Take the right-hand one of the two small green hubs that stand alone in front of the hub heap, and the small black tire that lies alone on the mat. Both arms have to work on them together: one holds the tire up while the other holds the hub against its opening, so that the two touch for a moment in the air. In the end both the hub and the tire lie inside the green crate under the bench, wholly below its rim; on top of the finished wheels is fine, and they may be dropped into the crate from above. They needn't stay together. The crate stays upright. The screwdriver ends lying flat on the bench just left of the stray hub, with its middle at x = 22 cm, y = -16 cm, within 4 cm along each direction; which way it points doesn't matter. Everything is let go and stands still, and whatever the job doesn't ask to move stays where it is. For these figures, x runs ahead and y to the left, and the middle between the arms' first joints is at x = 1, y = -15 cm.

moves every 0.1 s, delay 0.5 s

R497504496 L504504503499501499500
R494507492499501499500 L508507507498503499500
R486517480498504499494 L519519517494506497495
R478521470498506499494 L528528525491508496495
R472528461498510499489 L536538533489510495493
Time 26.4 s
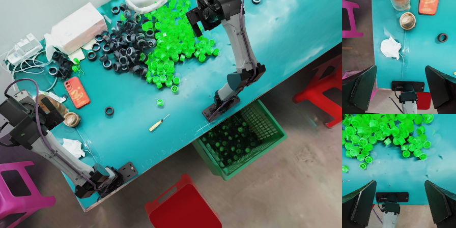C575 R535732403473588540584501554087 L386732302469586540580501560087

R470531459499514499492 L538544537487510495500
R469537460499516499489 L538549538486510496493
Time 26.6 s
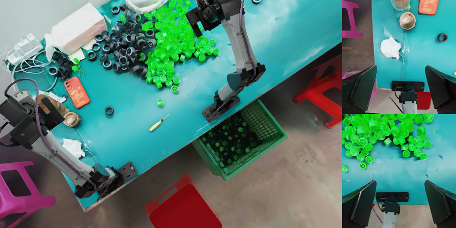C575 R535733402473588539584502554087 L387733302469586540580501560087

R469540462500518499493 L537551539486510496495
R470543466500520500489 L535554536487510496493
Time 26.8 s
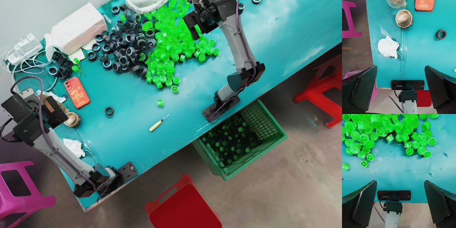C575 R532737399475590535584502555084 L391735305473588538584501555084

R470545468500520501493 L534555535487510496495
R471549472500520501492 L532559532487511496494
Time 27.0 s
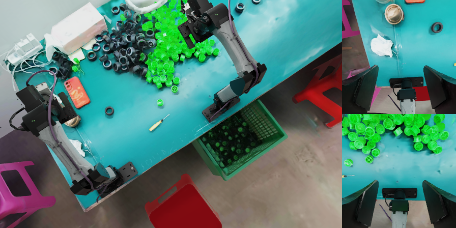C575 R527743391478592531584502554077 L398742310480592534588502547080

R471553474499519501500 L531561531486511495500
R474556480498518500500 L526563524487511495500
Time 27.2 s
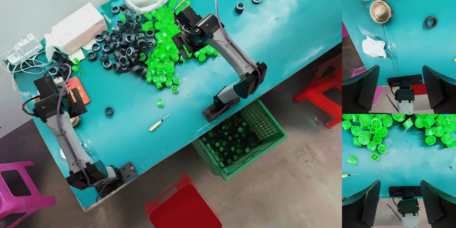C575 R521751382482594528586501552070 L405750316486595527592503539076

R477558484498517500500 L523562519487511495500
R483550492500513501500 L516553512492508496500
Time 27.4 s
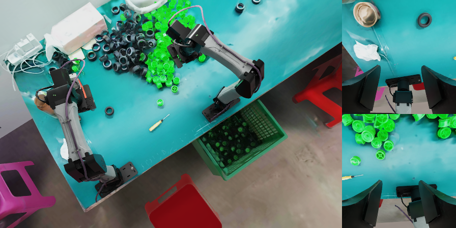C575 R516759375486595527588499547064 L412759322490597520595503531072

R486542497502509502500 L512546507496505497500
R490529501503506503500 L508532503498503498500
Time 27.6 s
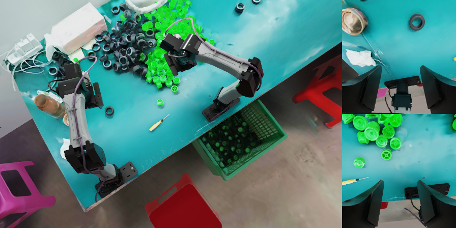C575 R512767369489596526591499541059 L417768327494599513597503524069

R492520503503504503500 L506523502
R495511503503503502500 L505514502
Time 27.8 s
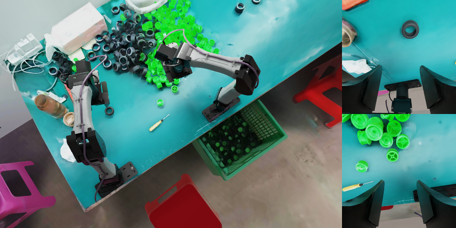C575 R509777365493597524594498535058 L421779332496600506598503518068

R498506503503502500500 L505509498499502498500
R501504502502501499500 L505506496498502498500
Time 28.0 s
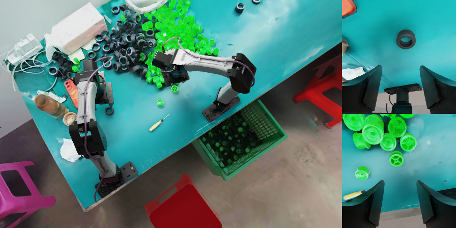C575 R507786362495597522595498530058 L423787334498600502599502515068

R503504501502501498500 L506505495497502498500
R504504500502501497500 L506504494497502498500
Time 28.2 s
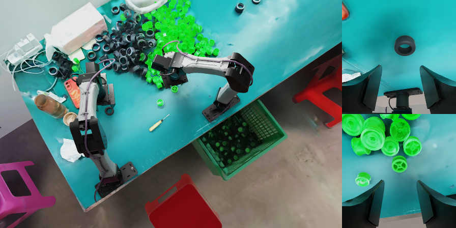C575 R506790362494597523596499528058 L424792334498600502599502514068

R505504500502501497500 L506504494497502498500
R506504500501501497500 L506504494496502498500
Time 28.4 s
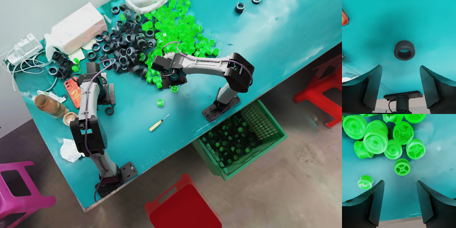C575 R504791363492597523596501527058 L423794335497600503599502514068

R506504500501501497500 L506503494496502498500
R506504500501501496500 L506503493496502498500
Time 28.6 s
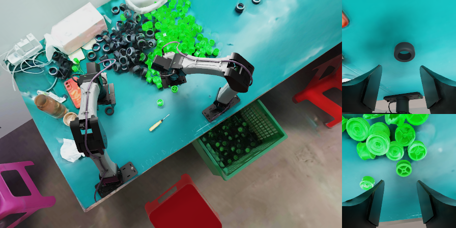C575 R504791363491597524596502526058 L423794336497600504599502514068

R506504501501501497500 L506503494496502498500
R506504501501501497500 L506503493496502498500
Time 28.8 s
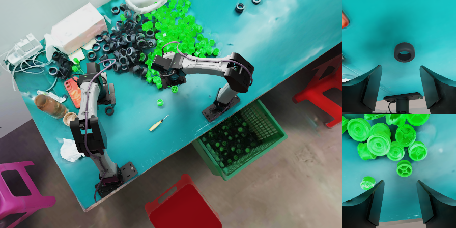C575 R504791363491597524596502526058 L423794336497600504599502514068

R506503501501501497500 L506503493496502498500
R506503501501501497500 L506503494496502498500
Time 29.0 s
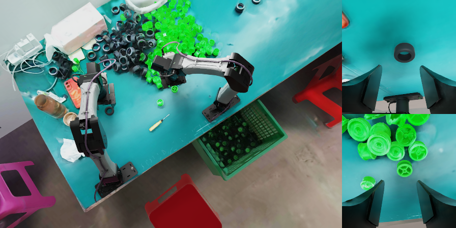C575 R504791363491597524596502526058 L423794336497600504599502514068

R506503501501501497500 L506503493496502498500
R506503501501501497500 L506503493496502498500
R506503500501501497500 L506503493496502498500
R506503500501501497500 L506503493496502498500
R505503500501500497500 L506503493496502498500
R504502500 L505503493496502498500
R504502500 L504503493496501498500
R504502500 L502502493497501498500
R504502499 L502501493497500499500
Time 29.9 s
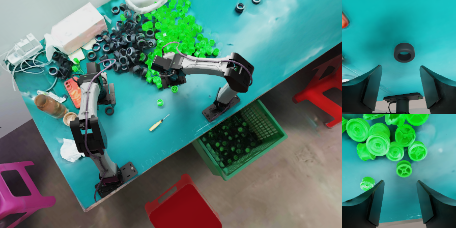C575 R504792363492597525597502526058 L424794336497600504599502514068

R504502499 L501500493497500499500
R503502499 L501500494
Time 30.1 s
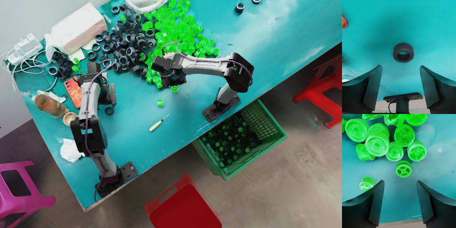C575 R504792363492597525597501526058 L424794336498600504599502513068

R503502499 L501500494
R504506498 L502504494
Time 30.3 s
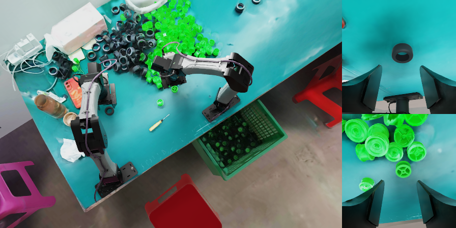C575 R504792363492597525597501526058 L425795336498600503599501513068

R505510497 L502508494
R505516496 L503515494
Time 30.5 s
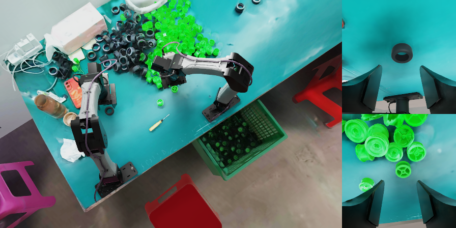C575 R504792363492596525597501526058 L425795336499600503599501513068

R502517497 L503518496
R499517499 L502518500
R497511500 L501512503
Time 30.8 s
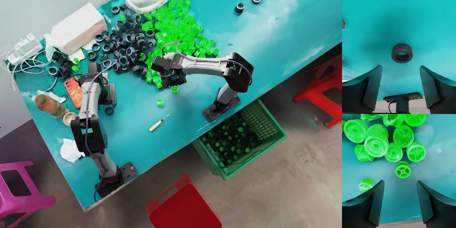C575 R504792363493597525597500526058 L425795336499600503599501513068

R496509501 L500510504
R496508501 L500509503
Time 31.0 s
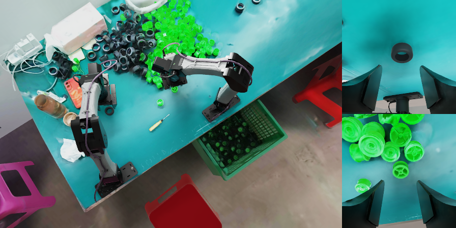C575 R506794363494597525597499526058 L425796335499600502599501513068

R498509500 L501510502
R498510500 L501511502
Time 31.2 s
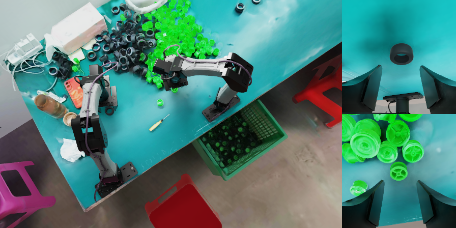C575 R507797362495597524597498526058 L425799333499600500599501512068

R498510500 L501511502
R498509500 L501511502
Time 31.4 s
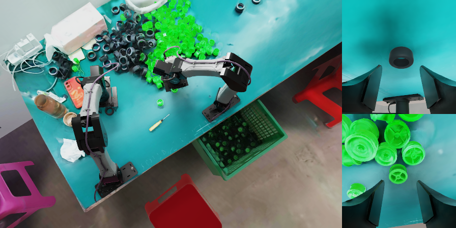C575 R507799362495597524597498526058 L425800333499600500599501512068

R498506500 L501507501
R498503500 L500505502
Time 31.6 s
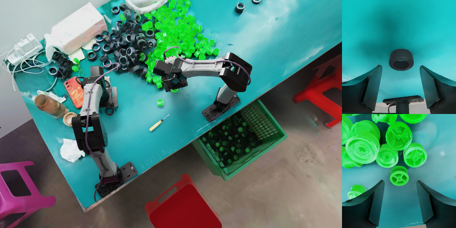C575 R507800362495597525597499526058 L425802334499600500599501512068

R498501500 L500503502
L500502501
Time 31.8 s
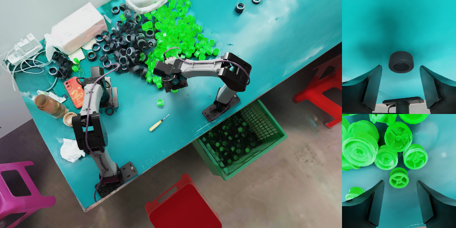C575 R507802362495597525597499526058 L425803334499600500599501512068

L501502501
L501502500
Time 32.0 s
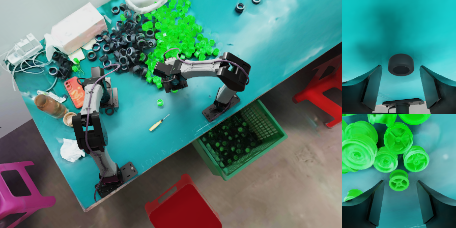C575 R507803362495597525597499526058 L425804334499600500599501512068

L501502500
L501502500
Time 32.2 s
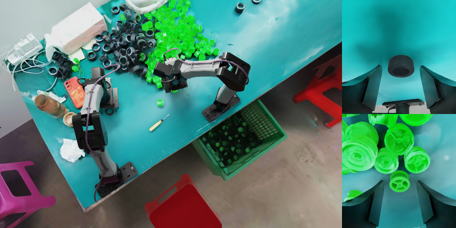C575 R506803362494597525597499526058 L425805334499600500599501512068

hold
hold
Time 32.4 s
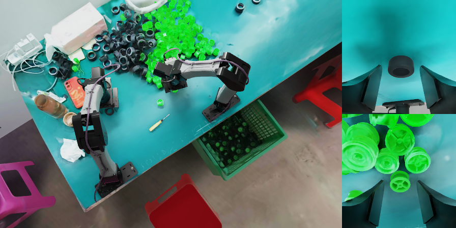C575 R506803362494597525597499526058 L425805334499600501599501512068

hold
hold
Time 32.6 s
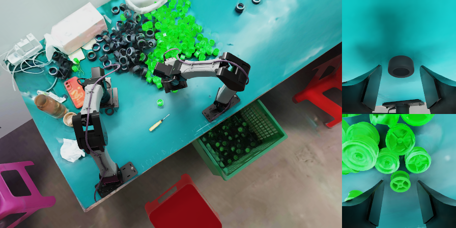C575 R506803362494597525597499526058 L425805334499600501599501512068

hold
hold
R500500500500500500462 L500500500500500500462
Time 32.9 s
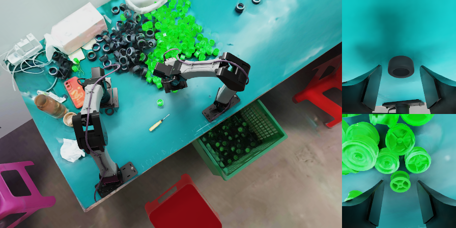C575 R506803362494597525597499526058 L425805334499600501599501512068

R500500500500500500462 L500500500500500500462
R500500500500500500477 L500500500500500500477
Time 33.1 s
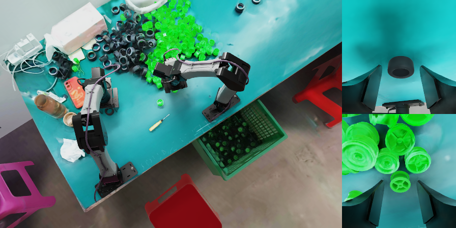C575 R506803362494597525597499526058 L426805334499600501599501512068

R500500500500500500489 L500500500500500500488
R500500500500500500489 L500500500500500500488
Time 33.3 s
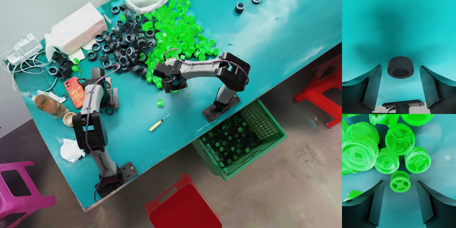C575 R506803362494597525597499526058 L426805334499600501599501512068

R500500500500500500489 L500500500500500500488
R499494500 L500494500
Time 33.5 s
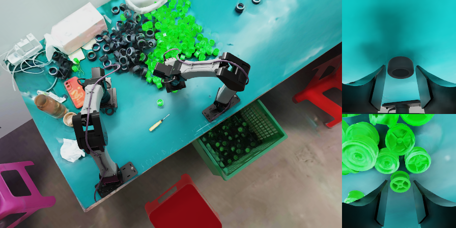C575 R506803362494597525597499526038 L426805334499600501599501512047

R498488500 L500487501
R492472500499501504490 L502469506504500499490
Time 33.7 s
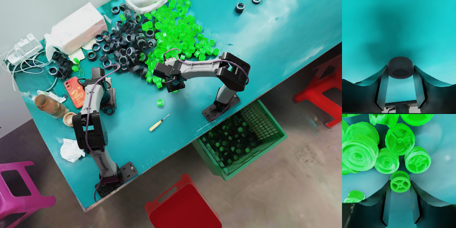C575 R506803362494597525597499526032 L426805334499600501599501512042

R485456501499502508490 L504450510508500498490
R471450500496505518490 L511439521519501494490
R462451497494507527490 L517433527529501492490
R458461494490508532490 L522436531537503489490
R451467494488508536490 L525446535541504488490
R446469497488506540490 L526454536543506488490
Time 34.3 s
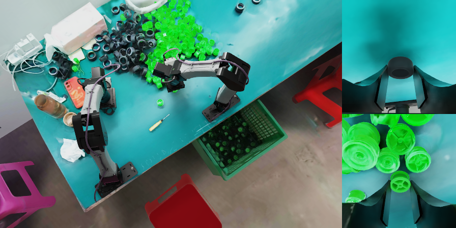C575 R505802362494596526597500526032 L426804335500600501599500512042

R445469496488505543490 L526455540545508488490
R445462497488503545490 L526448540548510489490
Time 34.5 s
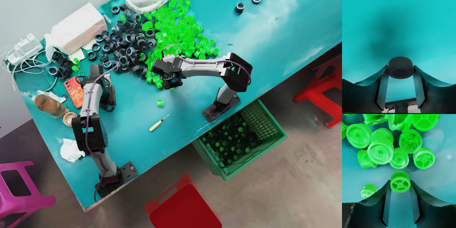C575 R501795363486595527597507524032 L427798337503600509599496512042

R444453498489501548490 L526440541551511489490
R447444498490498550490 L527434535552513490490
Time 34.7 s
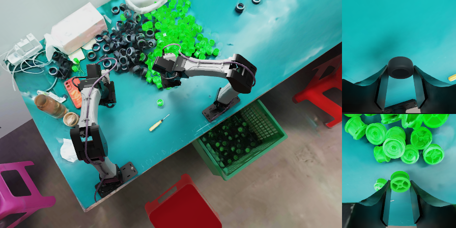C575 R496791362476594524596520520032 L430789340508597524599490509042

R452439497490496551490 L528430529553515491490
R460433493491492551490 L530429520553517492490
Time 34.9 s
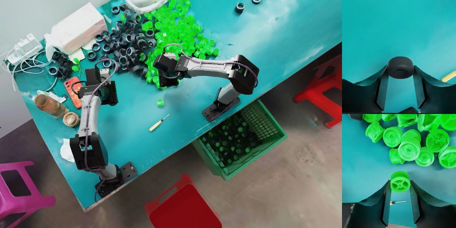C575 R491790362463591521593534514032 L434787342515591539598482505042

R467427490492490552490 L531427513553519493490
R478423483494485552490 L534429502552522495490
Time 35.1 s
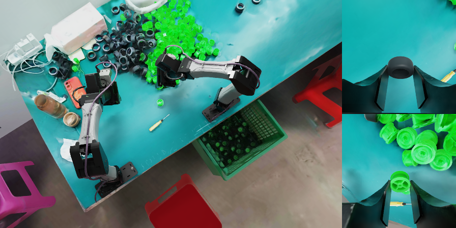C575 R486790362450585518586550508032 L438784345522582553597476497042

R488420478495482552490 L536430493552523496490
R498424470496478548490 L538439484549525498490
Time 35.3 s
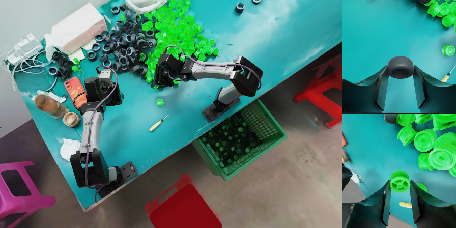C575 R480787362436575515576565503032 L442780347529569566595472487042

R505429464497475544490 L540446478546526499490
R509442461499475535490 L536455478538524499490
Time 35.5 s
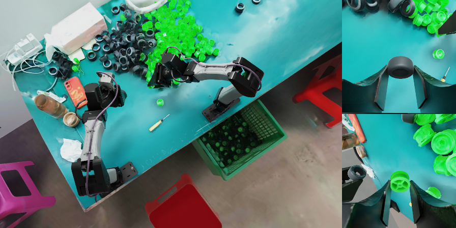C575 R477784361423563511563577499032 L447776348537554575592471475042

R512454462500476528490 L532462479532521500490
R511462469502481522490 L524464485526515500490
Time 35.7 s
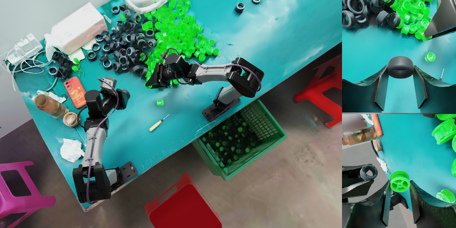C575 R475780359412548506548588496032 L451773347547538580588473461042

R509470476503484517490 L517469490521511500490
R507475482503488513490 L509471496517506500490
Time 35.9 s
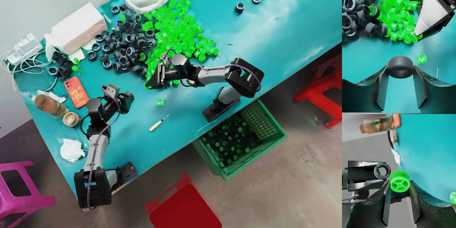C575 R475773356405531498531595494032 L457770343556524579582478448042

R505479486504491510490 L504474499514504500490
R505483489503493508490 L502477500511502500490
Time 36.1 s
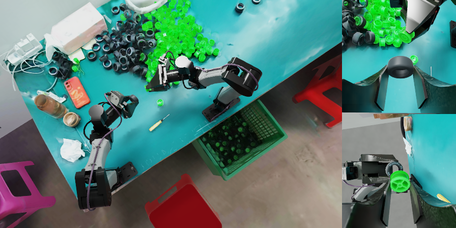C575 R476769351402518488519598493032 L463770339566514574575483436042

R505485491503494507490 L501480501510501500490
R505485492504494507490 L500482501509500500490
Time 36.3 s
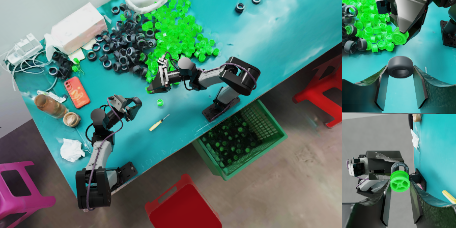C575 R477766348402511482512599493032 L467768336571508570570488430042

R504485492504494508490 L500482501508500500490
R504485492504494508490 L500483501508500500490
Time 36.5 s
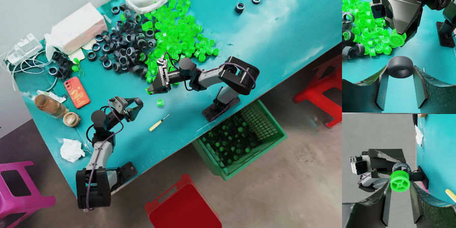C575 R477764347402508479509599493032 L468767336573505568568491427042

R504485493504494507490 L500483501508500500490
R504487493503494507490 L500483501508500500490
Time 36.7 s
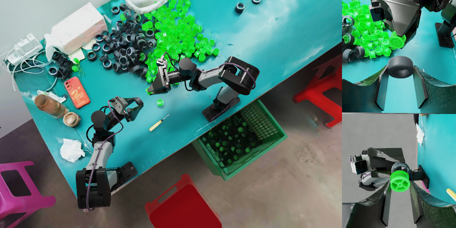C575 R477764346403507479509599493032 L468766335574504567567492426042

R504487493503494506490 L500483501508500500490
R504487493503495506490 L500483501508500500490
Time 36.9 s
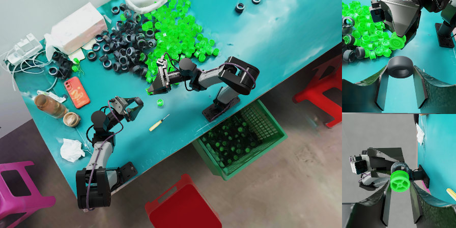C575 R477764346403507478509599493032 L468765335574503567567492426042

R504487493504495506490 L500483501508500500490
R504487494504495506490 L500484501507500500490
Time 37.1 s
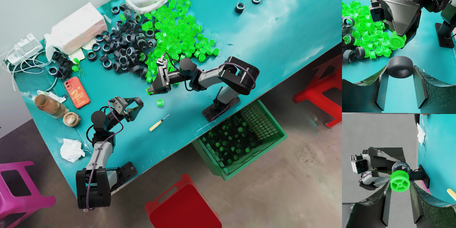C575 R477763346403506478508599494032 L468765335574503567567492426042

R504487494504495506490 L500487501505500500490
R504487494503495506490 L500490500504500500490
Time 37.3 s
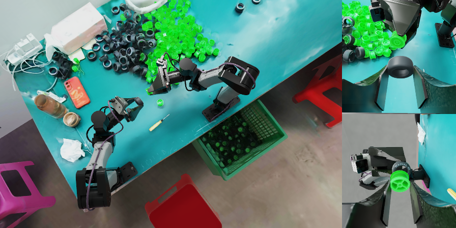C575 R477763346403506478508599493032 L468766335574503567567492426042

R504487494503495506490 L500491500503500500490
R504487494503495506490 L500492500503500500490
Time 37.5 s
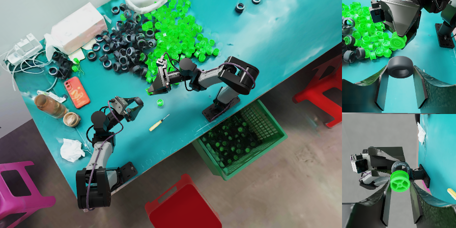C575 R477763346403506478508599493032 L468765336574503567567493426042

R504487494504495506490 L500492500
R504487494504495506490 L500492500
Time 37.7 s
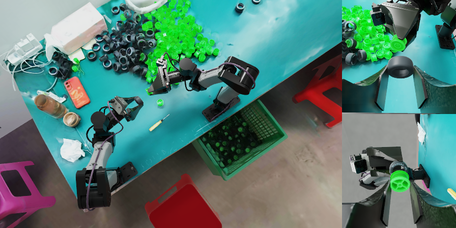C575 R477763346403506478508599493032 L468764336574501567567495426042

R504487494504495506490 L500493500
R504487494503495506490 L500493500
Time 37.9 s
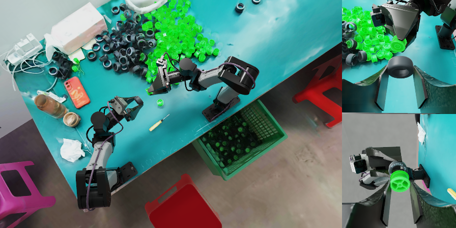C575 R477763346403506478508599493032 L468763336574501567567495426042

R504487494503495506490 L500493500
R503487495503496506490 L500493500
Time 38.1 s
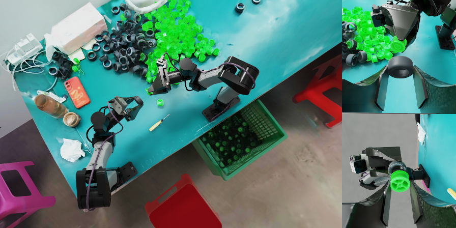C575 R477763346403506478508599493032 L468763336574500567567495426042

R503488496504497506490 L500493500
R502488496504497506490 L500494500
R502488496503497506490 L500495500
R502488496503497506490 L500497501
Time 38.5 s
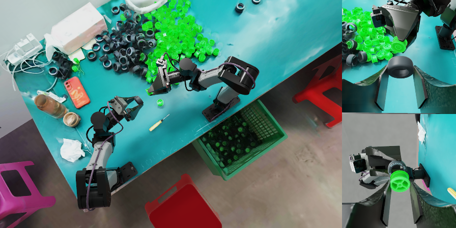C575 R478763345403506477508599493032 L468763336574500567567495426042

R502488496503497506490 L500497501
R503489496503497505490 L500498501
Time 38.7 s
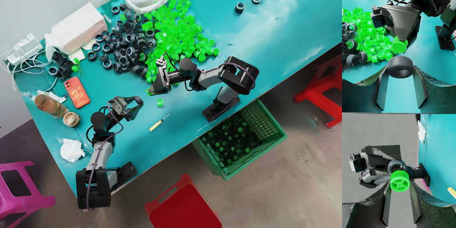C575 R478763345403506476508600494032 L468763336574500567567496426042

R503490496503497505490 L500498501
R503490496503497505490 L500498501
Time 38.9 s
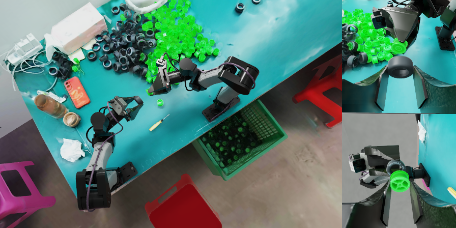C575 R478763345403506476507600494032 L468762336574499567567497426042

R502490493503496505490 L503499500500501500490
R501491490503496505490 L505500499
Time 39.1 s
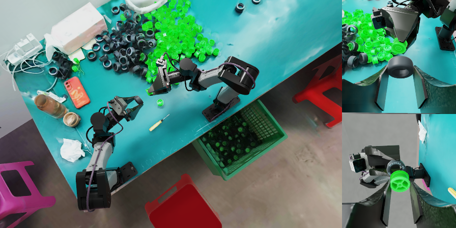C575 R478763345403505476507600494032 L468762336574499567567497426042

R501491490503496505490 L505500499500502500490
R501491490503496505490 L505500499
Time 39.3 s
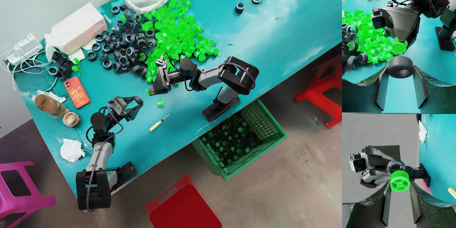C575 R478763345403505476507600494032 L468762336574499567567497426042

R500492490502496505490 L505501498499502500490
R500492489502496505490 L507502498
R500492489502496504490 L506502498499502500490
R500493490502497504490 L506502498
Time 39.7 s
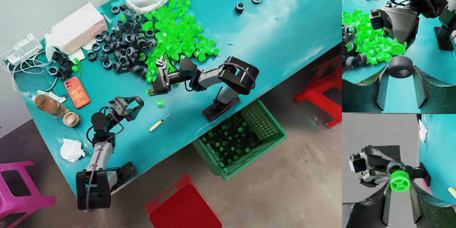C575 R478763344403505475507600494032 L469762335575499566566497425042

R500493490502497504490 L506503498499502500490
R500493492502497504490 L504503498
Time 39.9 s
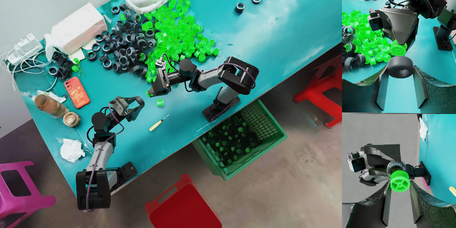C575 R478762343404505474506600494032 L470762335576499565565497424042

R501493493502498504490 L504503499
R501493493502497504490 L505503498499501500490
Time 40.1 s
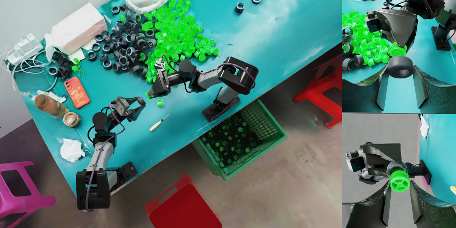C575 R477762341404504472506600495032 L471762334577499564564497423042

R501493492502497504490 L504502498
R500492492502497504490 L503503499499501500490
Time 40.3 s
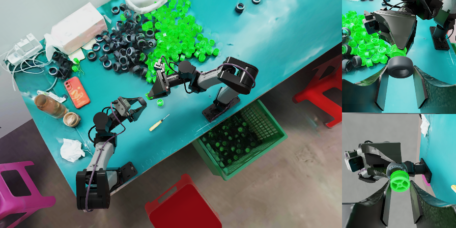C575 R477762339405504470506600495032 L473762334578499563563497422042

R501492491502497504490 L503503499
R500492492502497504490 L505503498499501500490
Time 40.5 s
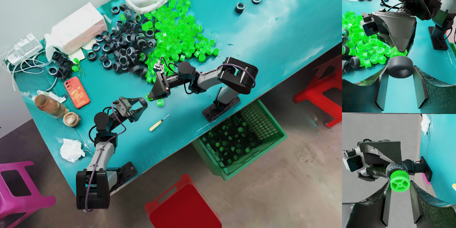C575 R477762338405504468506600495032 L473762334578499562562497422042

R500492493502498504490 L505503498
R500500500500500500490 L500500500500500500490
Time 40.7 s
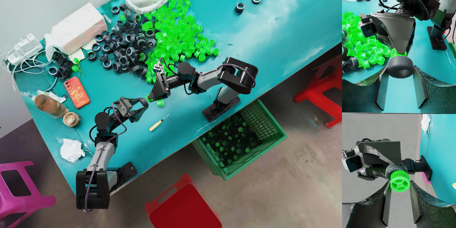C575 R478762337406504467506600495032 L475762333579499561561497421042

hold
hold
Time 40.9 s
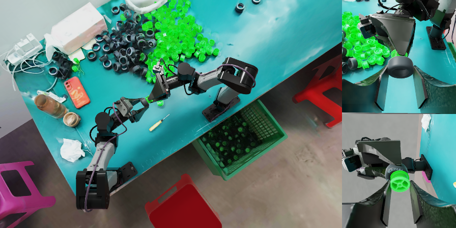C575 R478762336406504466506600495032 L475762333579499561561497421042

hold
R502495500
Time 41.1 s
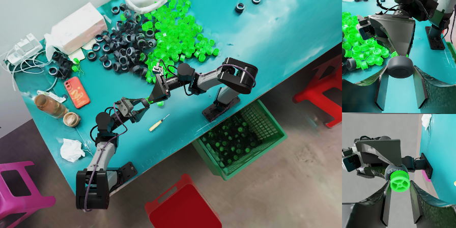C575 R478762335406504465506600495032 L476762333580499560560497420042

R503491500
R503491500
R503492500
R502494501
R501495501
R501494501
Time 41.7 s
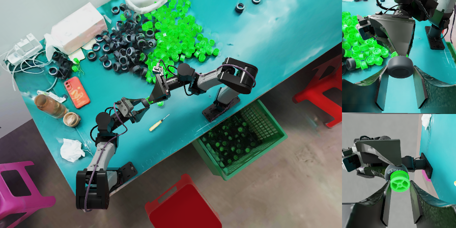C575 R478763335406505465507600495032 L476762333580499560560497420042

R501493500
R501493501
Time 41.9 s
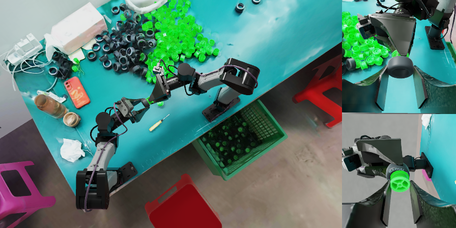C575 R478762335406505465507600495032 L476762333580499560560497420042

R501493501
R501493501
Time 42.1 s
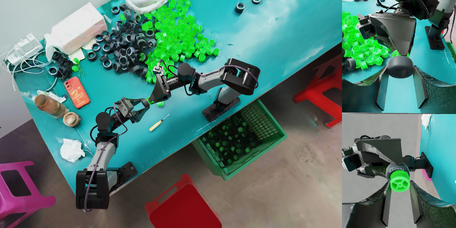C575 R478762335406505465508600495032 L476762333580499560560497420042

R501493501
R501492501
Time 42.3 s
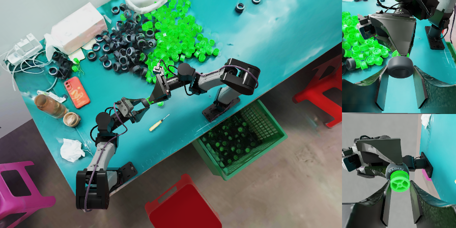C575 R478762335406505465508600495032 L476762333580499560560497420042

R501492501
R501492501
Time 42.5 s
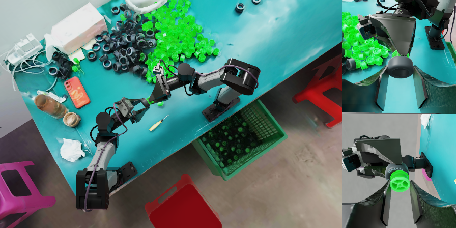C575 R478762335406506465508600494032 L476762333580499560560497420042

R501492501
R501492501
R501493500
R500494500
R500495500
R500495501
R500495501
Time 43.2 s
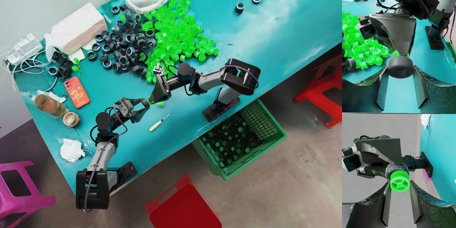C575 R478762335406506465508600495032 L476762333580499560560497420042

R500494501
R500495501
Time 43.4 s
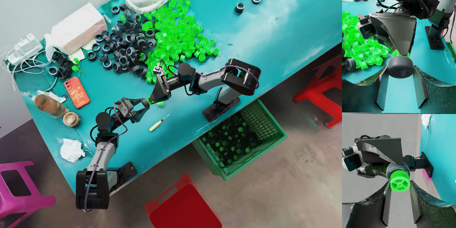C575 R478762334406505465508600495032 L476762333580499560560497420042

R500494501
R500494500
R500495500
R499494500
R498494499
R497494499
R496494498
R495494498
R494494498
R500500500500500500490
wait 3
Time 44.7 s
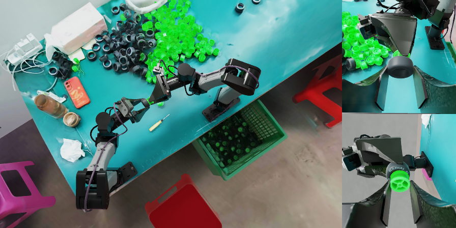C575 R478762334407505465508600495032 L476762333580499560560497420042

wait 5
R502501506500502499490 L499500494
R505503512501503499490 L498500487
R513507528502508496490 L507502469499501502490
R520510543503512494490 L517511453495502504490
R529513555504516493490 L534523442489503508490
R534518558503517491490 L543534442485503513490
R539522558502518488490 L548546449481500517490
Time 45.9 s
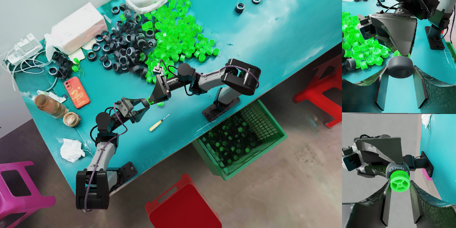C575 R478762334406506465508599494032 L476761332580498560560498420042

R541521556501519488490 L547556458479496521490
R545519552500519488490 L547556468481493524490
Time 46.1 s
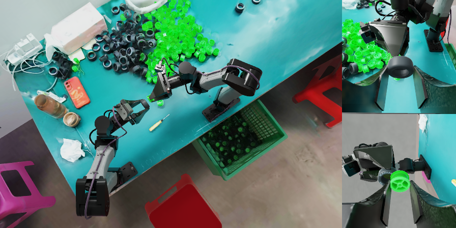C575 R480763340404508472510599494032 L477757328581495559559502419042

R546517551500519488490 L547546477487491525490
R549512548499519489490 L550537487491490524490
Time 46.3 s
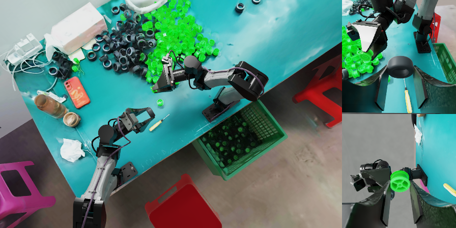C575 R484763351402510484511599495032 L485753317585494553553505415042

R550505547500519490490 L553532491493490521490
R554498543501519491490 L556530495494492519490
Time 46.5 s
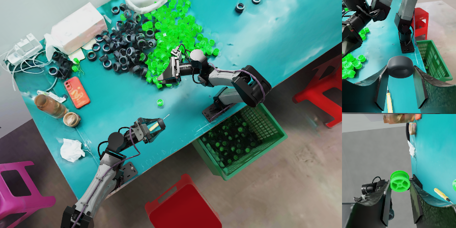C575 R490766363401515499516599494032 L496755305589500545545503411042

R556495540501519490490 L560526496495494517490
R560494533501519490490 L564527499494496516490
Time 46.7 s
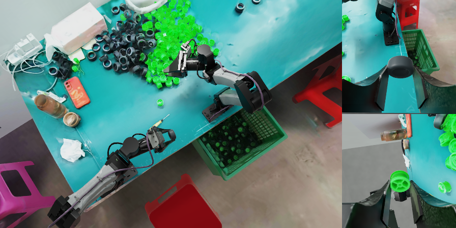C575 R497769374403521514520598491032 L507762295591514540541499409042

R562494528500519490490 L565530499494498517490
R565494520499520489490 L564536502493500518490
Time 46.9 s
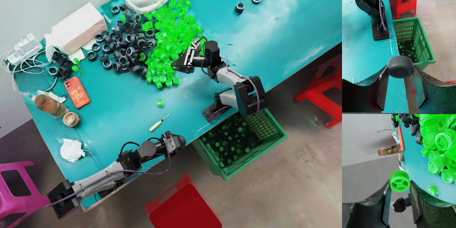C575 R506772383408528527525596486032 L518768290588527538540500408042

R566493515498520489490 L563540504493501519490
R569492507498521488490 L560546509492502520490
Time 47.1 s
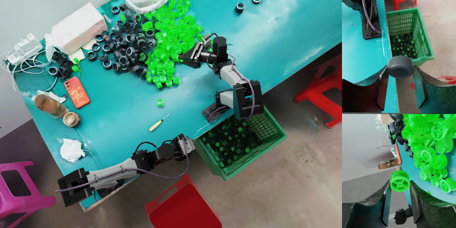C575 R515772392415533541527594482032 L528772288585536538540501408042

R571493503497522487490 L558550511492504522490
R571495494495522486490 L550553513491505522490
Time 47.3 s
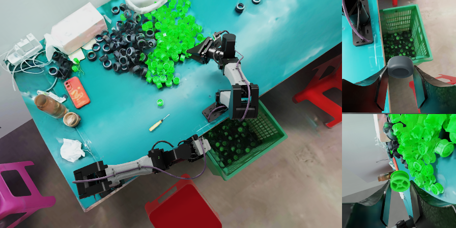C575 R526772399424537553530593478032 L541774287583542536540501408042

R570496488494521485490 L542556515491506523490
R569497480493521484490 L526555513491506522490
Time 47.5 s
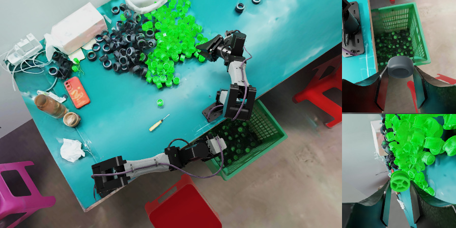C575 R538771404434541562531591473032 L554776288581548535539501408042

R568499474491521484490 L515554515492506522490
R565501466489521484490 L499550512494505520490
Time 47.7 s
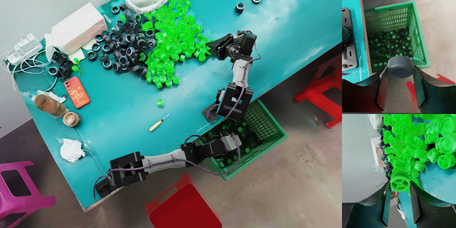C575 R550770406446545571532589467032 L567780290578553533538501408042

R563503461488520484490 L492545509495504518490
R559506455486519485490 L485540502496504516490
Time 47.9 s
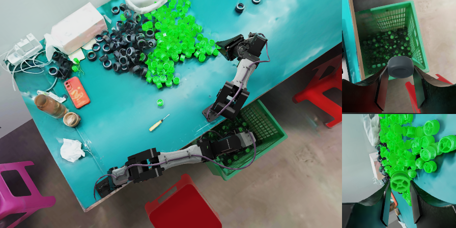C575 R562770406460550576532586460032 L579784293576557530536501407042

R556508451485518485490 L485534500497503513490
R552511446483517486490 L485531500497503511514
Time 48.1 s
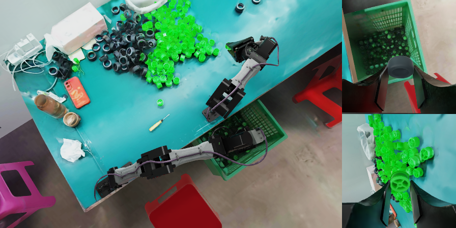C575 R574770404475555579532582453032 L588787295574562526534499406042

R550514443481516487490 L486529501498502510514
R546517439479516488490 L487528501498502509512
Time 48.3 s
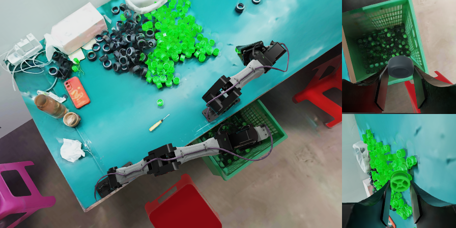C575 R586770399491561579531577444032 L591790297572565525533499406042

R544518437478515488490 L487528502498502509500
R540520433477514489490 L482525499498501510500
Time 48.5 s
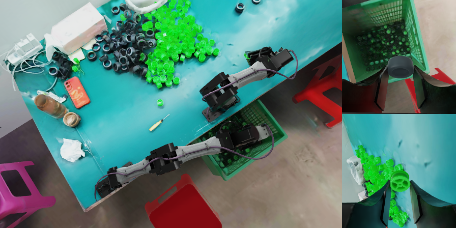C575 R596771392506566575529571436032 L591792297570568523533499406042

R538523431477513489490 L477521497497501512500
R535525429476513490490 L460513492495499515500
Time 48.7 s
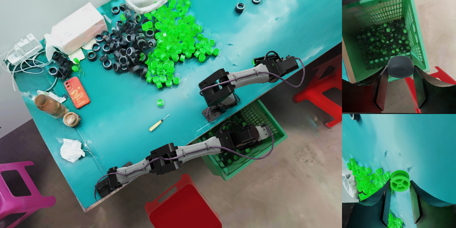C575 R605774384519571568526563427032 L591792297569569523532499405049

R533529427475512490490 L444504487493497518500
R526531429475511492490 L423493486491494520500
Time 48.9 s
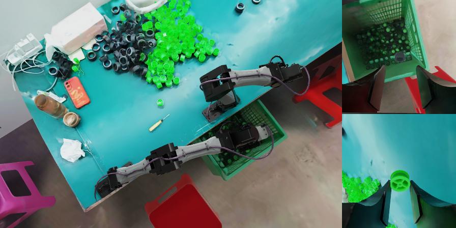C575 R612777375530576558520555419032 L590793297569569523532499405055

R522530431475510492490 L414478489491492520500
R518524441478508493490 L407476495490490520500
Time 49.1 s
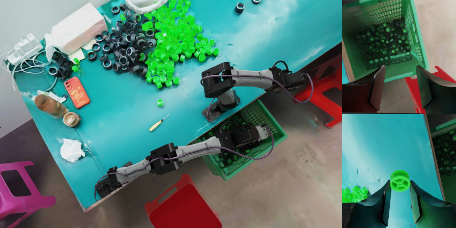C575 R618780365538580547514545412032 L590793297569569522532499405055

R516519449480507494490 L403484501489489521500
R514512462484504495490 L397498504488489524496
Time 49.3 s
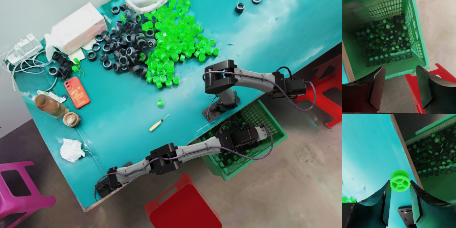C575 R623784354544583534508534406032 L587795296565573521532499405055

R511508470488503495490 L394507504487490526500
R508504480492501496490 L394510504486491526500
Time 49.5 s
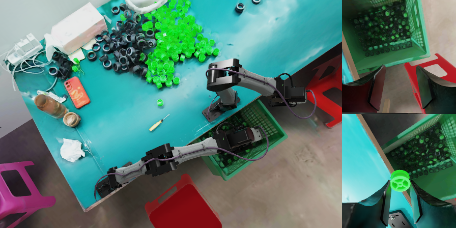C575 R625790344548585521501523403032 L577793293559579520534498406055

R506503487495501497490 L394509504485491526500
R505502492496500498490 L395510505485492525500
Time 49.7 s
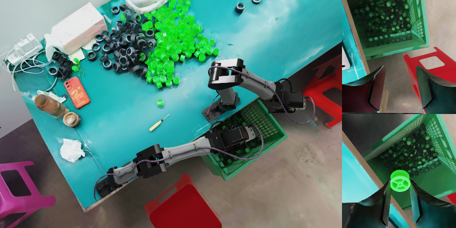C575 R627794336550586511497514401032 L566785293554581520538497408055

R503502493 L396511506485494525500
R502502494498500500517 L397515506484495525500
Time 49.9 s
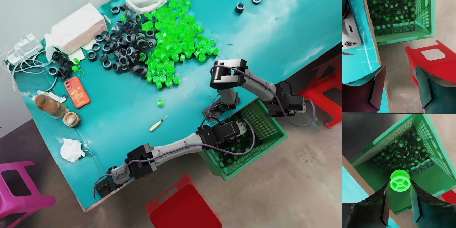C575 R628796331551586504495507400032 L553782296547586520544497410053

R502502495498500500517 L398517507484496525500
R502502495498500500513 L405521506484497523495
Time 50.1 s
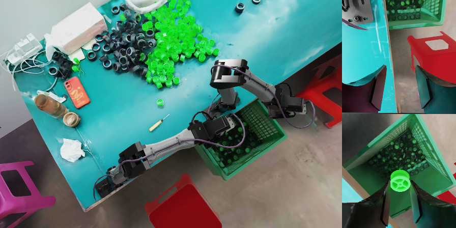C575 R629796329553585501494504400032 L540782299538591519551497414052

R502502495 L411523506484499521495
R502502495 L427523503487502516500
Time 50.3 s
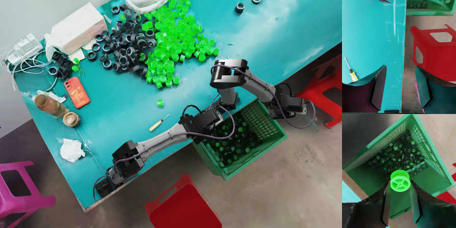C575 R629796328554584500494504400032 L527782303529594518557497418052

R502502495 L440525501489504513500
R502502495 L457524495490506510500
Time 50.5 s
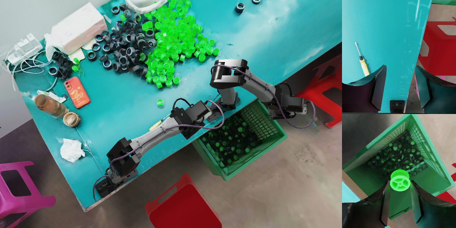C575 R629796328554584500494503400041 L514784308521597515562499422052

R502502495 L470522494492506508500
R501502496 L479517492493505507500
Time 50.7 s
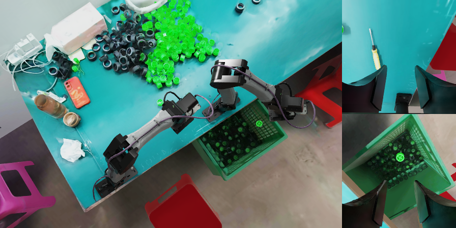C575 R629796328554584500494503400048 L502787312513599511566500425049

R501501497 L482515490493504507500
L483514488492503507500
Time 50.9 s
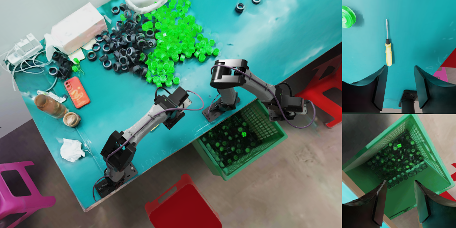C575 R629796328554584499494503400048 L493789316508599509568501427047

L482514487491503507500
L482514486491502508500
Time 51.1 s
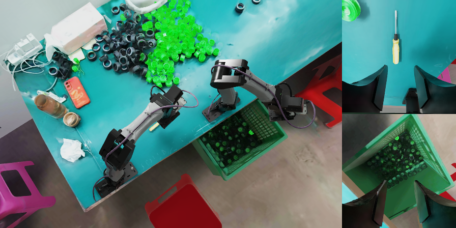C575 R629797328554584499494503400048 L488791317506600507567501426047

L482513486491502508500
L482513486491502507500
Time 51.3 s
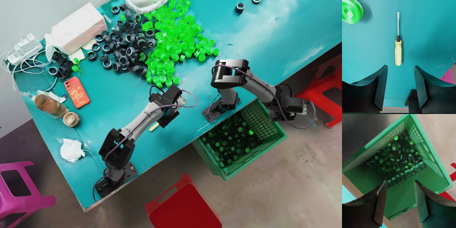C575 R630797327554584499494502400048 L488792318507599508566501425047

L482514486491502508500
L482514486491502507500
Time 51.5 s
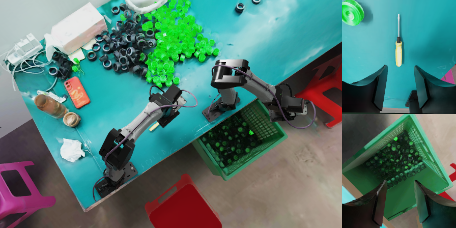C575 R630797327554584498494502400048 L489792318507599508565501424047

L482513486491502507500
L482514486491502508500
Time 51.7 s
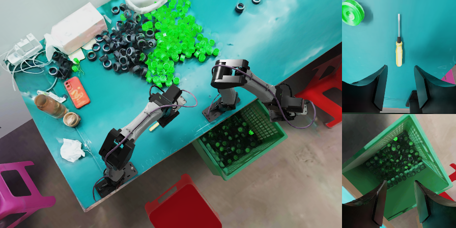C575 R630797327554584498494502400048 L488792319507599508565501424047

L482513486491502508500
L483513486491502507500
L483514486491502507500
L483513486491502507500
L483514486491502508500
L483513486491502508500
L483513486491502507500
L483513486491502507500
L483513486491502507500
L483513486491502508500
L483514486491502508500
L484513485492501507500
L484511485492501507500
L484510486492501507500
L486509488493501506500
L486508488493501506500
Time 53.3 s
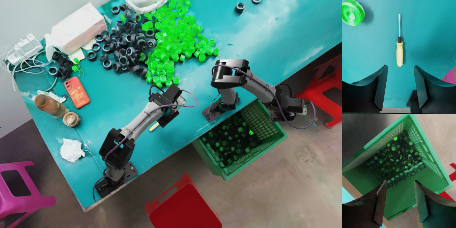C575 R630797327554584498494502400048 L488792319507599508565501424047

L485510488493501506500
L484512488493501506500
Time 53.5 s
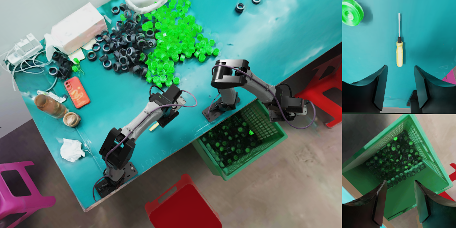C575 R630797327554584498494502400048 L488793318506600507565501424047

L484515488493501506500
L484517489493501506500
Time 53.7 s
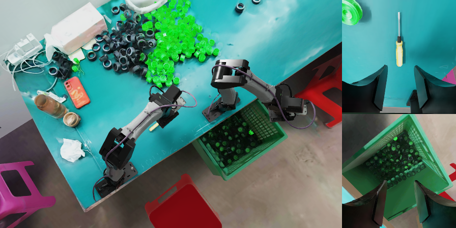C575 R630797327554584498494502400048 L488793318506600507565501424047

L486516491494501505500
L487517491494501505500
L488518491494501505500
L488518491494501505500
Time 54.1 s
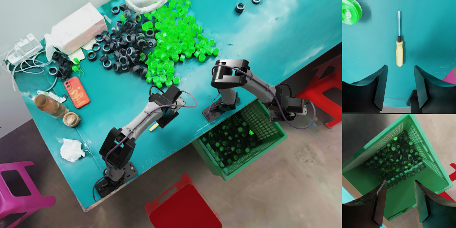C575 R630797327554584498494502400048 L487793318506600506565501424047

L488518491494501505500
L488519491494501505500
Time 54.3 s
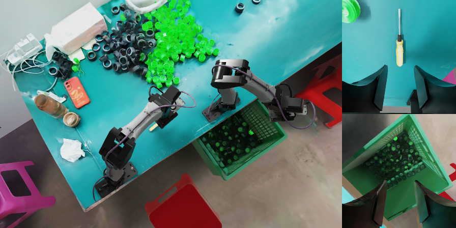C575 R630797327554584498494502400048 L486794317505600506565501424047

L488518491494501505500
L488519490494501505500
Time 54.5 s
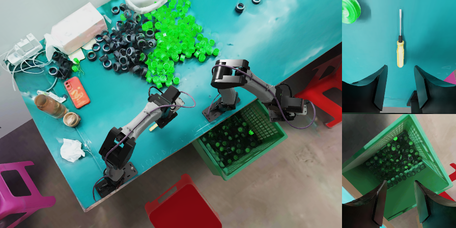C575 R630797327554584498494502400048 L486795318505600506565501424047

L488519490494501505500
L488518490494501505500
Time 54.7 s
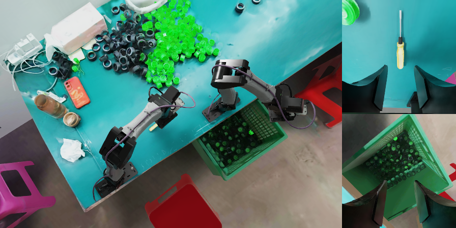C575 R630797327554584498494502400048 L486796318505600506565501424047

L488518491494501505500
L488519491494501505500
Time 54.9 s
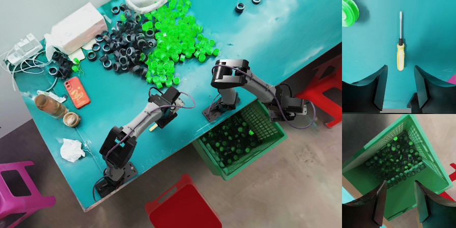C575 R630797327554584498494502400048 L486798318505600506565501424047

L488518490494501505500
L487519490494501505500
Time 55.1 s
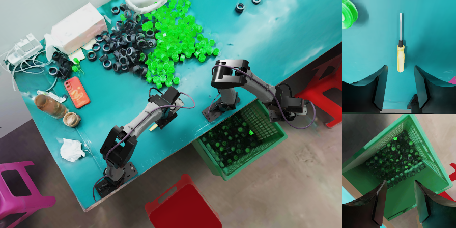C575 R630797327554584498494502400048 L486799318505600506565501424047

L488519490494501505500
L488518490494501505500
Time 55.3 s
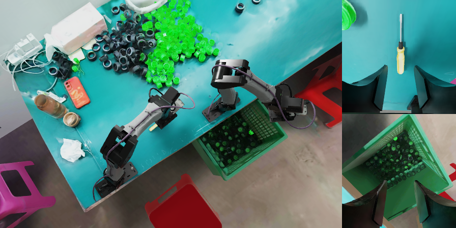C575 R630797327554584498494502400048 L486800318505600505565501424047

L488518490494501505500
L488519489494501505500
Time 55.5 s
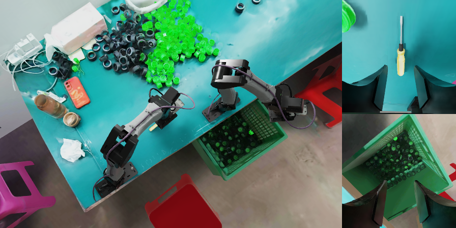C575 R630797327554584498494502400048 L486801318505600506565501424047

L487518489494501505500
L487516489494501505500
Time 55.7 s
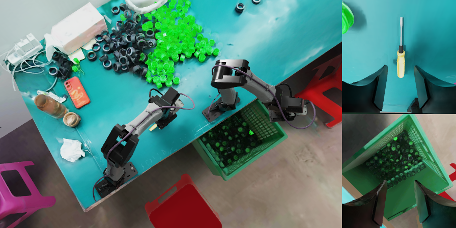C575 R630797327554584498494502400048 L486802318505600506565501424047

L488513489494501505500
L488511490494501505500
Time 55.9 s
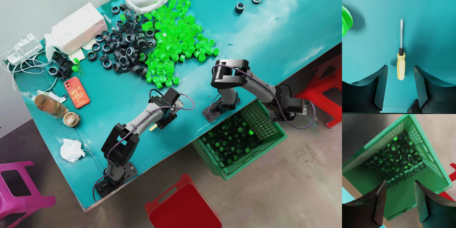C575 R630797327554584498494502400048 L486804318505600505565501424047

L487511489494501505500
L487511489494501505500
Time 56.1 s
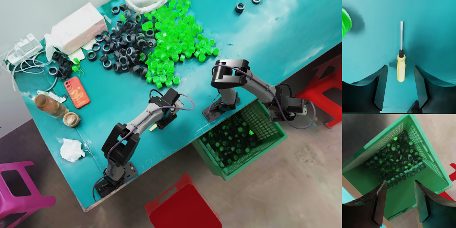C575 R630797327554584498494502400048 L486805318505600506565501424047

L487510489494501505500
L487510488494501505500
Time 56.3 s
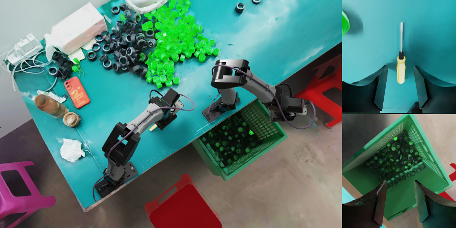C575 R630797327554584498494502400048 L486806318505600506565501424047

L487510488494501505500
L487510488494501505500
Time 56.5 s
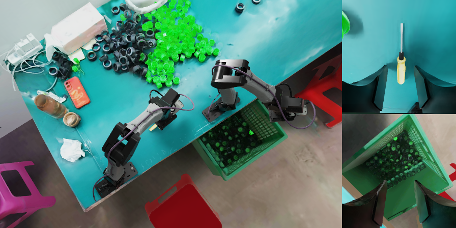C575 R630797327554584498494502400048 L486806318505600506565501424047

L487510489494501505500
L487510489494501505500
L489509490494501505500
L500500500500500500500
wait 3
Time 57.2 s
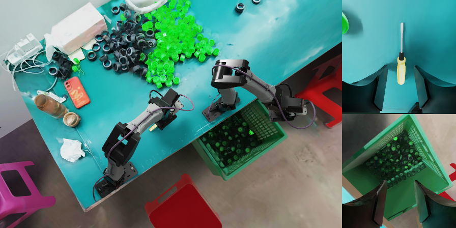C575 R630797327554584498494502400048 L486806318505600505565501424047

L499500498499500501460
L499500498499500501460
L498500499499500501476
L498500499499500501493
L498500499499500501494
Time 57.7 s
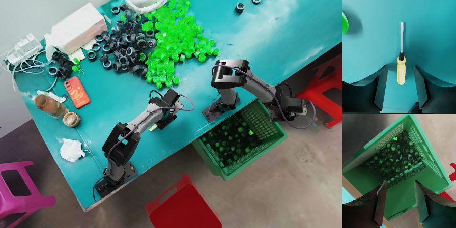C575 R630797327554584498494502400048 L486806318505600505565501424047

L498500499499500501494
L498494499
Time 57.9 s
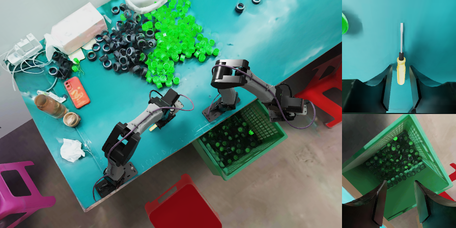C575 R630797327554584498494502400048 L486806318506600505565501424022

L498488499
L495473503499494501490
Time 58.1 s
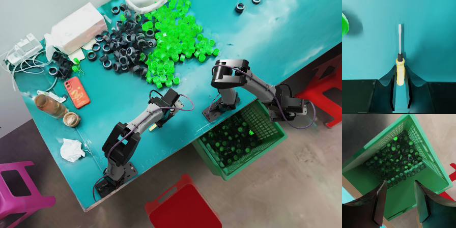C575 R630797327554584498494502400048 L486806318506600506565501424013

L492457507498489502490
L479449517496480503490
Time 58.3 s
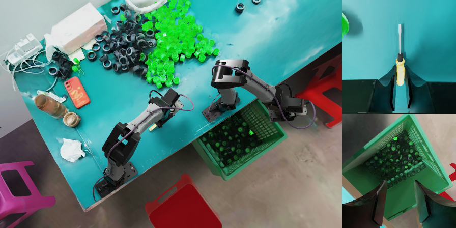C575 R630797327554584498494502400048 L486806318506600506565501424013

L468449522494473504490
L458474522491470505490
L456502518487471507490
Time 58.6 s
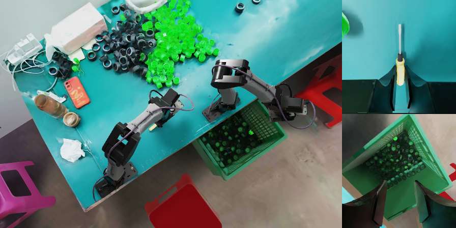C575 R630797327554584498494502400048 L486806318506600506565501424013

L465530505485477507490
L476540499487482506490
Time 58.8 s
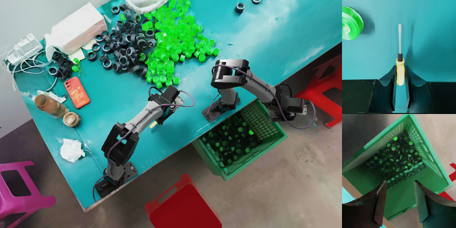C575 R630797327554584498494502400048 L487800322507599508568501427013

L487535495492489504490
L493532495495493503490
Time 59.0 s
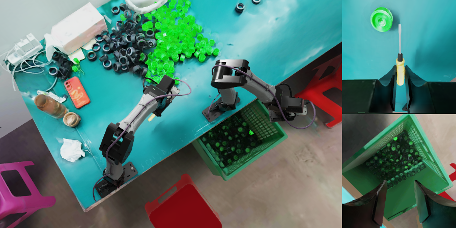C575 R630797327554584498494502400048 L483791330508599512578501437013

L495527495497495502490
L496523496497496502490
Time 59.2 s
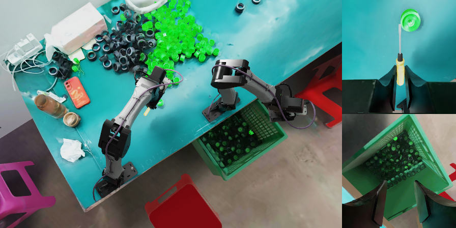C575 R630797327554584498494502400048 L476792336505599509586500449013

L496515496497497502490
L496511496497497502490
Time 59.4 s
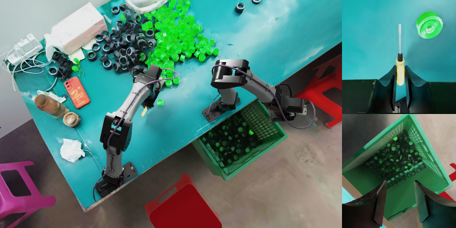C575 R630797327554584498494502400048 L473797336502600504590500456013

L496508495497497502525
L496508494497497502525
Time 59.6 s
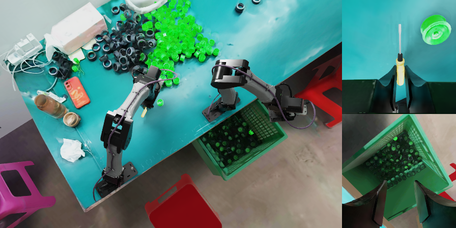C575 R630797327554584498494502400048 L473801336502600502591499458013

L495508493497497502520
L495508493496497502500
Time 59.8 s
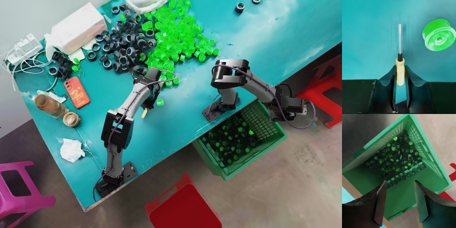C575 R630797327554584498494502400048 L473804336502600502591499458013

L495507492496498502500
L495506493496498502500
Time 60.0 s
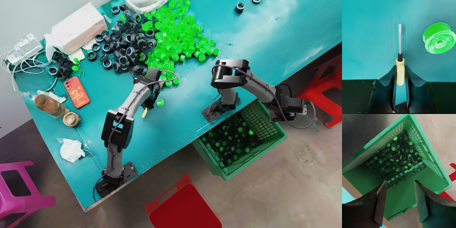C575 R630797327554584498494502400048 L473804336502600503591499458015

L495506493496498502500
L495501493496498502500
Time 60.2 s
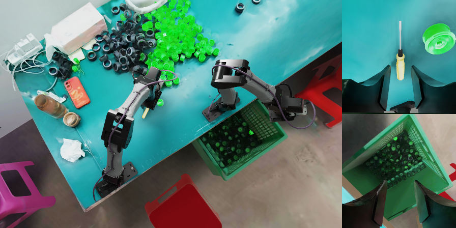C575 R630797327554584498494502400048 L473804337502600503591499458037

L495495493496498502500
L495479493502498500500
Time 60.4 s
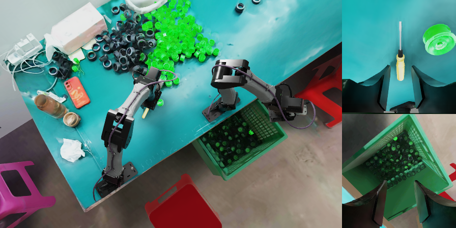C575 R630797327554584498494502400048 L473804337502600503591499458037

L496463493507498498500
L495447491514498495500
L494436490520498492500
L495443490519498492500
L496454493517498493500
L497472496512498495500
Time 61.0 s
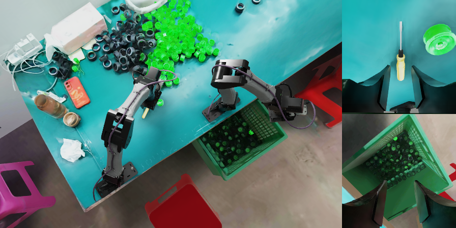C575 R630797327554584498494502400048 L473804337502600504591500458037

L497484496508498496500
L498491497505498497500
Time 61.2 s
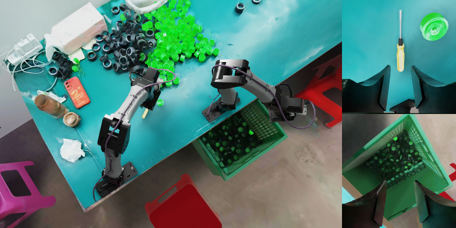C575 R630797327554584498494502400048 L472796335505599511591500458037

L499493499503498498500
L500494500503498498500
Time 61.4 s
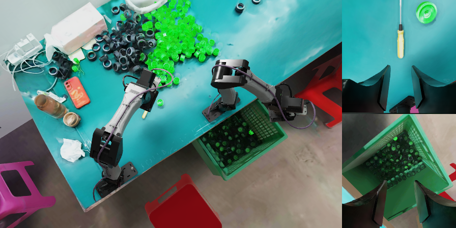C575 R630797327554584498494502400048 L471786333510597522591500459037

L500494500503498498500
L500494500502498498500
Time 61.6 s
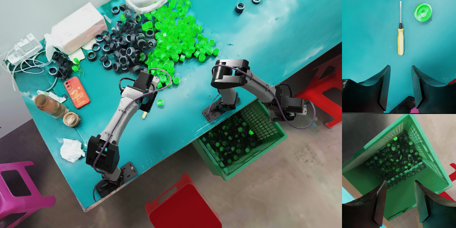C575 R630797327554584498494502400048 L471782333512596527591501459037

L499494500502498498500
L499494499502498498500
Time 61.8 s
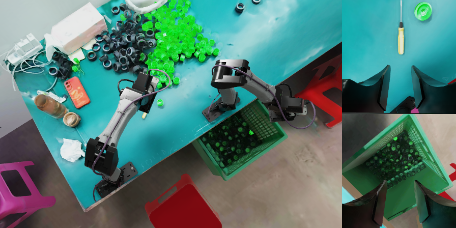C575 R630797327554584498494502400048 L470781332512595528591501459037

L499494500502498499500
L499494499502498499500
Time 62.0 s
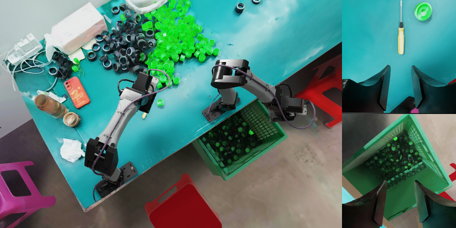C575 R630797327554584498494502400048 L471781332512595529591501459037

L500494499502498499500
L500494499502498498500
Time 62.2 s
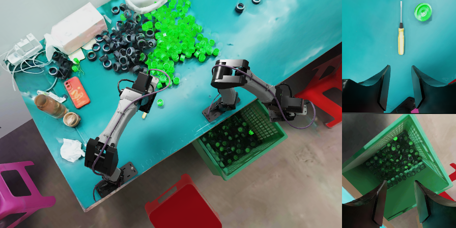C575 R630797327554584498494502400048 L471781333512595529591501459037

L500494499502499498500
L500494499502498498500
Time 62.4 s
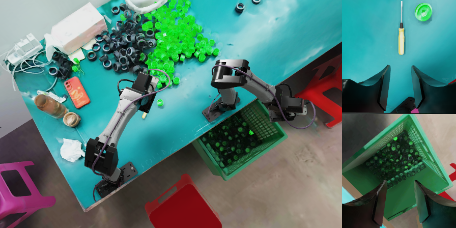C575 R630797327554584498494502400048 L470781333512595529591501459037

L500494499502498499500
L500494499
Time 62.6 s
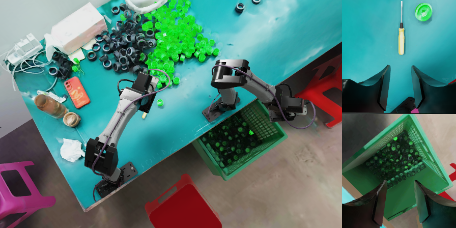C575 R630797327554584498494502400048 L470781333512595529591501459037

L500494499502498498500
L500494499502498498500
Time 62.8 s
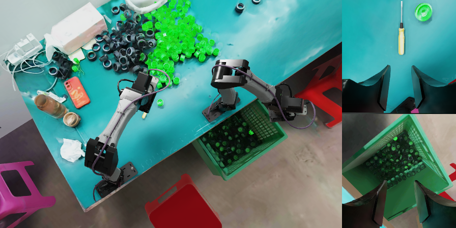C575 R630797327554584498494502400048 L470781333512595529591501459037

L500494499502498498500
L500494499502498499500
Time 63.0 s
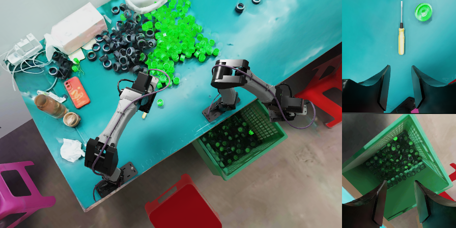C575 R630797327554584498494502400048 L470781333512595529591501459037

L500494499502498499500
L500494499502498498500
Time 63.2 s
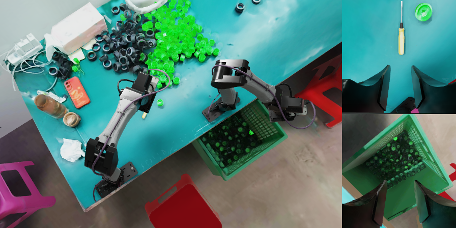C575 R630797327554584498494502400048 L470781333512595529591501459037

L500494499502498498500
L500494499502499498500
L500494499502498499500
L500494499502498499500
L500494499502498499500
L500494499502498498500
L500494499502499498500
L500494499502499498500
L500494499502498498500
L500494499502498499500
L499494499502498499500
L500494499502498499500
L500494499502498498500
L500494499502499498500
done
